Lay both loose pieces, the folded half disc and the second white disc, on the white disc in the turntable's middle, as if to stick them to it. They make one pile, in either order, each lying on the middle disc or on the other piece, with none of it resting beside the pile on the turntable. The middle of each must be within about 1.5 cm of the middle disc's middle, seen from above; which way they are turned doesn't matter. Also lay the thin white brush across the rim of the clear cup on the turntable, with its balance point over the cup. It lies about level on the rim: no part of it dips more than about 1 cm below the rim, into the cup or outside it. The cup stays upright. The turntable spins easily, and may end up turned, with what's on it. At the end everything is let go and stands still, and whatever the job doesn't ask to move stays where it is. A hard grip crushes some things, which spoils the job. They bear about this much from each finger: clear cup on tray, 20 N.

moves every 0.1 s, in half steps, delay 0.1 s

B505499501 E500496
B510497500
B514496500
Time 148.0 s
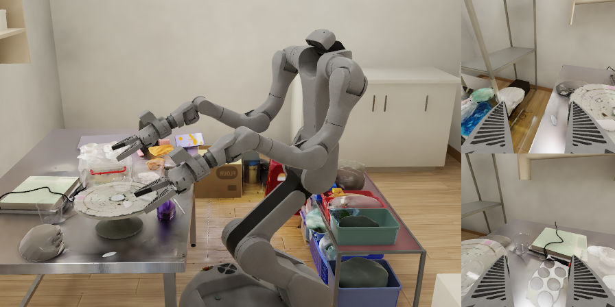C519 R378664709416542466462499593119e528645758 L425665599417542462459501591118e573645652 E500542

B518494500
B520493500
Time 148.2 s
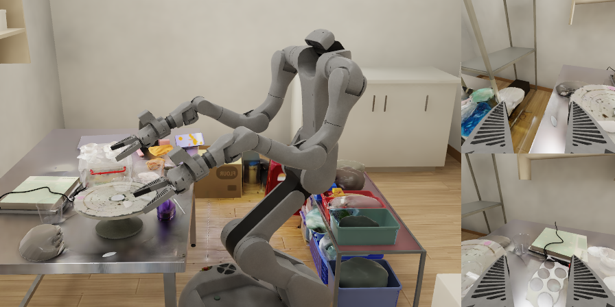C519 R377664709416542466462499593119e527645758 L424665599417542462459501591118e572645652 E500542

B521493500
B522492500
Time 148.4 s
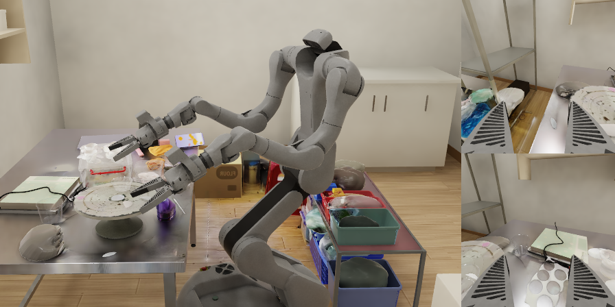C519 R375664709416542466462499593119e525645758 L421665598417542462459501591118e569645651 E500542

B522492500
B522492500
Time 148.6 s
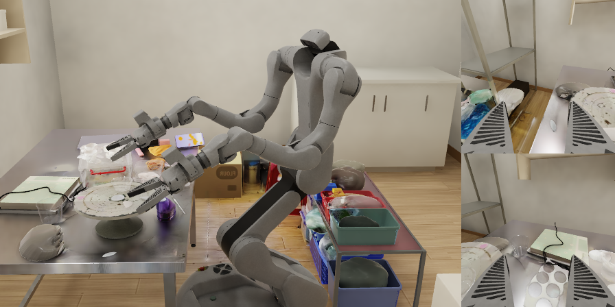C519 R372664708416542466462499593119e523645758 L419665598417542462459501591118e567645651 E500542

B522492500
B521493500
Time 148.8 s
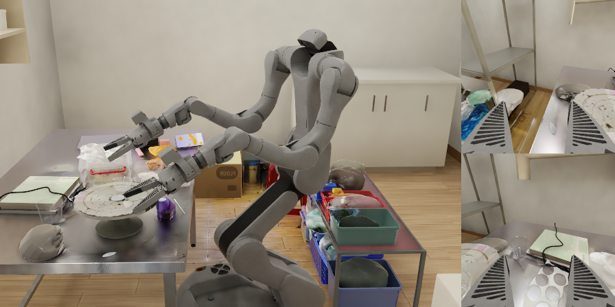C519 R370664708416542466462499593119e520645758 L416665598417542462459501591118e564645651 E500542

B521493500
B521493500
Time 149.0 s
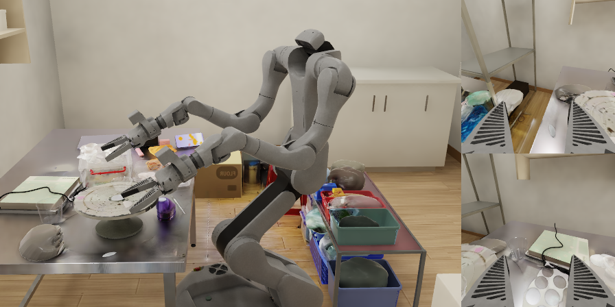C519 R367664708416542466462499593119e517645757 L414665598417542462459501591118e562645651 E500542

B521493500
B521492500
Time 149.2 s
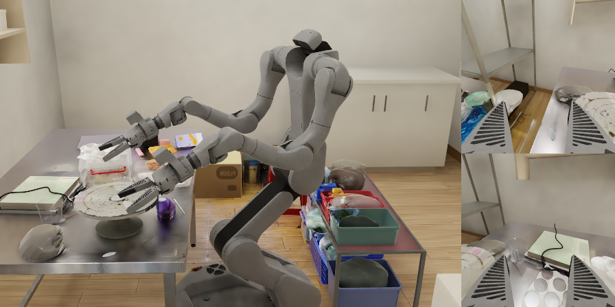C519 R365664708416542466462499593119e515645757 L411665597417542462459501591118e559645651 E500542

B522492500
B522492500
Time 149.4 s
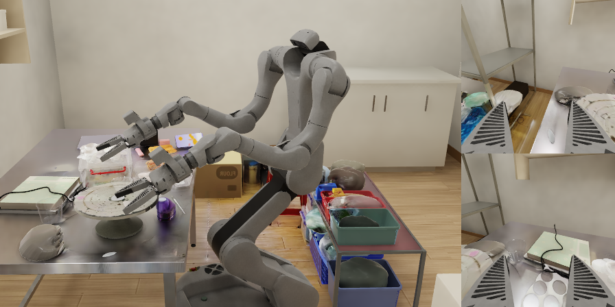C519 R362664707416542466462499593119e513645757 L409665597417542462459501591118e557645650 E500542

B522492500
B522493500
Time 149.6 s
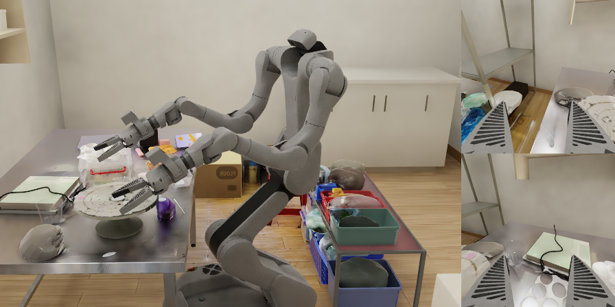C519 R360664707416542466462499593119e510645757 L406665597417542462459501591118e554645650 E500542

B521493500
B521493500
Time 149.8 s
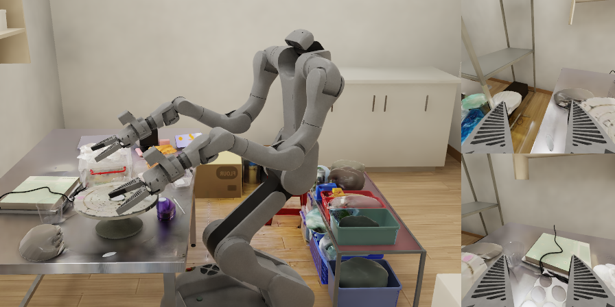C519 R357664707416542466462499593119e507645756 L404665597417542462459501591118e552645650 E500542

B521492500
B521492500
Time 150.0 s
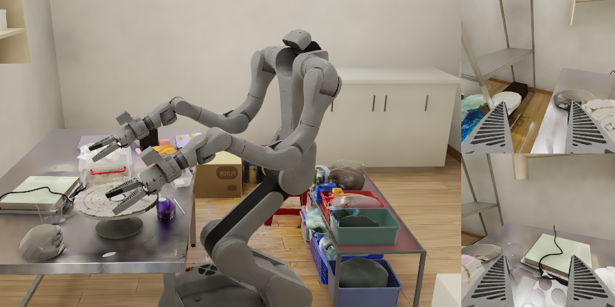C519 R355664707416542466462499593119e505645756 L401665596417542462459501591118e549645650 E500542

B522492500
B522492500
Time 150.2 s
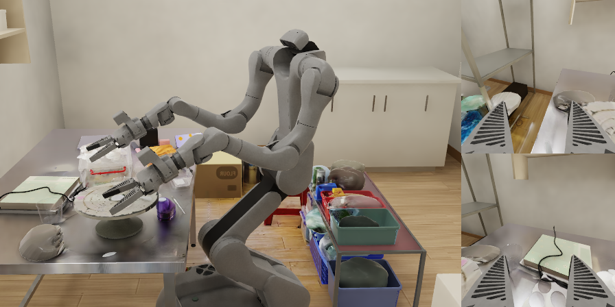C519 R352664707416542466462499593119e502645756 L399665596417542462459501591118e547645649 E500542

B522493500
B522493500
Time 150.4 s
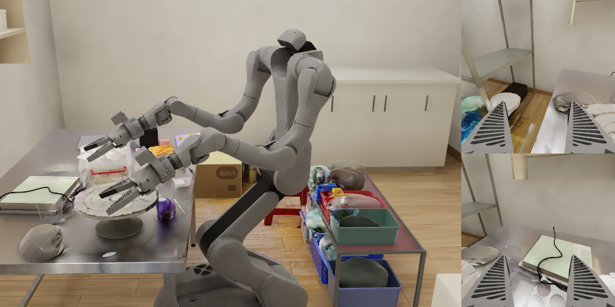C519 R350664706416542466462499593119e500645756 L396665596417542462459501591118e544645649 E500542

B521493500
B521492500
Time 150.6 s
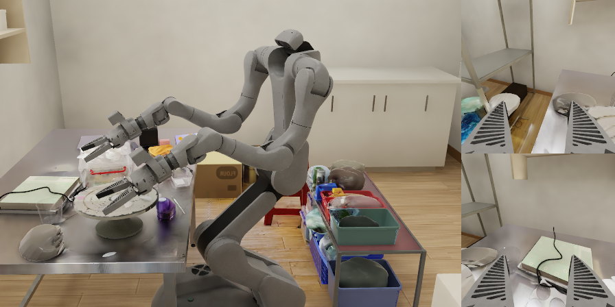C519 R347664706416542466462499593119e497645755 L394665596417542462459501591118e542645649 E500542

B521492500
B521492500
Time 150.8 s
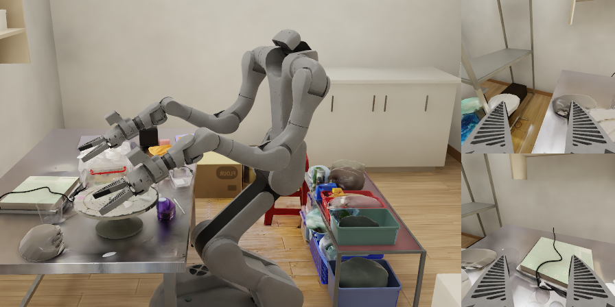C519 R345664706416542466462499593119e495645755 L391665596417542462459501591118e539645649 E500542

B522492500
B522493500
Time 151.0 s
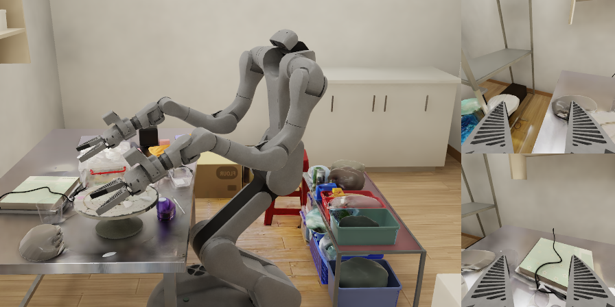C519 R342664706416542466462499593119e492645755 L389665595417542462459501591118e537645649 E500542

B522493500
B522493500
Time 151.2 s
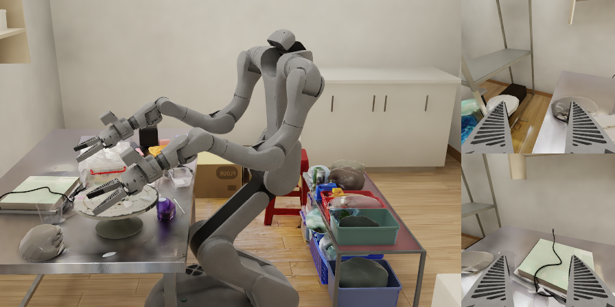C519 R340664705416542466462499593119e490645755 L386665595417542462459501591118e534645648 E500542

B521492500
B521492500
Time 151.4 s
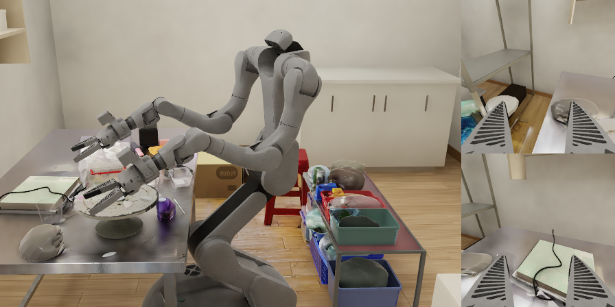C519 R337664705416542466462499593119e487645755 L384665595417542462459501591118e532645648 E500542

B521492500
B521493500
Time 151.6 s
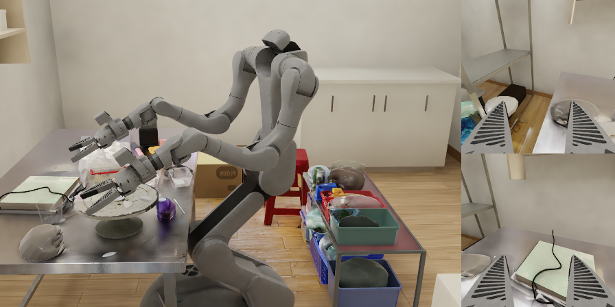C519 R334664705416542466462499593119e485645754 L381665595417542462459501591118e529645648 E500542

B522493500
B522493500
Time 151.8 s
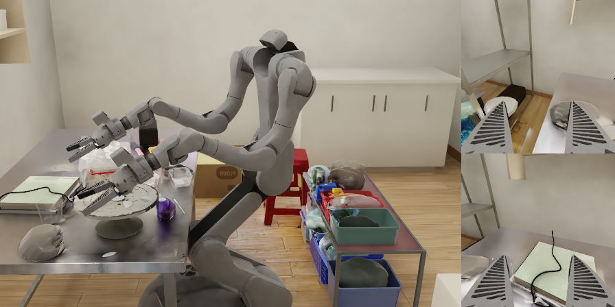C519 R332664705416542466462499593119e482645754 L379665595417542462459501591118e527645648 E500542

B522492500
B522492500
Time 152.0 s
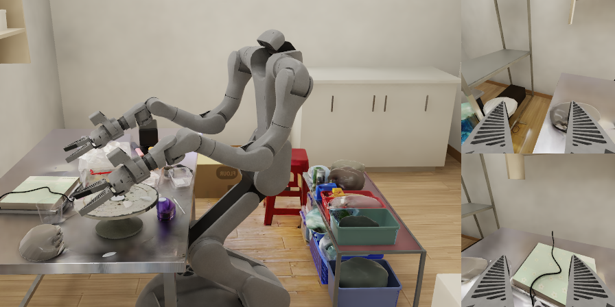C519 R330664704416542466462499593119e480645754 L376665594417542462459501591118e524645647 E500542

B521492500
B521492500
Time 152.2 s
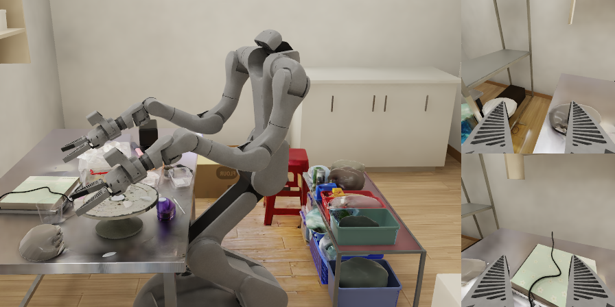C519 R327664704416542466462499593119e477645754 L373665594417542462459501591118e521645647 E500542

B521493500
B521493500
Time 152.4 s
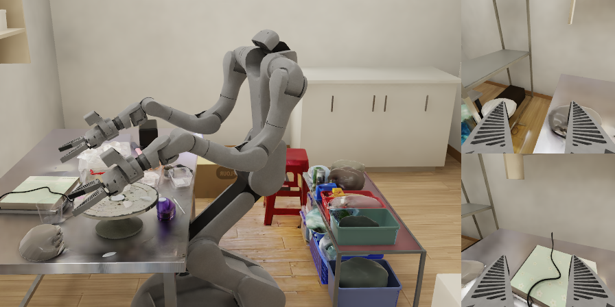C519 R324664704416542466462499593119e475645753 L371665594417542462459501591118e519645647 E500542

B517494500
B512496500
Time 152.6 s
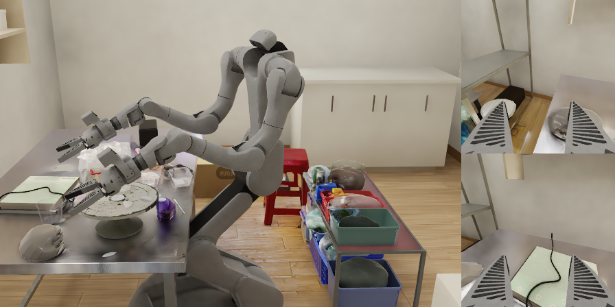C519 R322664704416542466462499593119e472645753 L369665594417542462459501591118e517645647 E500542

B508497500
B505498500
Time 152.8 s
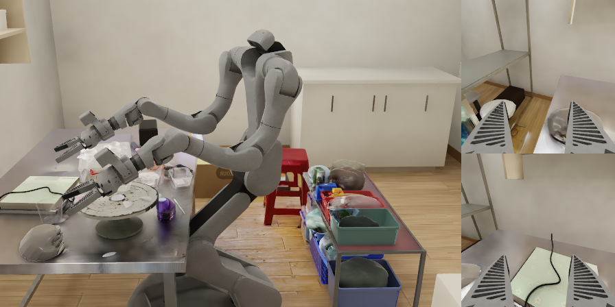C519 R320664704416542466462499593119e471645753 L367665593417542462459501591118e515645647 E500542

hold
hold
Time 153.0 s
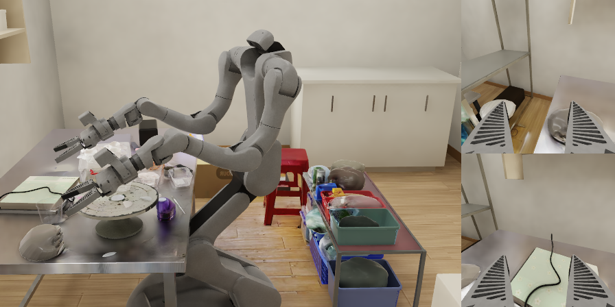C519 R320664704416542466462499593119e470645753 L367665593417542462459501591118e515645647 E500542

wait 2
R529500497507486499500 L510500513497512492500
R558502496514470497500 L521502524494524484500
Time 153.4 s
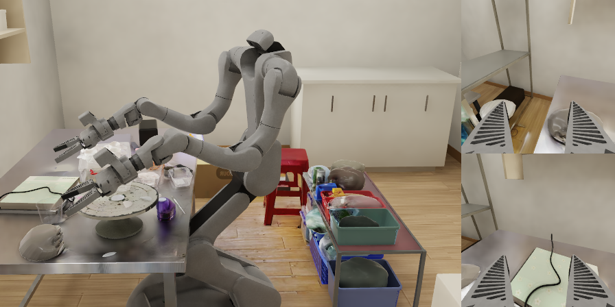C519 R321664703416542465460499592119e470646754 L367665594417543464461502592118e515645645 E500542

R572512499519466495492 L526500521490526483493
R572516504521466496492 L526500521490526483493
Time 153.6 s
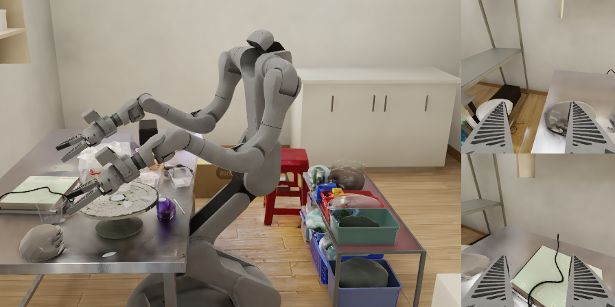C519 R327663702421544457450494586117e469647761 L369666597417547470470506595117e516643640 E500542

R571512501519466495492 L526500521491526481492
R570512503519466495500 L527496520491526481495
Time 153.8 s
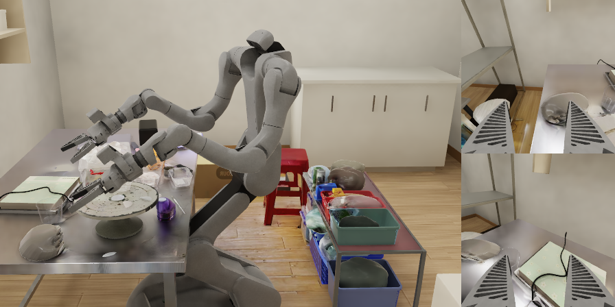C519 R334664702428549451440490579110e468648769 L371667600417552477480511597111e518641634 E500542

R571512501521466496494 L527496520490526483493
R573512502521466496495 L525496519488526482495
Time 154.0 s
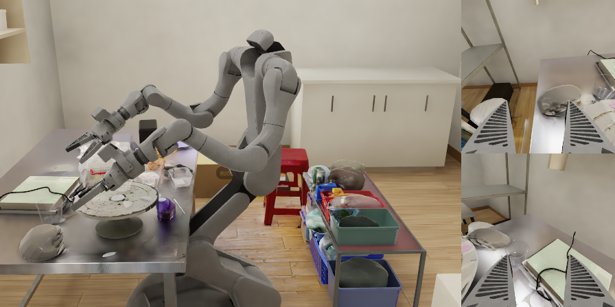C519 R341664701435553446430486570106e466647777 L374667603419557483490515598106e519637628 E500542

R571510501519464497493 L527498520491528481494
R566506502519466497495 L525494517490526483500
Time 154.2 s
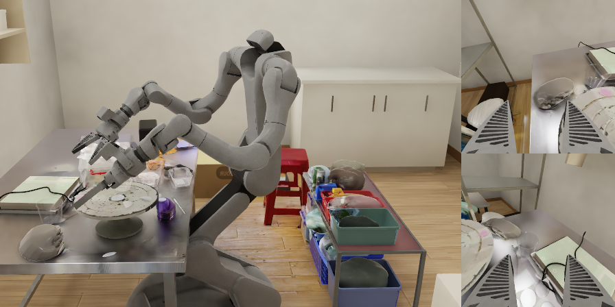C519 R349666701443558442421483559101e463645785 L376667607422562490502519598102e519632622 E500542

R566502502519466497494 L525496513490526483494
R565498499519466497500 L525496519491526481495
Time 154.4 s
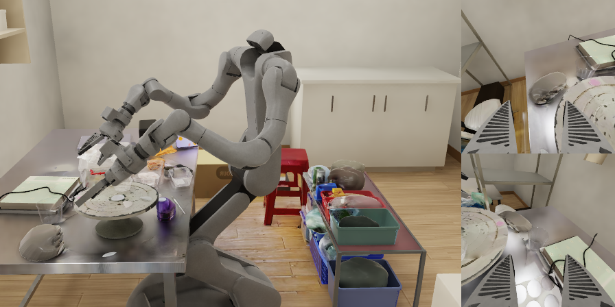C519 R357667700452563439414481548097e461642792 L379668610425566496513521597098e519626616 E500542

R567498500520470499492 L522494509489522485493
R568496498520474499494 L520492508492520488495
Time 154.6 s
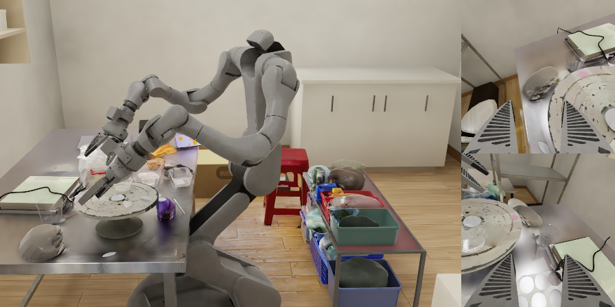C519 R364667700460568438409479536093e457638798 L381668612430571500524523594094e519619612 E500542

R559500498516480498500 L516494509494518489500
R556498500515484500493 L513494510494514489495
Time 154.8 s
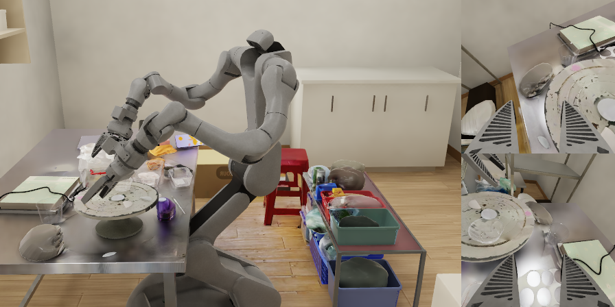C519 R371668700466572439406477526088e455635801 L383668614433575503532524592091e518615609 E500542

R568502498518484499492 L514494514494514489495
R572500498520484499500 L515494515492516488500
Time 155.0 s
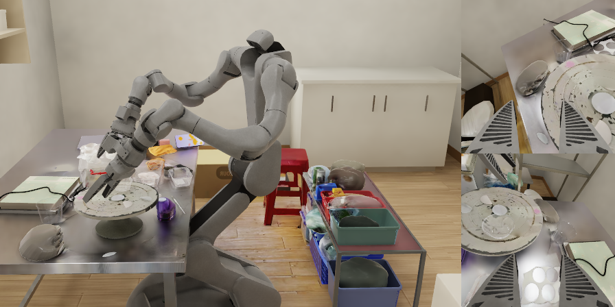C519 R378668699470575442405477519083e453633803 L385669616437577506538524589087e517610607 E500542

R539494499513490501500 L509492504494510493500
R537492500513490501493 L506488500494508493494
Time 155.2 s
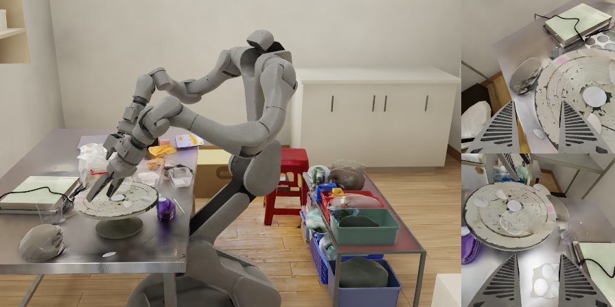C519 R385669699473579445404477513081e451630803 L387669618441580507544524587086e515607606 E500542

R556500500515486500493 L514498512492512488494
R564496498517484501500 L514492512492514488500
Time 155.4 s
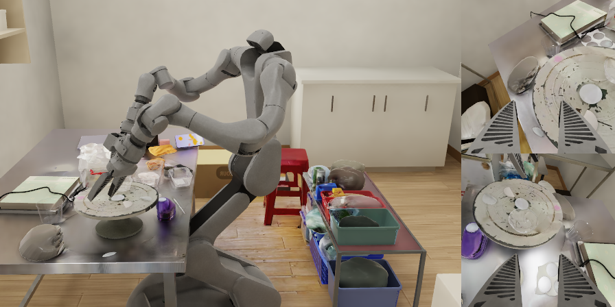C519 R390669698477582448403477507075e448628804 L388669620444583509548524584082e514604605 E500542

R534494501512490503500e461444516 L506488500494508493500
R532496500514490504493e444408520 L506490500494508493495
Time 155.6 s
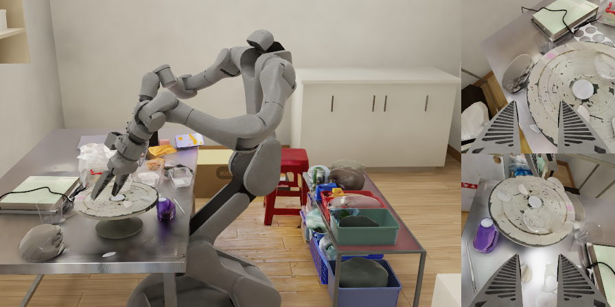C519 R398670698481585451402478500073e445623804 L390669622448585509553523582081e512600605 E500542

R540500503518488503493 L514498512492512488495
R540492502517486505500 L514494514490514487500
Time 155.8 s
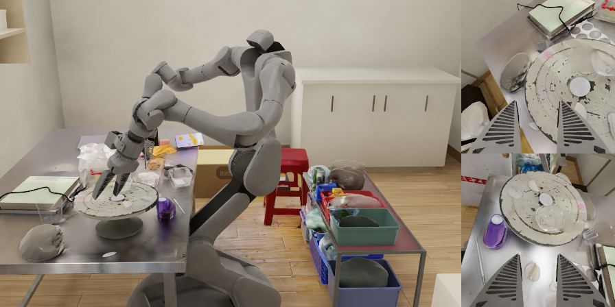C519 R405674698485588455402480494068e440615806 L392670623452587510557523579077e510597604 E500542

R529488497517488507493 L512488512492514488494
R542504493516488502493e452424465 L512488512492514488494e475442498
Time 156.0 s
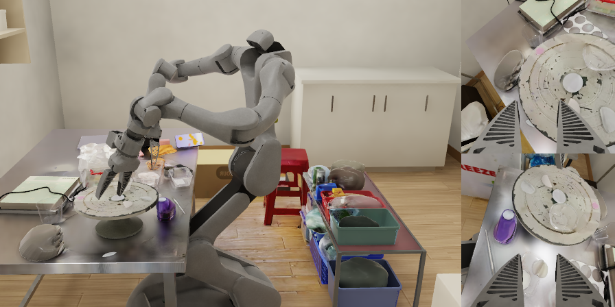C519 R411675699487591461403481488065e435606805 L394670625458590510562521575074e507593605 E500542

R538504487516488504500 L510488513492514488500e474438500
R521496487507492503500 L500480504495510496500
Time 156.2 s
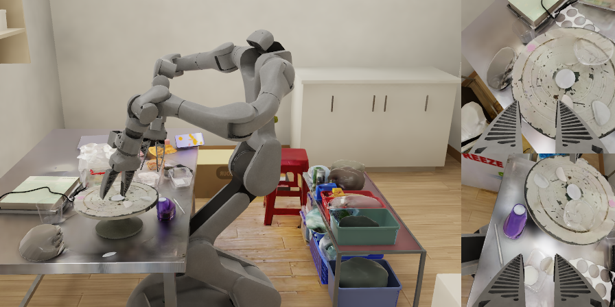C519 R416678700489594467403482483059e430600801 L396671627464593509568520571070e505589605 E500542

R524510488508492501493 L501484509495510496494
R545538497514490497492 L516500520494514489494
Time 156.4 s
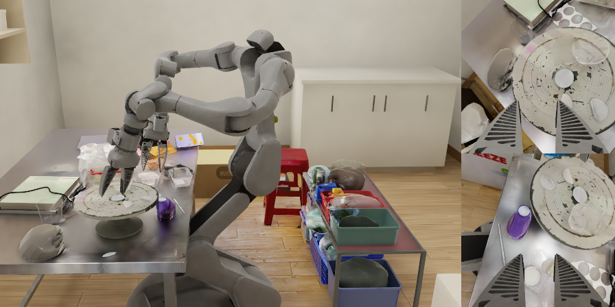C519 R419678698489595469404482480058e428597797 L396670628466593509570520568069e503585605 E500542

R554542494517488496500 L512496518492514488500e469448513
R531522493512492498500e482470456 L502490510494510493500e477450508
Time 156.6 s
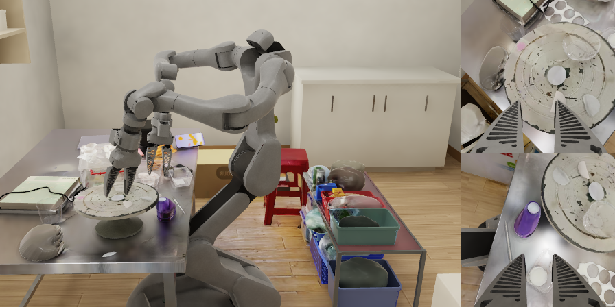C519 R424683699492596475404485475052e426596793 L399671630471595508575517564065e501582606 E500542

R529526493512492498493e485478453 L497482507496510494495
R537536489514490497493 L507496514494514489495
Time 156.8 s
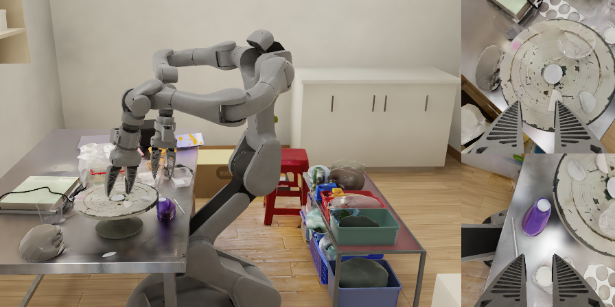C519 R428687699493598479405488472050e424594788 L400671630474596507577516561064e498577607 E500542

R552548494517490496500 L509502519492516488500
R539534499512492498500 L500496511494510493500e478460517
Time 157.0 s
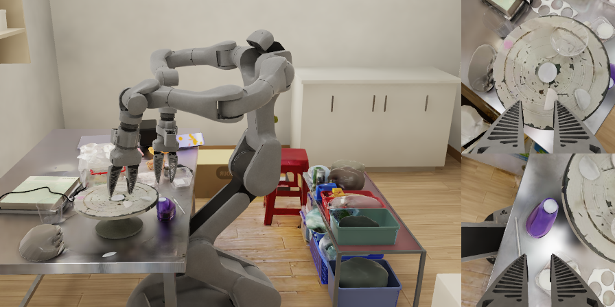C519 R431690698495599484406490469045e423594782 L402672632480598506581513557060e496574608 E500542

R536542502512492496495 L504504512495510491494e475456520
R535554504513492495495e497490451 L504502512493514491494
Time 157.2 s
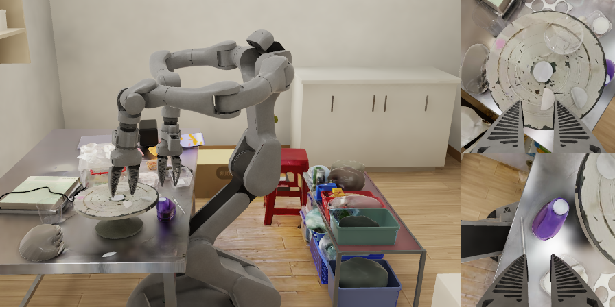C519 R435694698496599488406492466044e423594777 L403673633484599505583511554059e493571610 E500542

R534552501513492495500e497484451 L505506515496514490500
R514526486507494499500 L504506510497510492500
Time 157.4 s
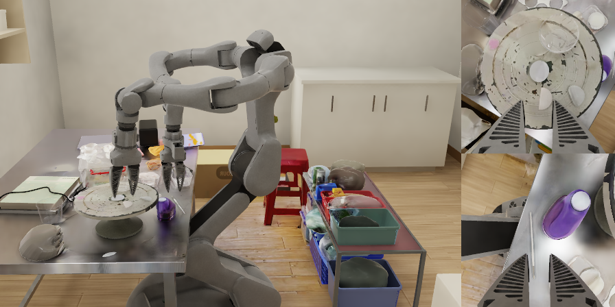C519 R439701700499600494407496463040e423594773 L404674634488599504586508550055e490569613 E500542

R511524489504494500500 L504510506496508494494e477472523
R508528497504494500500 L504514506496508494494e477468525
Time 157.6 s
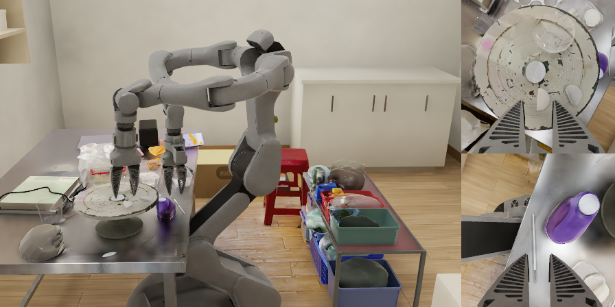C519 R440703698499600496408498461040e423593769 L405676635492600503588506547053e488567615 E500542

R511526500e497474477 L495502507497508497500
R511524500503498497500e496466479 L498504506498508495500
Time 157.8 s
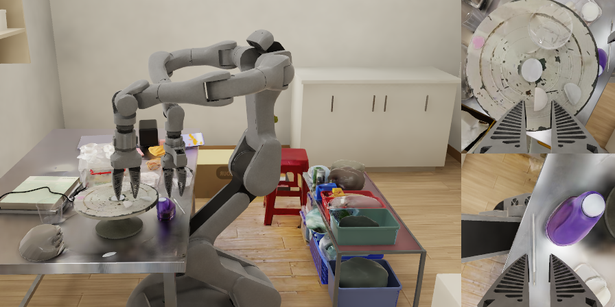C519 R441706699500600498408499460040e423593767 L406677635494600502589505545049e486565617 E500542

R497508486 L504510506498506495500
R500510494500498500500 L500508504497504497500e485480520
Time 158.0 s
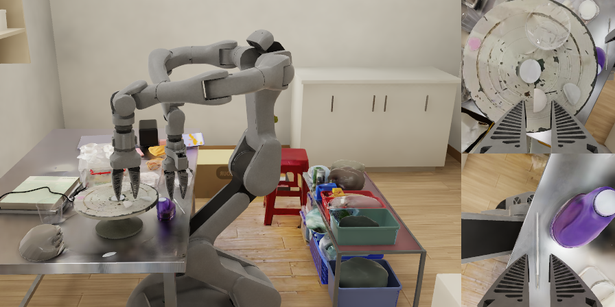C519 R442708698500600499409500459040e423590765 L406678636496600501590503543049e484564619 E500542

R503514499503496499500e499476482 L503508503497504497500e485476522
R504516500e499470476 L494498504499506497500
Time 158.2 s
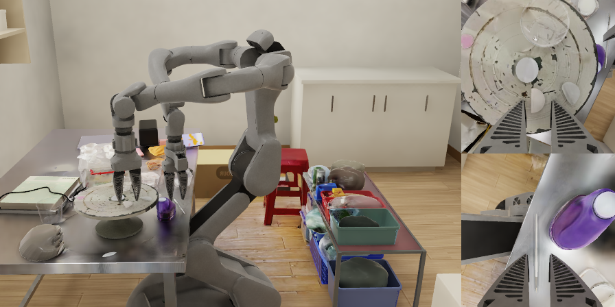C519 R442709699501600499409500459040e423589764 L407680636498600500591502542049e483563620 E500542

R501506492 L498502506
R503504497 L502504505
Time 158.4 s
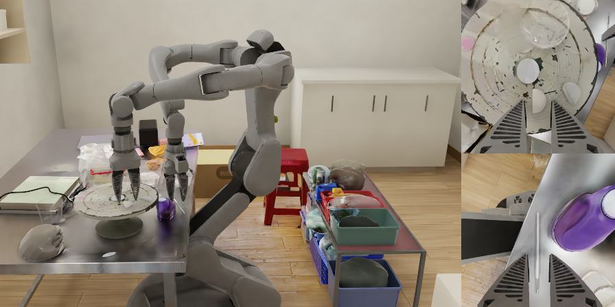C519 R442711698501600500409501458040e423587762 L406679636498600500591502540049e482561622 E500542

Re500488489 L503502503e493486512
R504502502e500488489 L503502503e493486512
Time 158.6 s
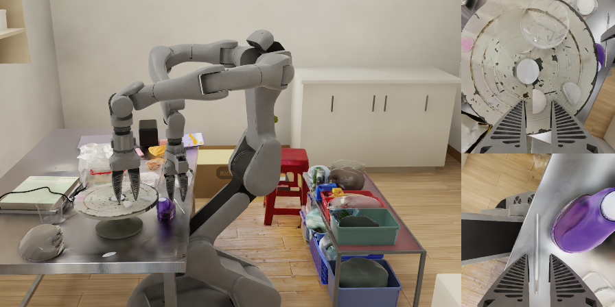C519 R442711698501600500409501458040e423586761 L407680636499600500592501540049e482561622 E500542

R498498495 L492492503
L497498503
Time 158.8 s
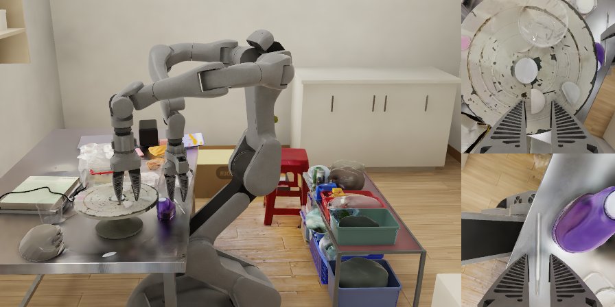C519 R442711698501600500409501458040e423585761 L407680636499600500592501540049e481560623 E500542

L500500504
hold
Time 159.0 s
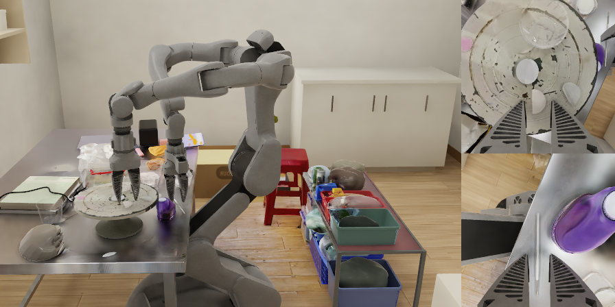C519 R442711698501600500409501458040e423585761 L406679636499600500592501540049e481560623 E500542

hold
L502504505499498497491
L503506508499498497491
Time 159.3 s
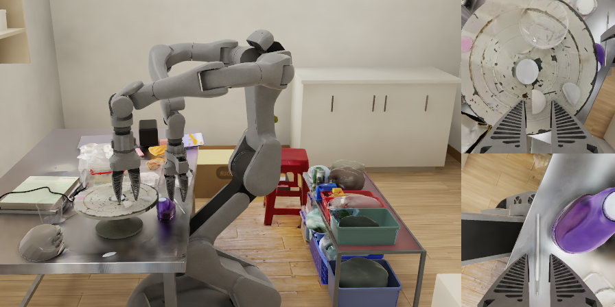C519 R442711698501600500409501458040e423585761 L406680636499600500592501540046e481560623 E500542

L503510503
L504512500
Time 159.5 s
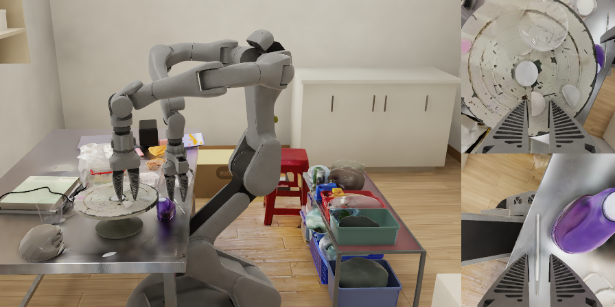C519 R442711698501600500409501458040e423585761 L406680637499600500592501540040e480560624 E500542

L503512499e494490510
L501510498e493488512
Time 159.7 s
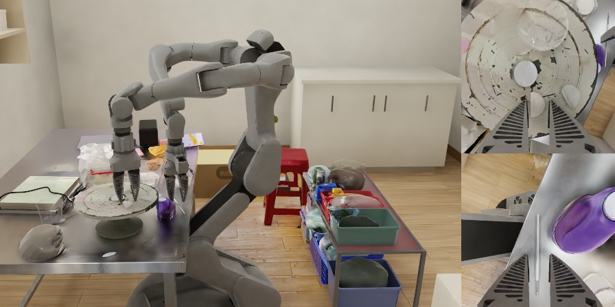C519 R442711698501600500409501458040e423585761 L407682637500600500591500540040e480560625 E500542

L492498499
L496502498
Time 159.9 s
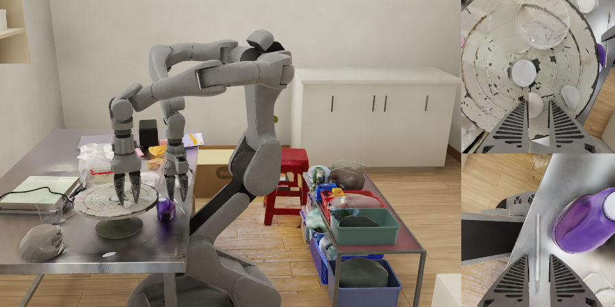C519 R442711698501600500409501458040e423585761 L407682637500600500591500541040e479559626 E500542

L500504500
L500504500
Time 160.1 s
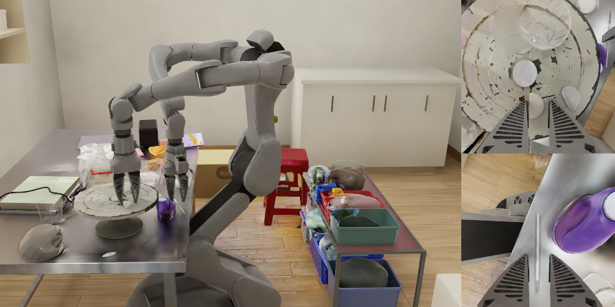C519 R442711698501600500409501458040e423585761 L407682637500600500591501541040e479559626 E500542

L500506500
L500504500e496492509
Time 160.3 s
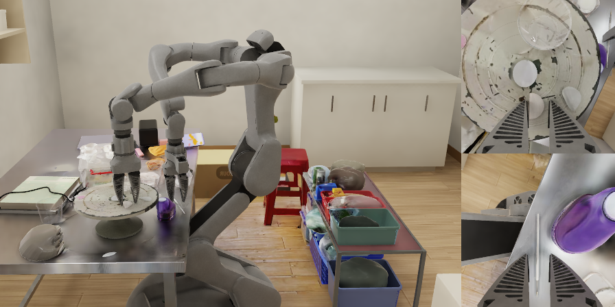C519 R442711698501600500409501458040e423585761 L407683637500600499591501541040e479559626 E500542

L500504500500498500481e496490509
L500500500500500500481
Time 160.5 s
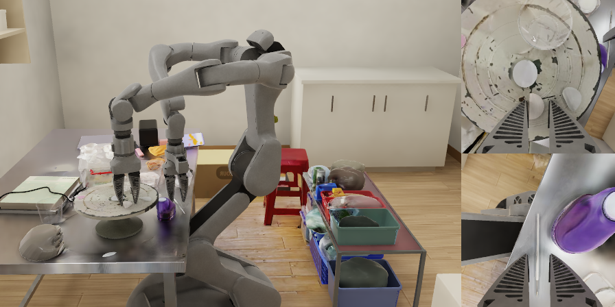C519 R442711698501600500409501458040e423585761 L406683637499600500591501541035e479558627 E500542

L503500499500500500491
L503502499500500500495
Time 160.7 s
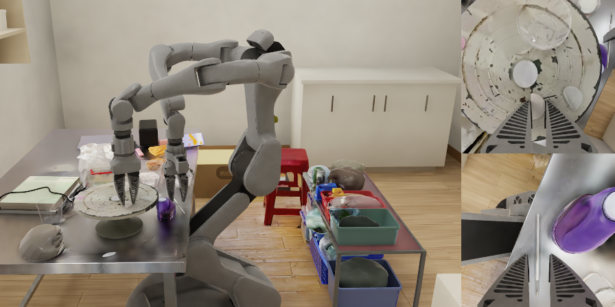C519 R442711698501600500409501458040e423585761 L406683637499600500591501541025e479558627 E500542

L503502499500500500495
L503500499500500500495
L485476515500500500505
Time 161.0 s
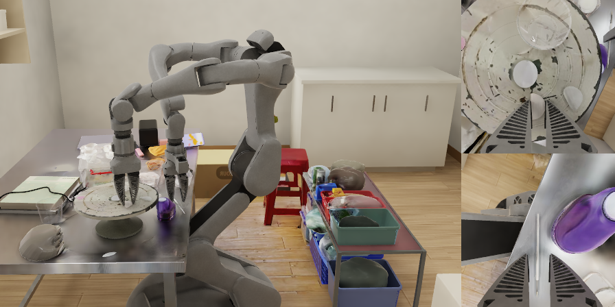C519 R442711698501600500409501458040e423585761 L406683637499600500591501541025e479558627 E500542

L468452535
L457464541
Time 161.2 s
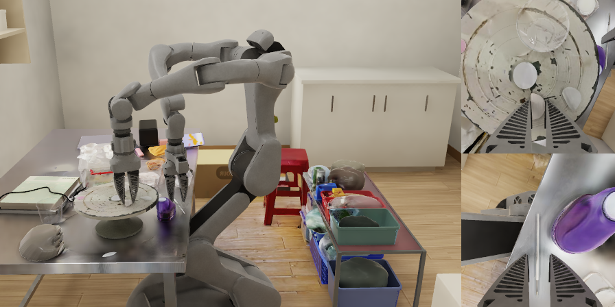C519 R442711698501600500409501458040e423585761 L405681639500600500591500541025e478557629 E500542

L461490536
L473504530
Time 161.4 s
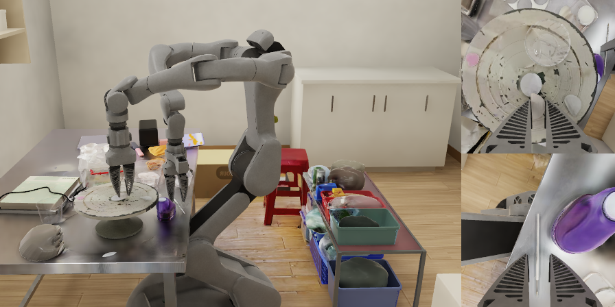C519 R442711698501600500409501458040e423585761 L401677643499600499591501541025e476556633 E500542

L479504526e479504541
L482502523e482500538
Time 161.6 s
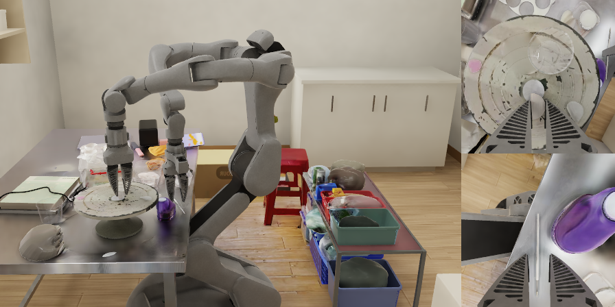C519 R442711698501600500409501458040e423585761 L399678646500600500591500541025e473557637 E500542

L484496513
L488502508
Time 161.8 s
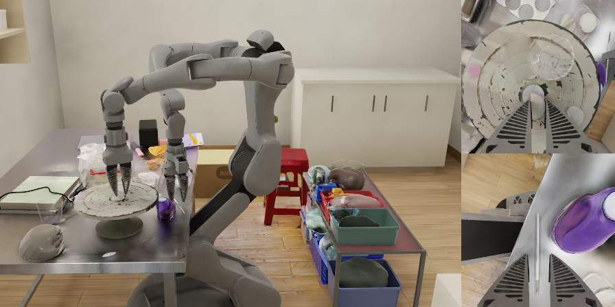C519 R442711698501600500409501458040e423585761 L398679648500600500591500541025e472557640 E500542

L490508504
L491512507
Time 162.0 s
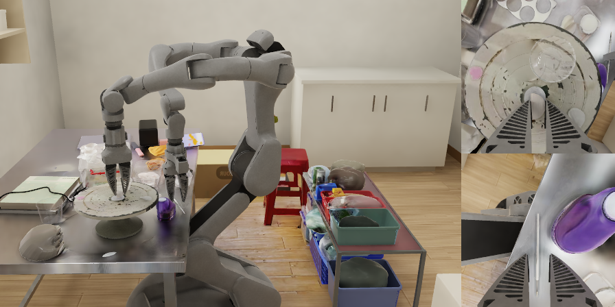C519 R442711698501600500409501458040e423585761 L397679648499600500591501541025e472557641 E500542

L492512508
L492512508
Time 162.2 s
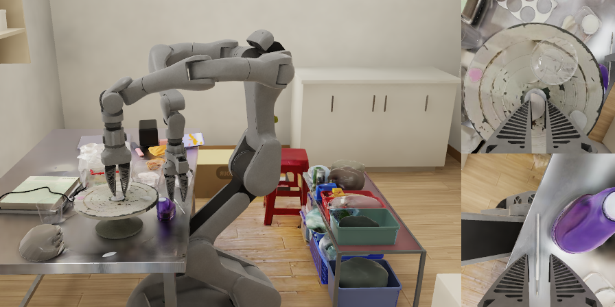C519 R442711698501600500409501458040e423585761 L396680649500600500591500541025e471558642 E500542

L493510506e491504522
L495506502e492500518
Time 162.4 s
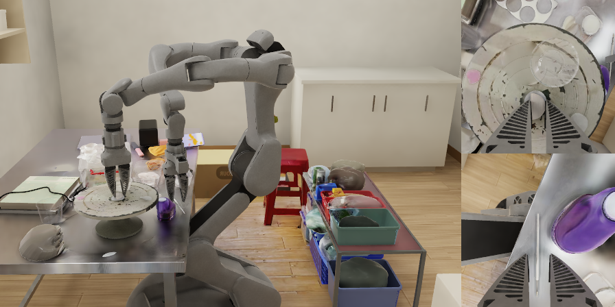C519 R442711698501600500409501458040e423585761 L396681649500600500591500541025e470559643 E500542

L490494502
L493496501
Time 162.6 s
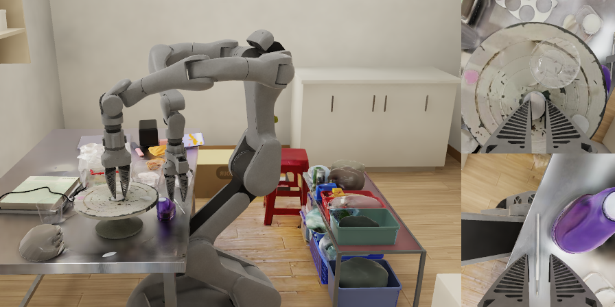C519 R442711698501600500409501458040e423585761 L396682650500600500591500541026e470559644 E500542

L496498500
hold
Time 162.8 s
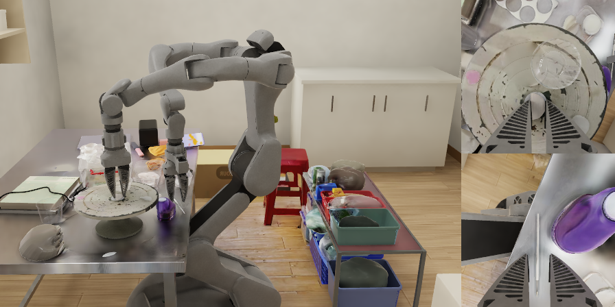C519 R442711698501600500409501458040e423585761 L395682650500600500591501541026e470559644 E500542

hold
L498498499500500500515
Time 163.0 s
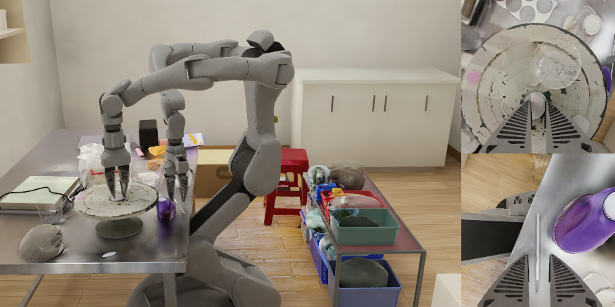C519 R442711698501600500409501458040e423585761 L395682650500600500591501541026e470559644 E500542

L498500499500500500515
L500500500500500500510
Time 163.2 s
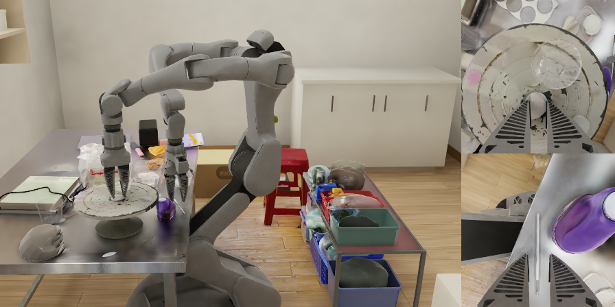C519 R442711698501600500409501458040e423585761 L395682650499600500591501541033e470559644 E500542

hold
hold
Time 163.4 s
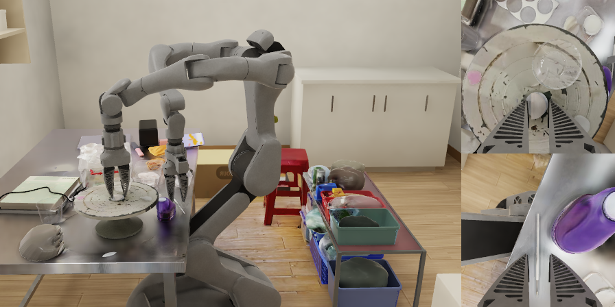C519 R442711698501600500409501458040e423585761 L395682650499600500591501541038e470559645 E500542

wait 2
L518482499500516500500
L534464497500532500500
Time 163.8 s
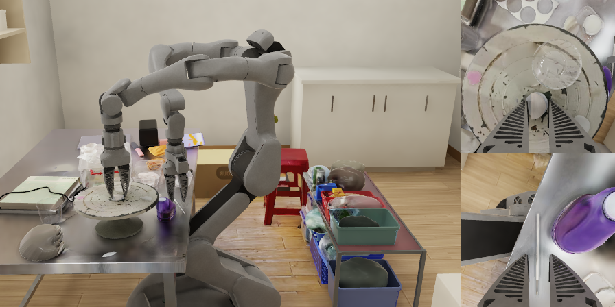C519 R442711698501600500409501458040e423585761 L396681650500600500592500539038e470558644 E500542

L528466490499538502509
L524480490499538502509
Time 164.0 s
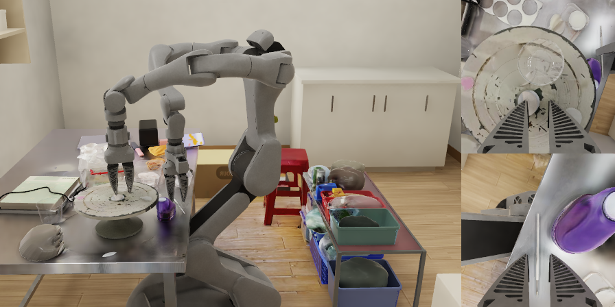C519 R442711698501600500409501458040e423585761 L400678650500600500596500527040e473554640 E500542

L527492492500538500511
L529494493500538500507
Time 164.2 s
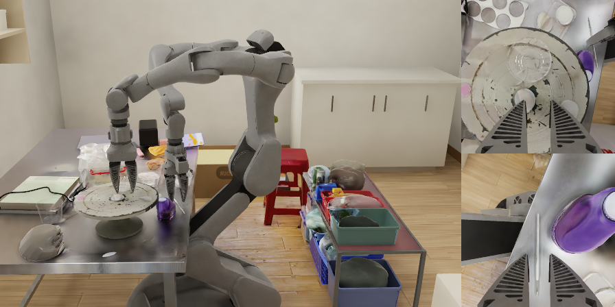C519 R442711698501600500409501458040e423585761 L402677650500600500599500514047e475551636 E500542

L531496493500538500509
L531496493499540502507
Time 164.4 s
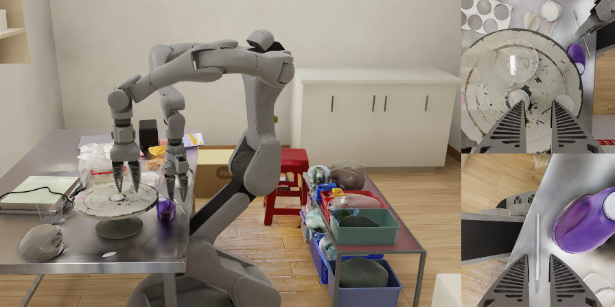C519 R442711698501600500409501458040e423585761 L406677649500600500600500500052e478549633 E500542

L531496493499540502510e520474484
L528496494500538500508e517474490
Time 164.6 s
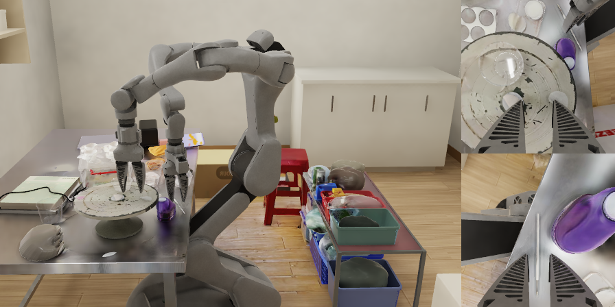C519 R442711698501600500409501458040e423585761 L410677649500600500599500485057e480547631 E500542

L521494496499538502510
L524500495499538502507
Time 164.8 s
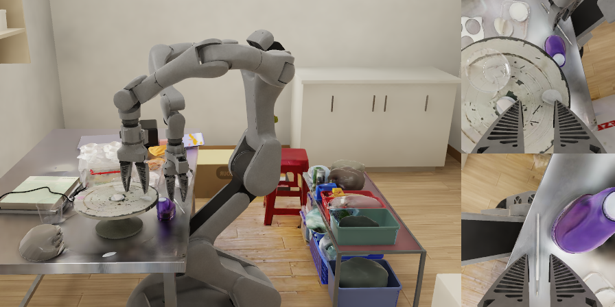C519 R442711698501600500409501458040e423585761 L412677648500600500596500472063e481545630 E500542

L515500495502524501500
L510502498502512501500
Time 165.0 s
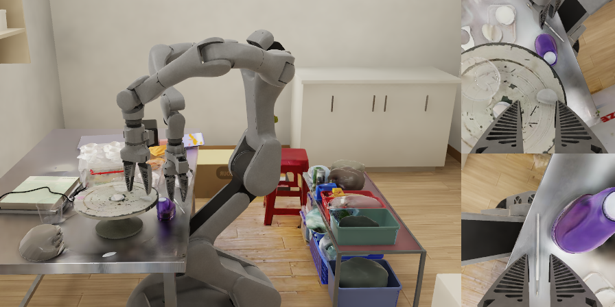C519 R442711698501600500409501458040e423585761 L415677648500600500592500461067e483544629 E500542

L510506496499510502500
L510508496499510502500e503490503
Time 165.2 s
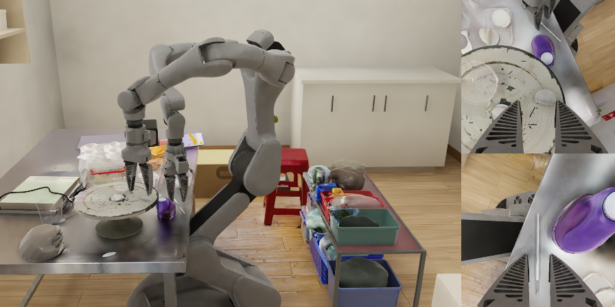C519 R442711698501600500409501458040e423585761 L416677648500600501590500457067e483544628 E500542

L510508496500508500500e500492506
L508504501500508500500
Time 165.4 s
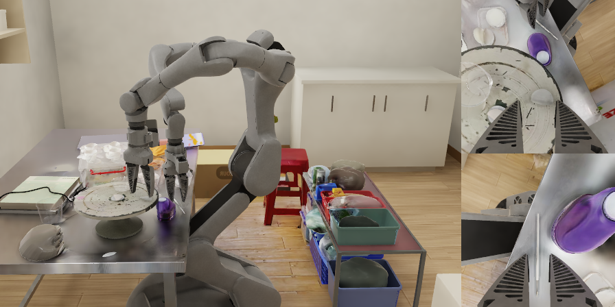C519 R442711698501600500409501458040e423585761 L417678647500600500589500455067e484543628 E500542

L509506504500508500500
L509506499500508500500
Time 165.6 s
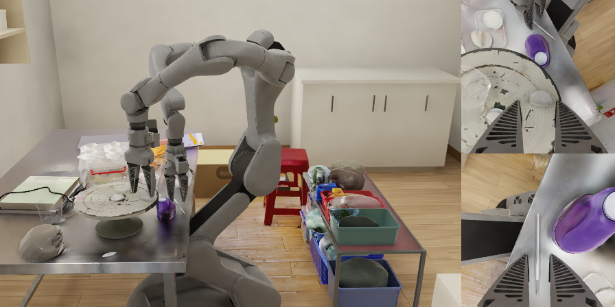C519 R442711698501600500409501458040e423585761 L418679648500600501588500453067e484543628 E500542

L503502497
hold
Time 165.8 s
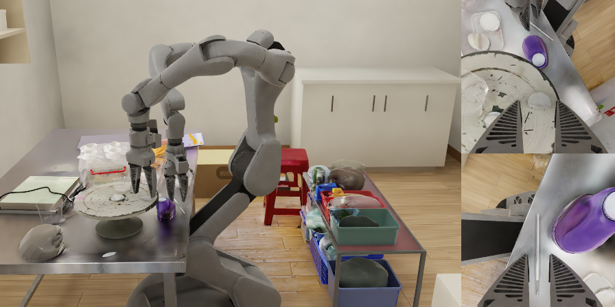C519 R442711698501600500409501458040e423585761 L419679648500600501587500451067e484543628 E500542

hold
hold
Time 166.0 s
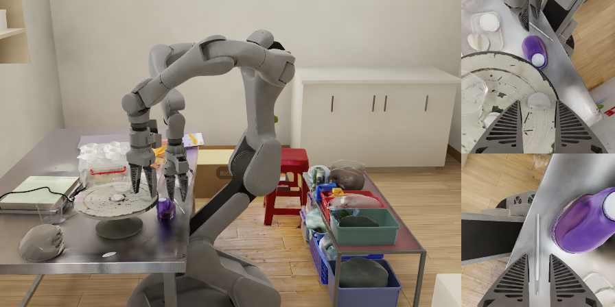C519 R442711698501600500409501458040e423585761 L419679648500600501587500450067e484543628 E500542

hold
hold
hold
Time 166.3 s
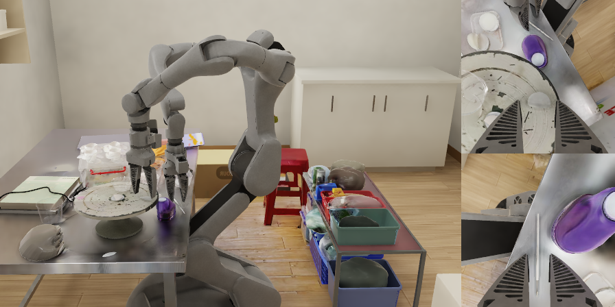C519 R442711698501600500409501458040e423585761 L419679647500600501587500450067e484543628 E500542

hold
L503506499499498502492
L504510500499496502492
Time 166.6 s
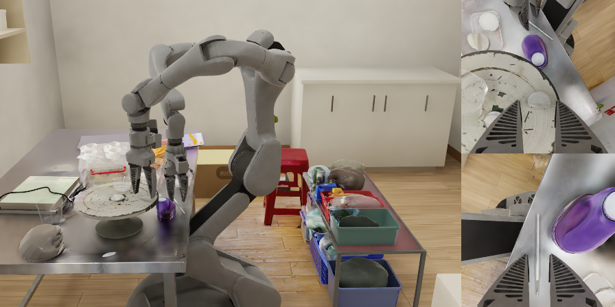C519 R442711698501600500409501458040e423585761 L419680648500600501587501450065e484543628 E500542

L503510499498496499495
L501510498
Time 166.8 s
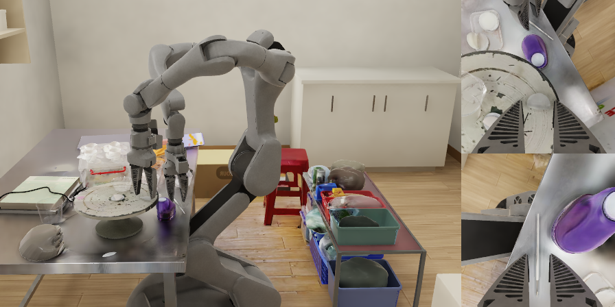C519 R442711698501600500409501458040e423585761 L420680648499600500587501451059e484543627 E500542

L500512500
L500510500
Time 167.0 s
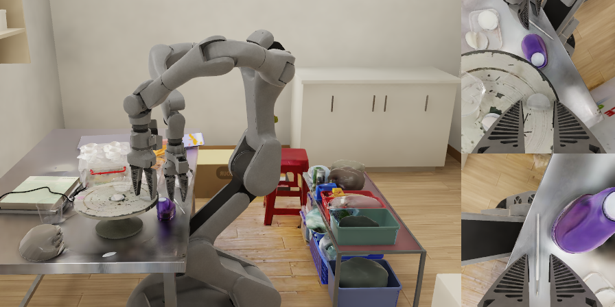C519 R442711698501600500409501458040e423585761 L420681648499600500587500451059e484543628 E500542

L499508497
L499506497
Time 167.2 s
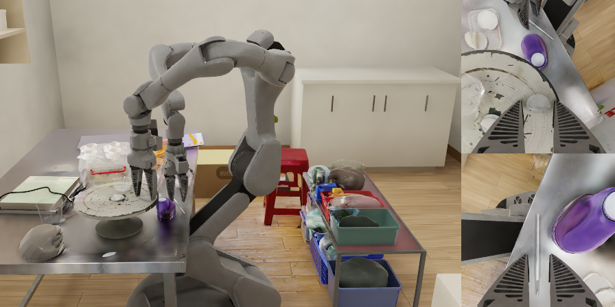C519 R442711698501600500409501458040e423585761 L420682648500600500587500451059e484544628 E500542

L499504497500498500480
L499502497500498500480
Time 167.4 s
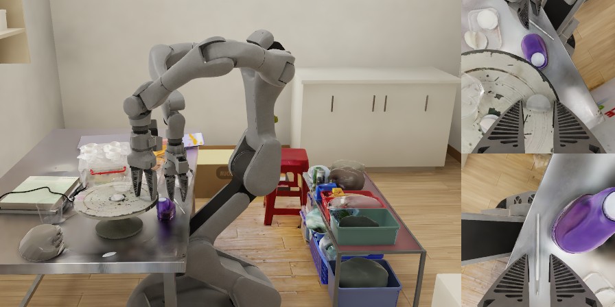C519 R442711698501600500409501458040e423585761 L420682648500600500587500451053e484544628 E500542

L499502497500498500492
hold
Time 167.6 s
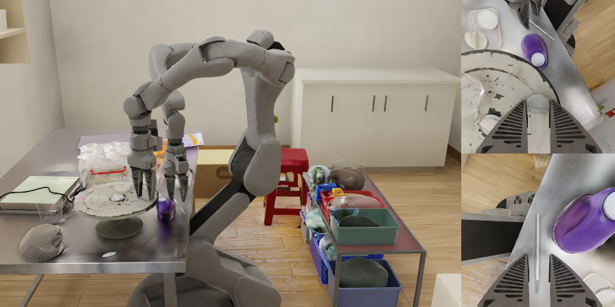C519 R442711698501600500409501458040e423585761 L420682648500600500587500451043e484544628 E500542

hold
hold
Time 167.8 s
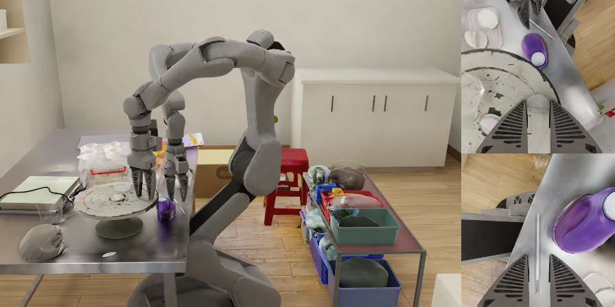C519 R442711698501600500409501458040e423585761 L420682647500600500588501452043e484544628 E500542

L465478501500498500506
L430456501
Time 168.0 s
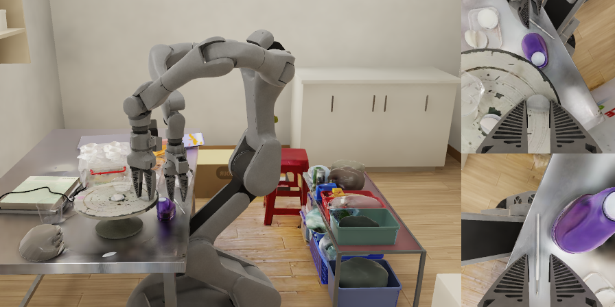C519 R442711698501600500409501458040e423585761 L418682647499600500588500452043e483544628 E500542

L423470509
L438494509
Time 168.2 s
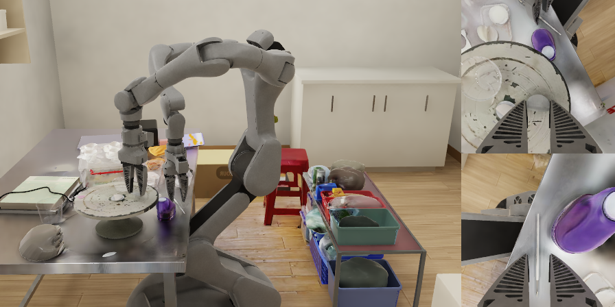C519 R442711698501600500409501458040e423585761 L410677646499600499588501453043e480545631 E500542

L454506511501498498500
L463506511
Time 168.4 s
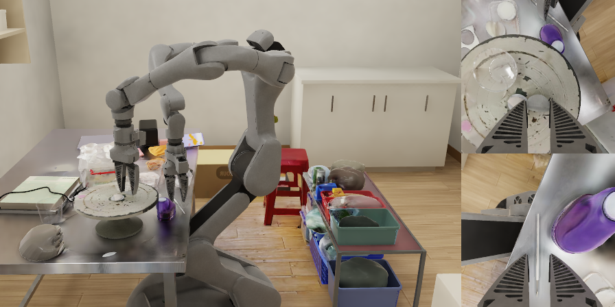C519 R442711698501600500409501458040e423585761 L404677646499600499588501453043e477549635 E500542

L472504510
L480508511
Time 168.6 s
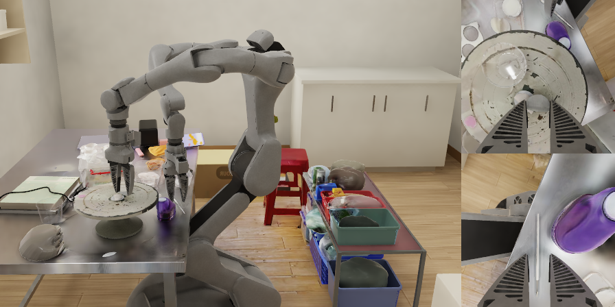C519 R442711698501600500409501458040e423585761 L400677646499600499589500454043e474551638 E500542

L485510511e483512530
L489510511e486510529
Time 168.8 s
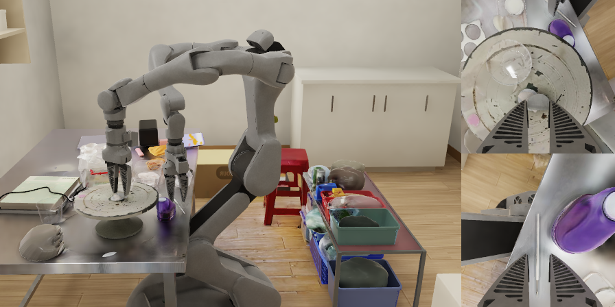C519 R442711698501600500409501458040e423585761 L398678646499600499589500454040e473553640 E500542

L485504511
L487506510
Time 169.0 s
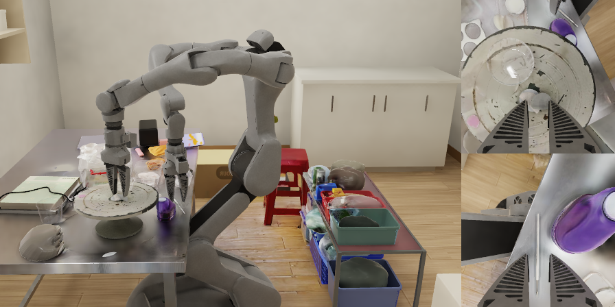C519 R442711698501600500409501458040e423585761 L397679646499600499589500454039e471554643 E500542

L500500500500500500500
L500500500
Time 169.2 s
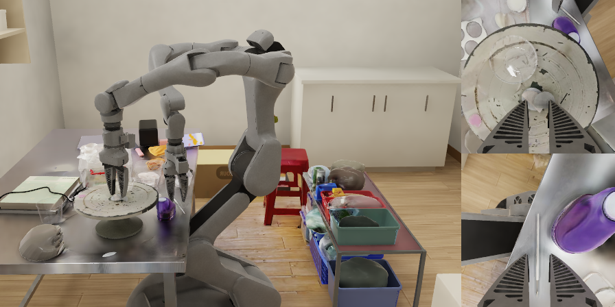C519 R442711698501600500409501458040e423585761 L396679647499600499589500454039e471555644 E500542

hold
hold
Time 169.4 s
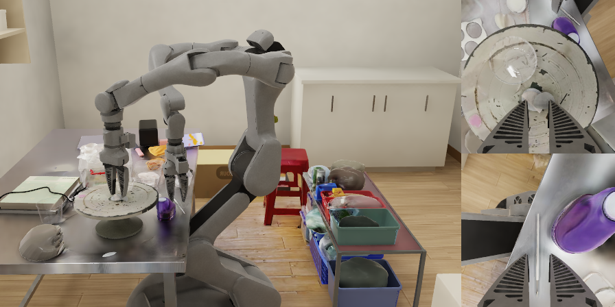C519 R442711698501600500409501458040e423585761 L396679646499600499589500454039e471555644 E500542

L500500504
L500500504
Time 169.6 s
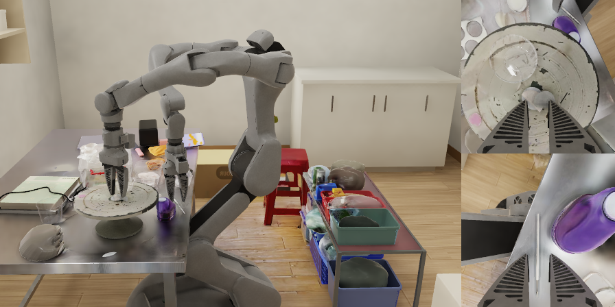C519 R442711698501600500409501458040e423585761 L395679646499600499589500454039e471555644 E500542

hold
hold
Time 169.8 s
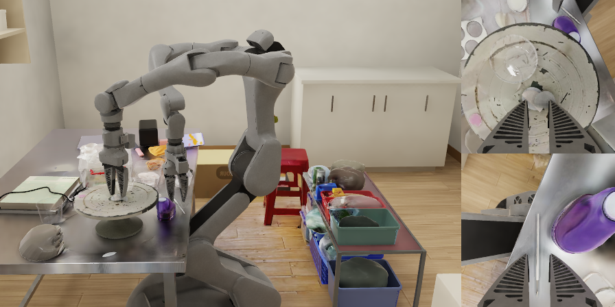C519 R442711698501600500409501458040e423585761 L395679646499600499589500454039e471556644 E500542

hold
L507500499506504507511
L512498496508508512511
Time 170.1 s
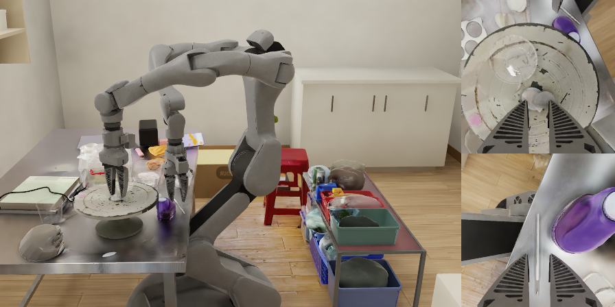C519 R442711698501600500409501458040e423585761 L396680647498600500588502453041e471555643 E500542

L513494484508506512507
L509492484508504512514
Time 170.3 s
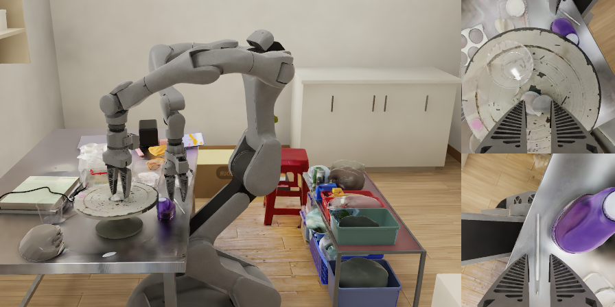C519 R442711698501600500409501458040e423585761 L397680647494600503587507451048e474552638 E500542

L511494485506506511513
L511494489508508512507
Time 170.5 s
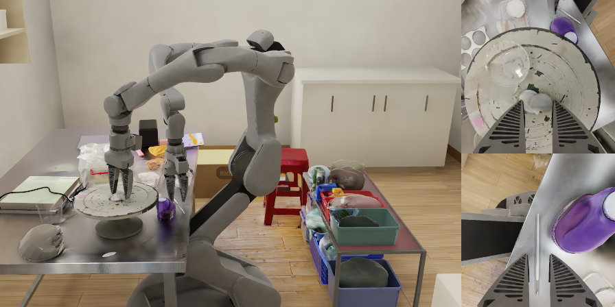C519 R442711698501600500409501458040e423585761 L398679646490599506586512450057e477550634 E500542

L510496491506506511500
L506496492
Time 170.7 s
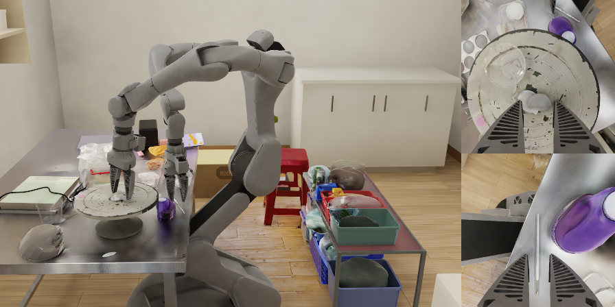C519 R442711698501600500409501458040e423585761 L399679646486599509583517447059e480548630 E500542

L500496494
L496498494
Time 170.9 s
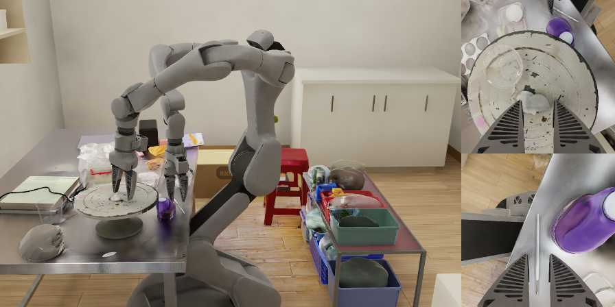C519 R442711698501600500409501458040e423585761 L400679646485598511583518447059e481547629 E500542

L498500495
L498500495
L498500495
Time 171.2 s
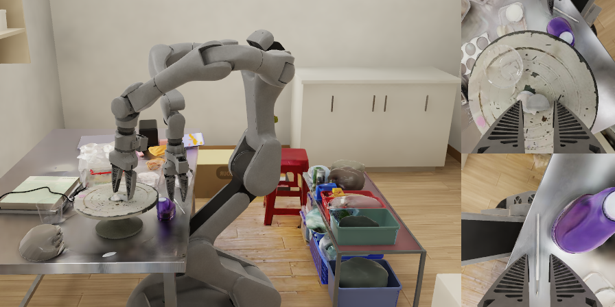C519 R442711698501600500409501458040e423585761 L400679645485598510583518447060e481547629 E500542

L498498495
hold
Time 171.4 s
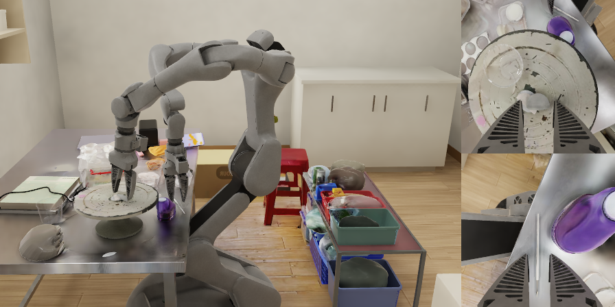C519 R442711698501600500409501458040e423585761 L400679645485598510583518447060e481547629 E500542

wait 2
L500504500501514503494
L500508500504530506494
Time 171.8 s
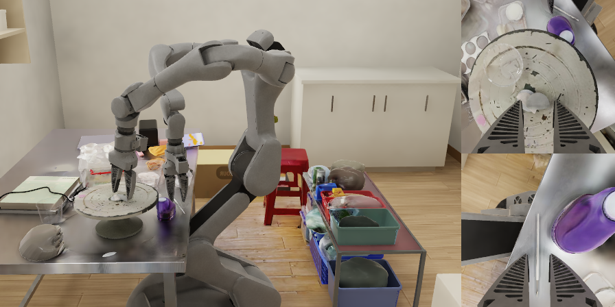C519 R442711698501600500409501458040e423585761 L399679645484598510582519445059e482547628 E500542

L503512503506520502500
L504514502
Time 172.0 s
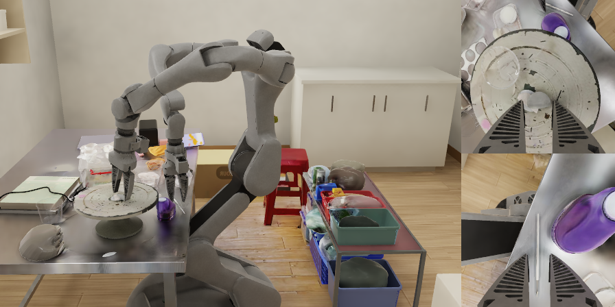C519 R442711698501600500409501458040e423585761 L399679645483598513576521438054e482549628 E500542

L501512503
L501508507
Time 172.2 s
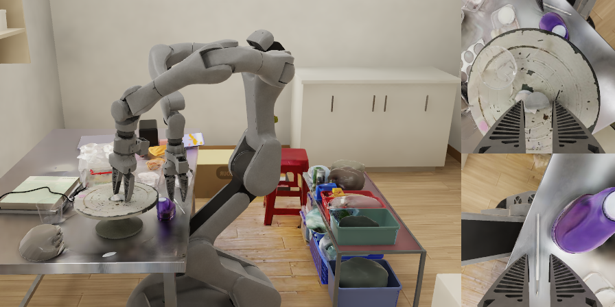C519 R442711698501600500409501458040e423585761 L399680644484598514575521438054e481550628 E500542

L501506507
L500504504
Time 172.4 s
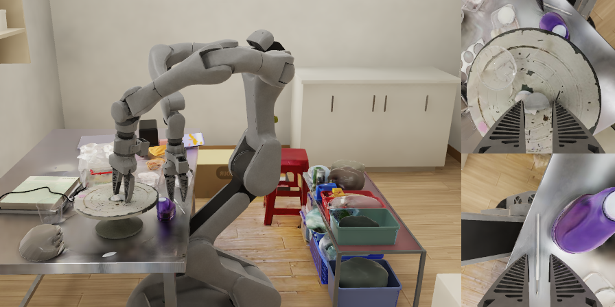C519 R442711698501600500409501458040e423585761 L399681644484598514575521438054e481550628 E500542

L500504504500502500486
L500502504500500500486
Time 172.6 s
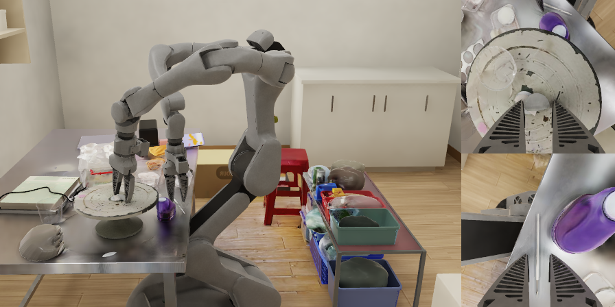C519 R442711698501600500409501458040e423585761 L399681644484598514575521438050e481550628 E500542

L500502504500500500494
L500502504500500500495
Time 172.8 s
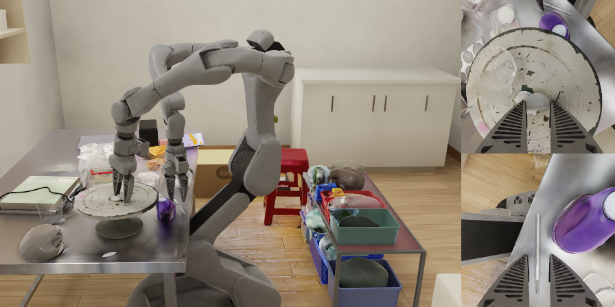C519 R442711698501600500409501458040e423585761 L399681644484598514575521438045e481550628 E500542

L500500504500500500495
L501500503500500500495
L501492503494498493505
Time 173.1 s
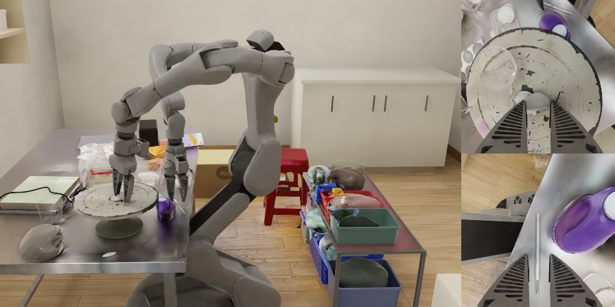C519 R442711698501600500409501458040e423585761 L399681645483598514575521438045e481550628 E500542

L501482503490496487500
L485484511489496485500
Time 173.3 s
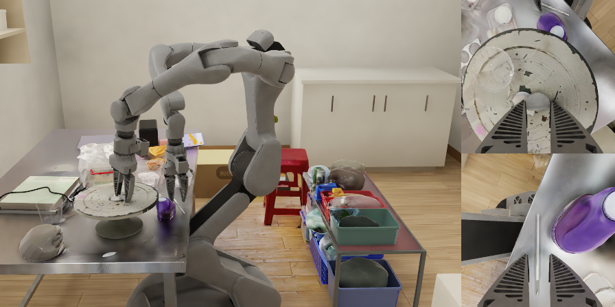C519 R442711698501600500409501458040e423585761 L400681644487599510576517438045e479550630 E500542

L477494514490496487500
L481502520492498488500
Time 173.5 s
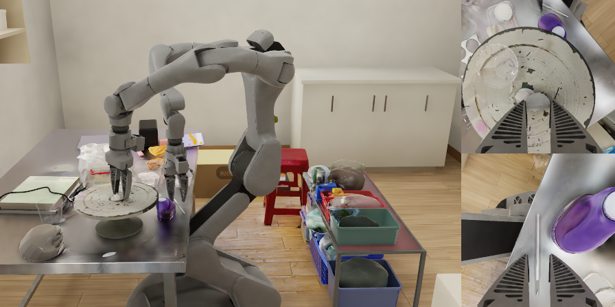C519 R442711698501600500409501458040e423585761 L398679644492599506578510439045e476551635 E500542

L487504516495498491500
L487504516497498492500
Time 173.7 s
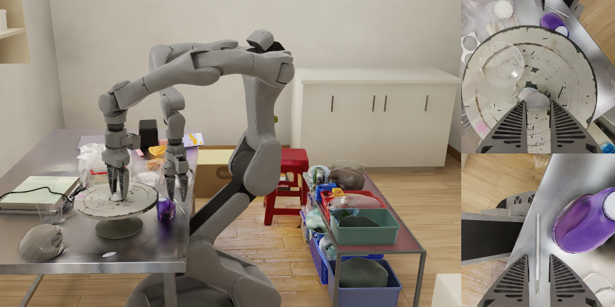C519 R442711698501600500409501458040e423585761 L396679645495600503579505439045e473554640 E500542

L490502513497498492500
L495502513
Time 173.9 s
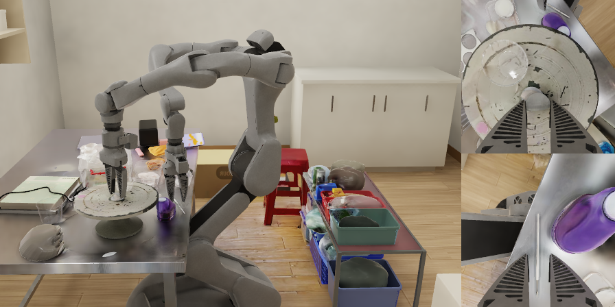C519 R442711698501600500409501458040e423585761 L395679646498600501580502440045e471557643 E500542

L497508512
L499510508e492510520
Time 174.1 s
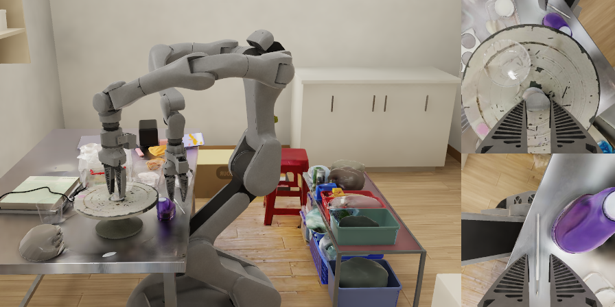C519 R442711698501600500409501458040e423585761 L394679646499600500580501440045e469559646 E500542

L499508508e492506518
L495498507500502500514
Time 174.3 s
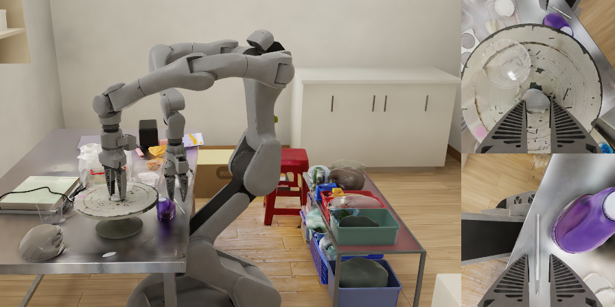C519 R442711698501600500409501458040e423585761 L394681647499600500580501440045e469560647 E500542

L498500506500500500515
L502500505500500500510
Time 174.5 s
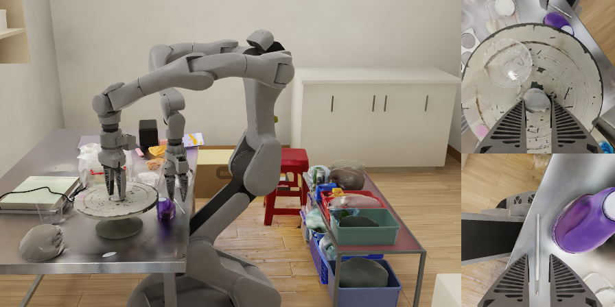C519 R442711698501600500409501458040e423585761 L394681647499600500580501440053e468560648 E500542

L500500504
hold
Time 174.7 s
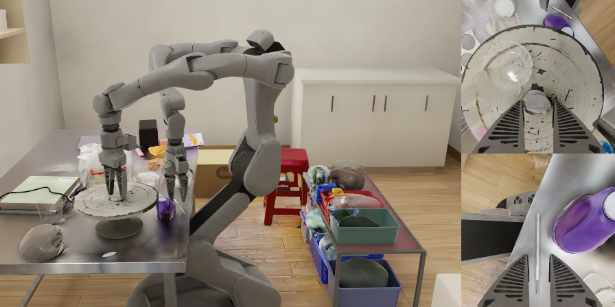C519 R442711698501600500409501458040e423585761 L394681648500600500580500440058e468560648 E500542

hold
hold
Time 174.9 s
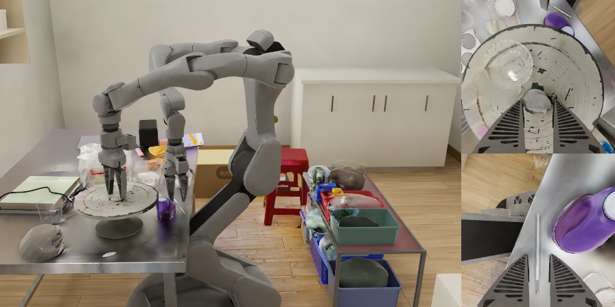C519 R442711698501600500409501458040e423585761 L394681647499600500580501440058e468560648 E500542

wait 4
R502502501502500501488 L504470495
R504506502503502499488 L506440490
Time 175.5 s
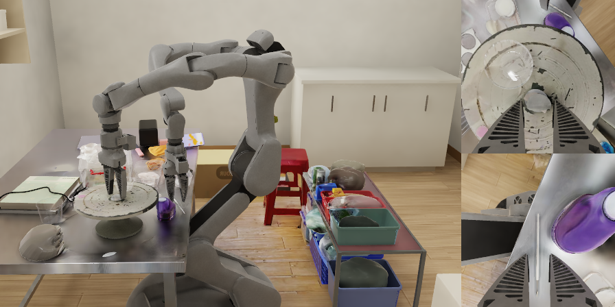C519 R442711698501600500409500458036e423585761 L394680648500600500580500440058e469559648 E500542

R506506502 L502442486
R507506503e500488489 L509456469
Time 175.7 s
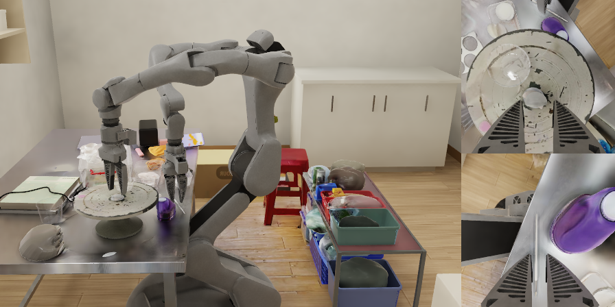C519 R442711697500600500409500458027e423585760 L395674646500600500580500440058e470555647 E500542

R509506504e500486489 L523464451
R500500496 L526464442
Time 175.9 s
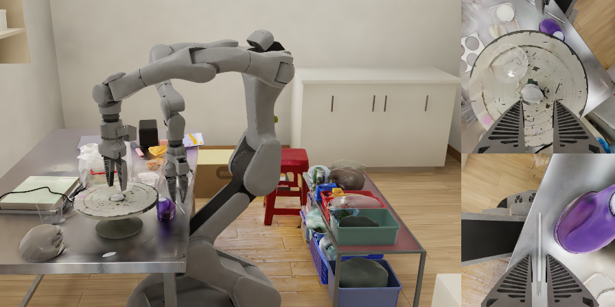C519 R443712698501600501409502459027e423584759 L397671643500600500580500440058e472552644 E500542

R499502497500502500495 L526470437
R499504502500502500495 L528478432e521476474
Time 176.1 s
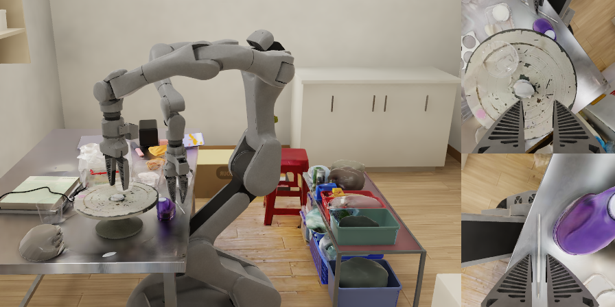C519 R443712698501600501409501459026e423584759 L399667638500600501580500440058e474549641 E500542

R502504501 L528482433e517480479
R504504502e501490492 L515482465
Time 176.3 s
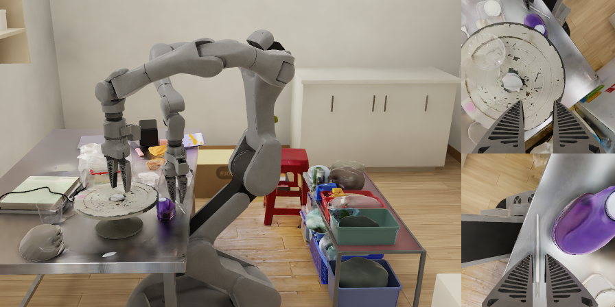C519 R442712698501600500409501459023e423583759 L403666630500600499580500440058e476547638 E500542

R505504504e501488492 L510480476
L513478475
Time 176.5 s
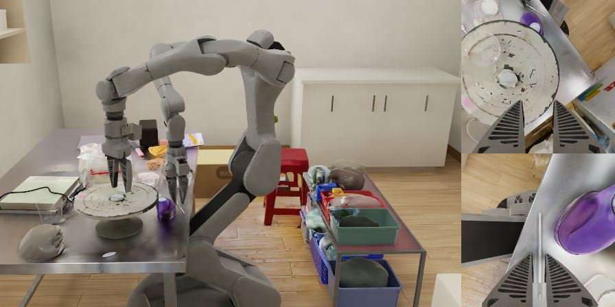C519 R443713698502600501409502459023e423583758 L404664627499600500580500440058e477545637 E500542

R498500499 L513478473
L512482477
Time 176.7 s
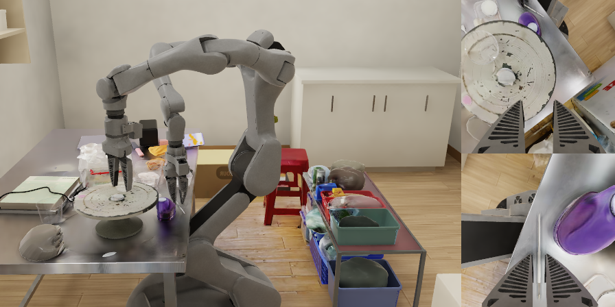C519 R443713698501600501409501459023e423582758 L405662625499600500580501440058e478544635 E500542

L510486480e502492505
R500502500 L509488484e499492508
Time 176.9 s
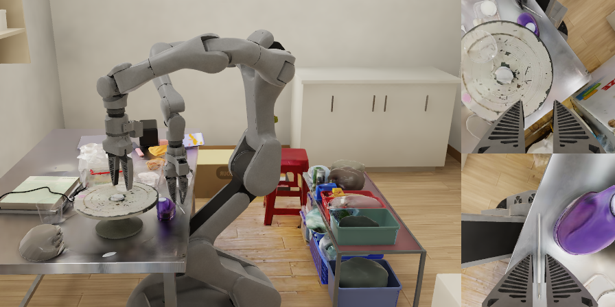C519 R443713698501600501409501459023e423582758 L407661623500600500580500440058e479543635 E500542

L498484495
L499486491
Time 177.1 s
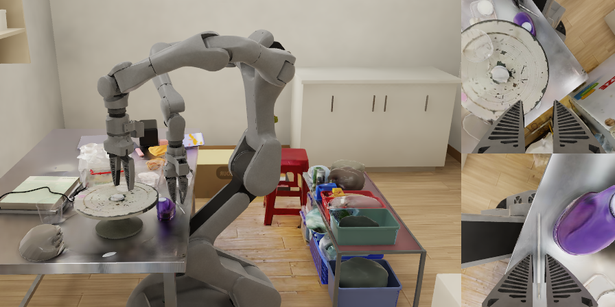C519 R443713698501600501409501459023e423582758 L407660621500600500580500440058e479542635 E500542

L505490489
L505488489
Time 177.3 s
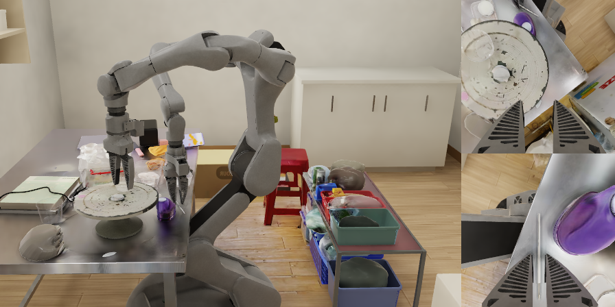C519 R443713698501600501409501459023e423582758 L407659621499600500580500440058e480542635 E500542

L504492491
L502496496e494500508
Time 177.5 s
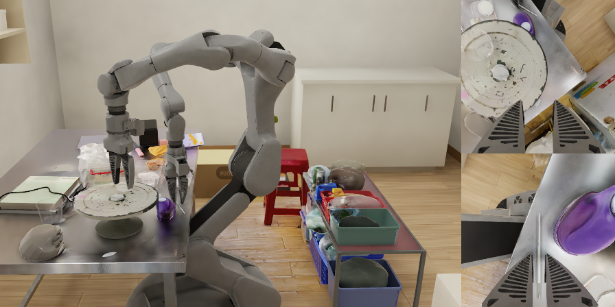C519 R443713698501600501409501459023e423582758 L408658620499600500580500440058e480542635 E500542

Le494500508
L495494502
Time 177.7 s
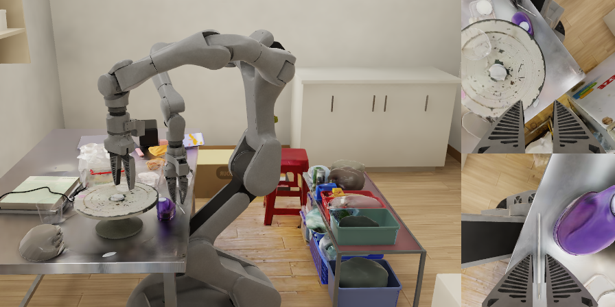C519 R443713698501600501409501459023e423582758 L409658619500600500580500440058e480541635 E500542

L497496501
L497496503
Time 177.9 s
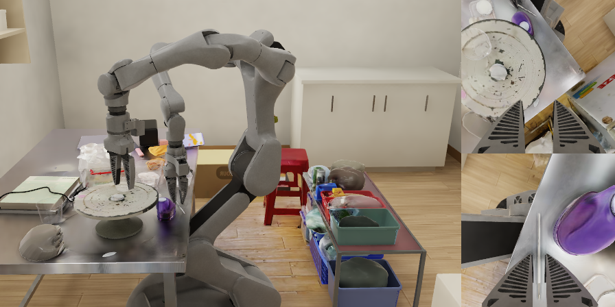C519 R443713698501600501409501459023e423582758 L408658619500600500580500440058e480541636 E500542

hold
hold
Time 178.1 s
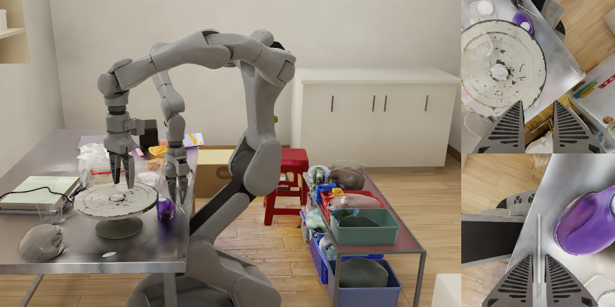C519 R443713698501600501409501459023e423582758 L408658619499600500580500440058e480541636 E500542

hold
R500504500
R500508500
R500508500
R502506501
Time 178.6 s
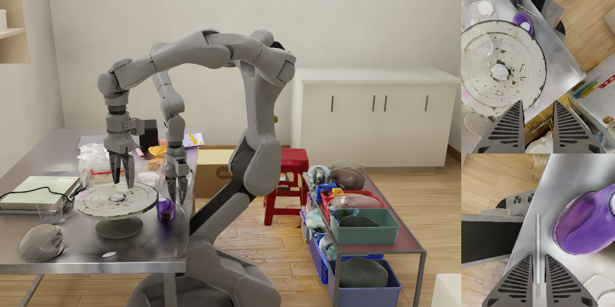C519 R442714698501600501409501459023e423582758 L408658619499600500580501440058e480541636 E500542

R504506502500498500495
R504504500500498500495
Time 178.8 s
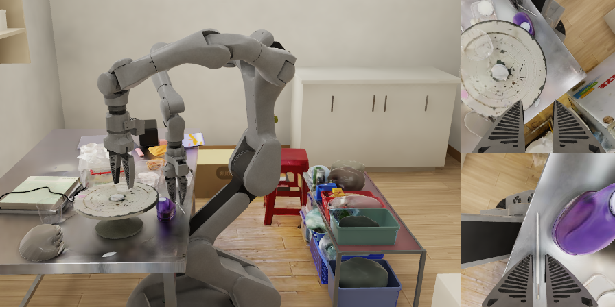C519 R442714698501600501409501460022e423582758 L408658619499600500580501440058e480541636 E500542

R503504499500498500494
R502504501500500500494
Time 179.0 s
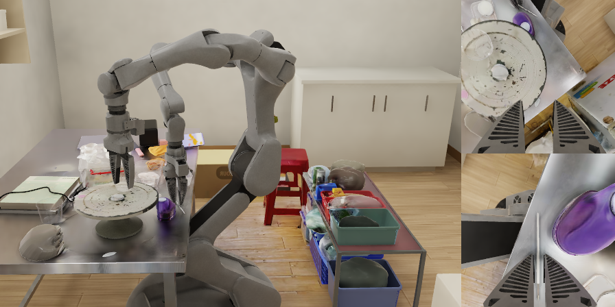C519 R442714698501600501409501459017e423582758 L408658619499600500580501440058e480541636 E500542

R502502501500500500494
R502502501500500500495
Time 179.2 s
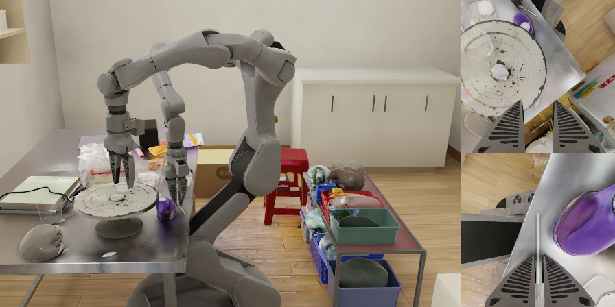C519 R443714698501600501409501459012e423583758 L408658619499600500580501440058e480541636 E500542

R502500501500500500495
R500500500500500500495
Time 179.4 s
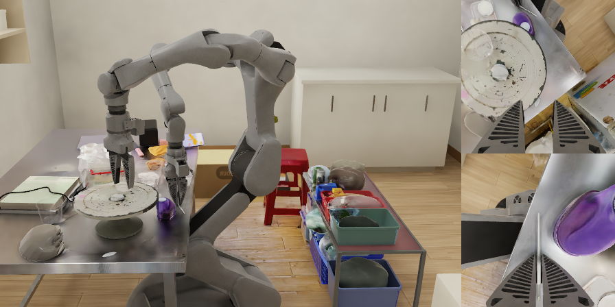C519 R443714698501600501409501459007e423583758 L408658619499600500580501440058e480541636 E500542

R500500500500500500495
R500500500500500500495
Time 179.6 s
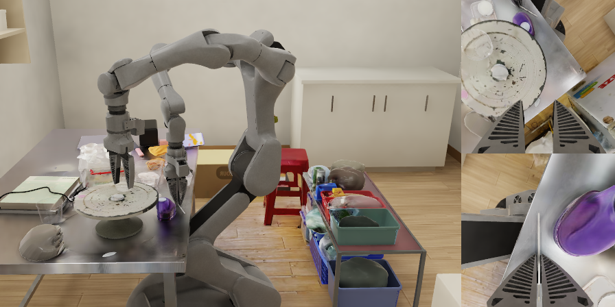C519 R443714698501600501409501459005e423583758 L408658619499600500580501440058e480541636 E500542

R500500500500500500495
R500500500500500500495
R500454500500500500507
R500410500
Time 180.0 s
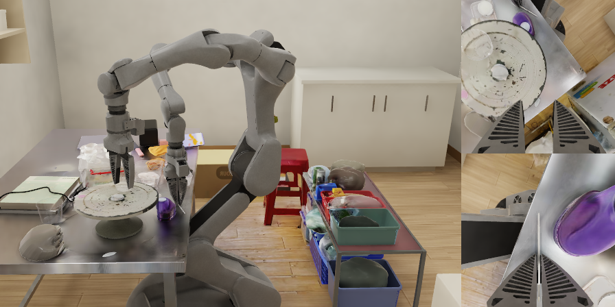C519 R443713698501600501409502459005e423582758 L408658619499600500580501440058e480541636 E500542

R492384494
R490382498
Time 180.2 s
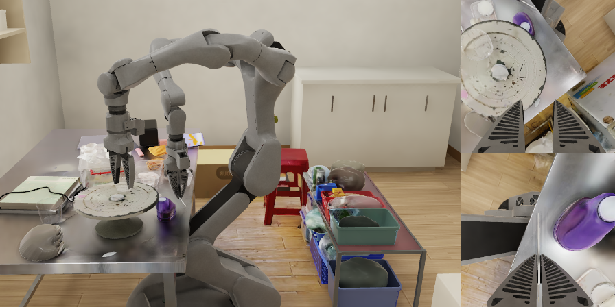C519 R444704698502600501409502459005e422576759 L408658619499600500580501440058e480541636 E500542

R483384493
R478386491
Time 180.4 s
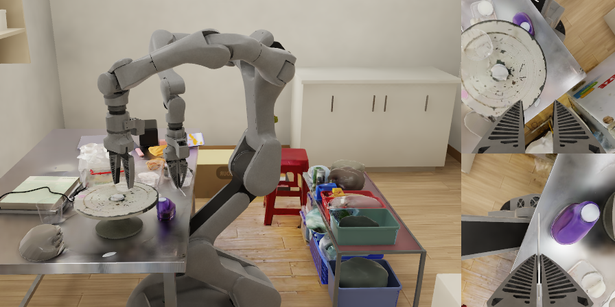C519 R444692698502600501409502459005e422568760 L408658619499600500580501440058e480541636 E500542

R459394479e515410500
R444402468e520414493
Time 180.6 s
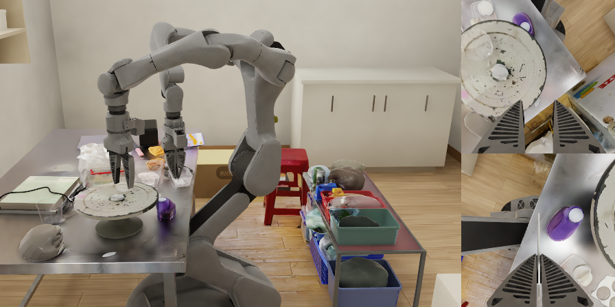C519 R442682697502600501409503459005e423561761 L408658619499600500580501440058e480541636 E500542

R428432459
R432460461
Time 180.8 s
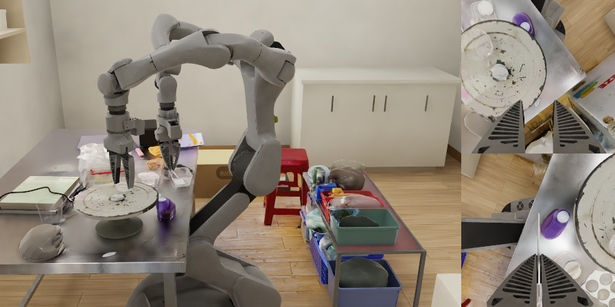C519 R436673694502600501409502459005e425554760 L408658619499600500580501440058e480541636 E500542

R437474463
R436482461
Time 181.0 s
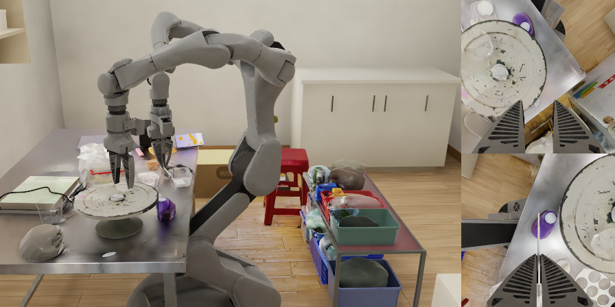C519 R429670690502600501409502459005e425552759 L408658619499600500580501440058e480541636 E500542

R434492460
R434496460
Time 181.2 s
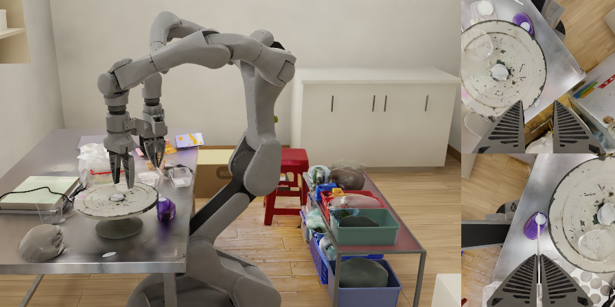C519 R423668686501600501409502459005e426552757 L408658619499600500580501440058e480541636 E500542

R464500477
R466504477
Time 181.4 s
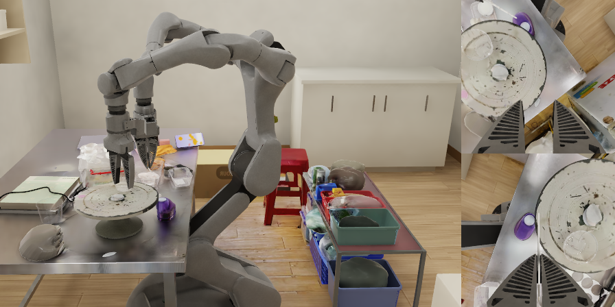C519 R417668683501600500409501459005e427552754 L408658619499600500580501440058e480541636 E500542

R449504470
R440504462
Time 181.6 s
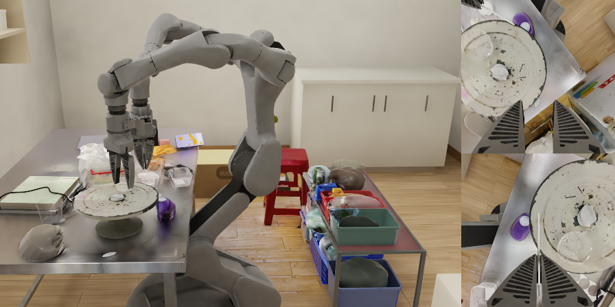C519 R412668681501600501409501459005e427553752 L408658619499600500580501440058e480541636 E500542

R465504475
R473508480
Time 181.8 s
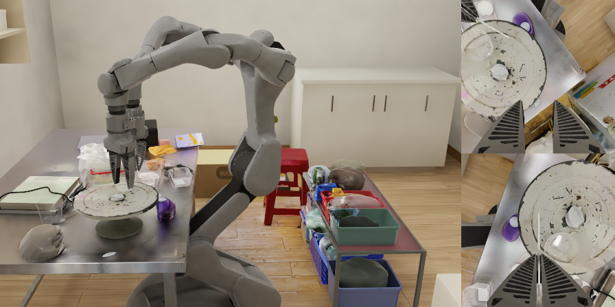C519 R407668677501600500409501460005e428555749 L408658619499600500580501440058e480541636 E500542

R467512480
R467514480
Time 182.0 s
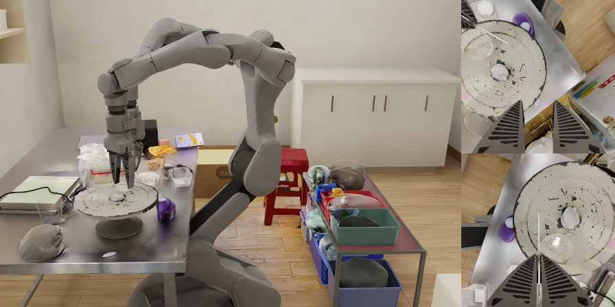C519 R404669675501600500409501460005e428557747 L408658619499600500580501440058e480541636 E500542

R476512484
R481510488
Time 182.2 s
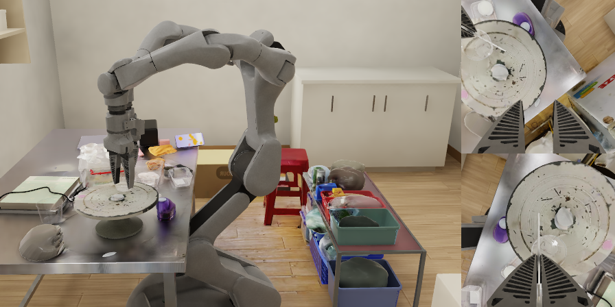C519 R401670673501600500409501460005e428559745 L408658619499600500580501440058e480541636 E500542

R486512492
R492514494
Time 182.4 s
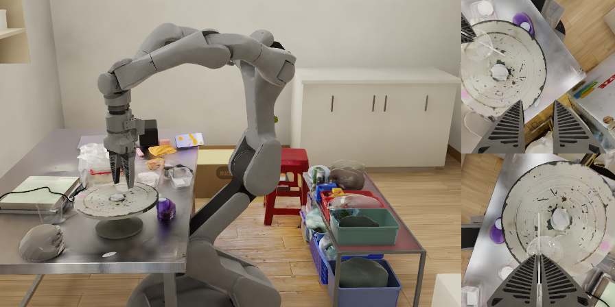C519 R399671672501600500409501460005e429561743 L408658619499600500580501440058e480541636 E500542

R494516498
R494514498
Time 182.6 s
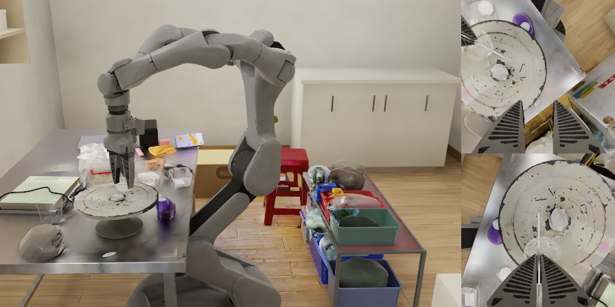C519 R398672671501600500409501460005e429563742 L408658619499600500580501440058e480541636 E500542

R494514498
R494514498
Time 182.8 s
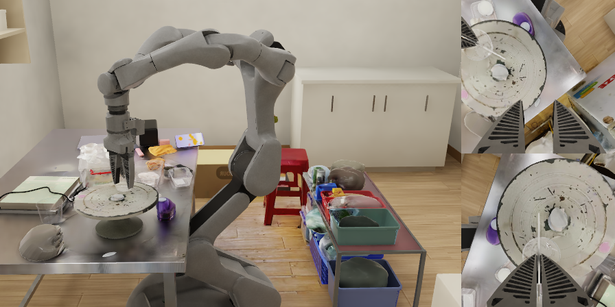C519 R397673671501600500409501460005e429564742 L408658619499600500580501440058e480541636 E500542

R496510500
R497504501
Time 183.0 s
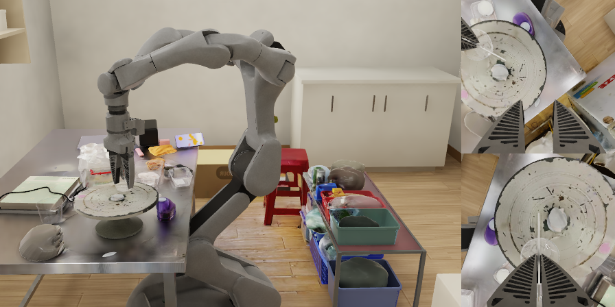C519 R397674671501600500409501460005e429565741 L408658619499600500580501440058e480541636 E500542

hold
hold
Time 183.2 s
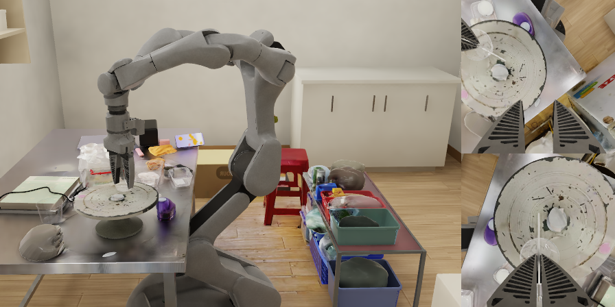C519 R397674671501600500409501460005e429565741 L408658619499600500580501440058e480541636 E500542

hold
R500506500
R499510497
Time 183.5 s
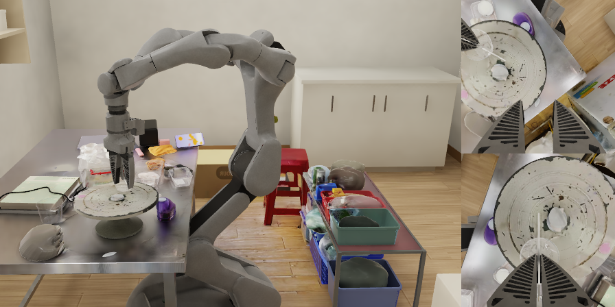C519 R396674671501600500409501459005e429565741 L408658619499600500580501440058e480541636 E500542

R501506498500500500515
R500502500500500500515
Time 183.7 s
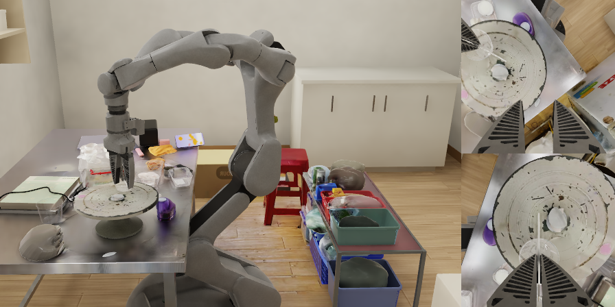C519 R396675670501600500409501459007e429566741 L408658619499600500580501440058e480541636 E500542

R500500500500500500509
hold
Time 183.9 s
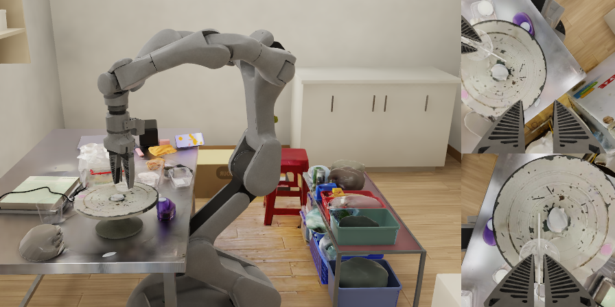C519 R397675670501600500409501459017e429566741 L408658619499600500580501440058e480541636 E500542

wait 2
R500476500
R500454500
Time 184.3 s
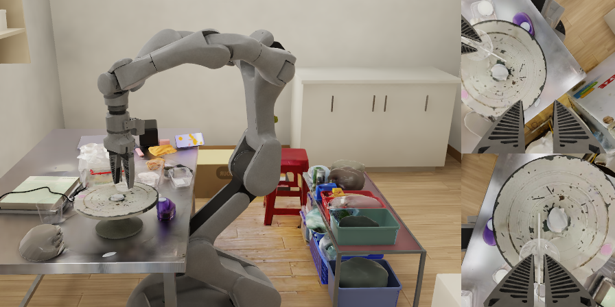C519 R397675671501600501409501459018e429566741 L408658619499600500580501440058e480541636 E500542

R492436508
R486430518
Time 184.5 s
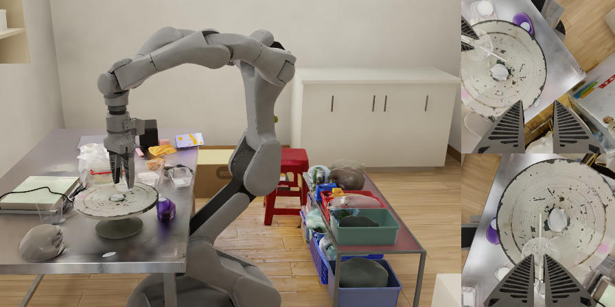C519 R397671671501600501409502459018e429563741 L408658619499600500580501440058e480541636 E500542

R481428531
R478428538
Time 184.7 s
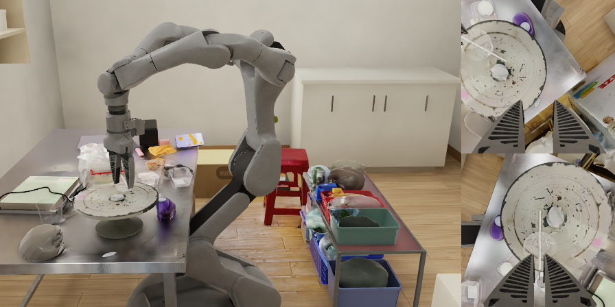C519 R396665674501600501409502459018e429558744 L408658619499600500580501440058e480541636 E500542

R483454525
R491478507
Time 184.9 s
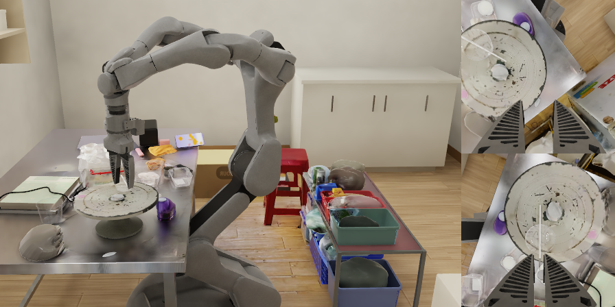C519 R394659677501600501409502459018e429554747 L408658619499600500580501440058e480541636 E500542

R497494501
R498494499
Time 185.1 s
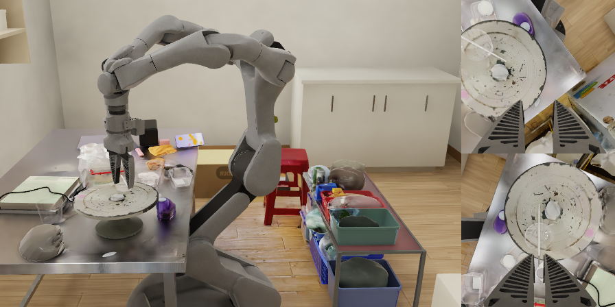C519 R393658678501600501409501459018e428553748 L408658619499600500580501440058e480541636 E500542

hold
hold
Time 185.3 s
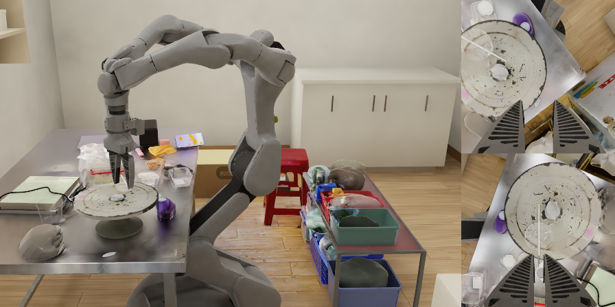C519 R393657678501600501409501459018e428553748 L408658619499600500580501440058e480541636 E500542

hold
hold
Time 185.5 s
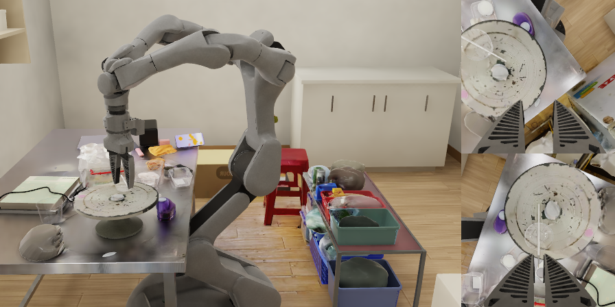C519 R393657678501600501409501459018e429553748 L408658619499600500580501440058e480541636 E500542

hold
hold
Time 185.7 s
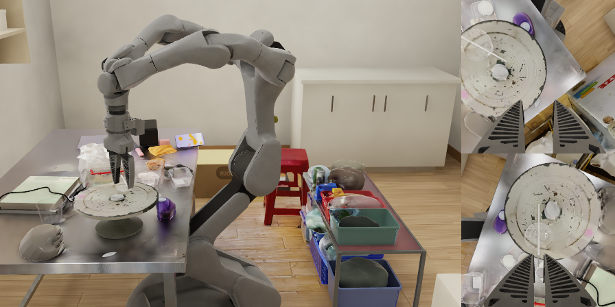C519 R393657678501600501409501459018e429553748 L408658619499600500580501440058e480541636 E500542

hold
hold
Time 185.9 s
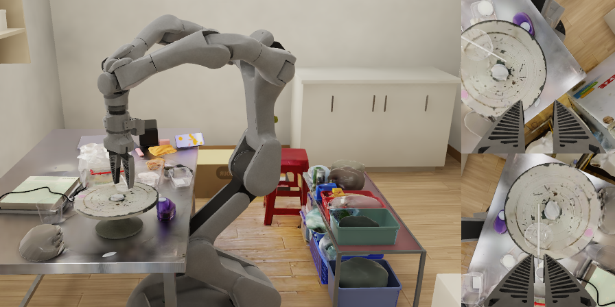C519 R393657678501600501409501459018e429553748 L408658619499600500580501440058e480541636 E500542

hold
hold
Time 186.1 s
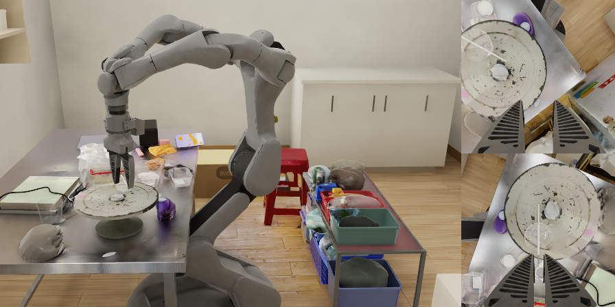C519 R393657678501600501409501459018e429553748 L408658619499600500580501440058e480541636 E500542

hold
hold
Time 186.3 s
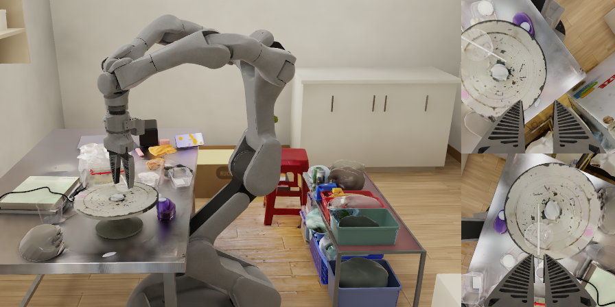C519 R393657678501600501409501459018e429553748 L408658619499600500580501440058e480541636 E500542

hold
hold
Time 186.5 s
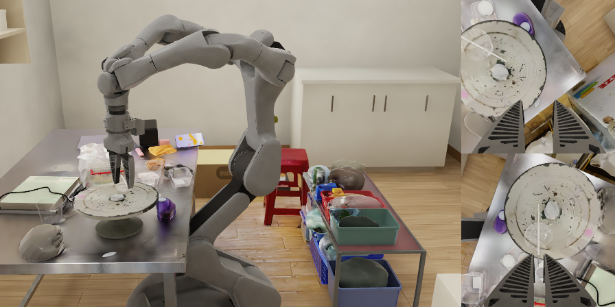C519 R393657678501600501409501459018e429553748 L408658619499600500580501440058e480541636 E500542

done
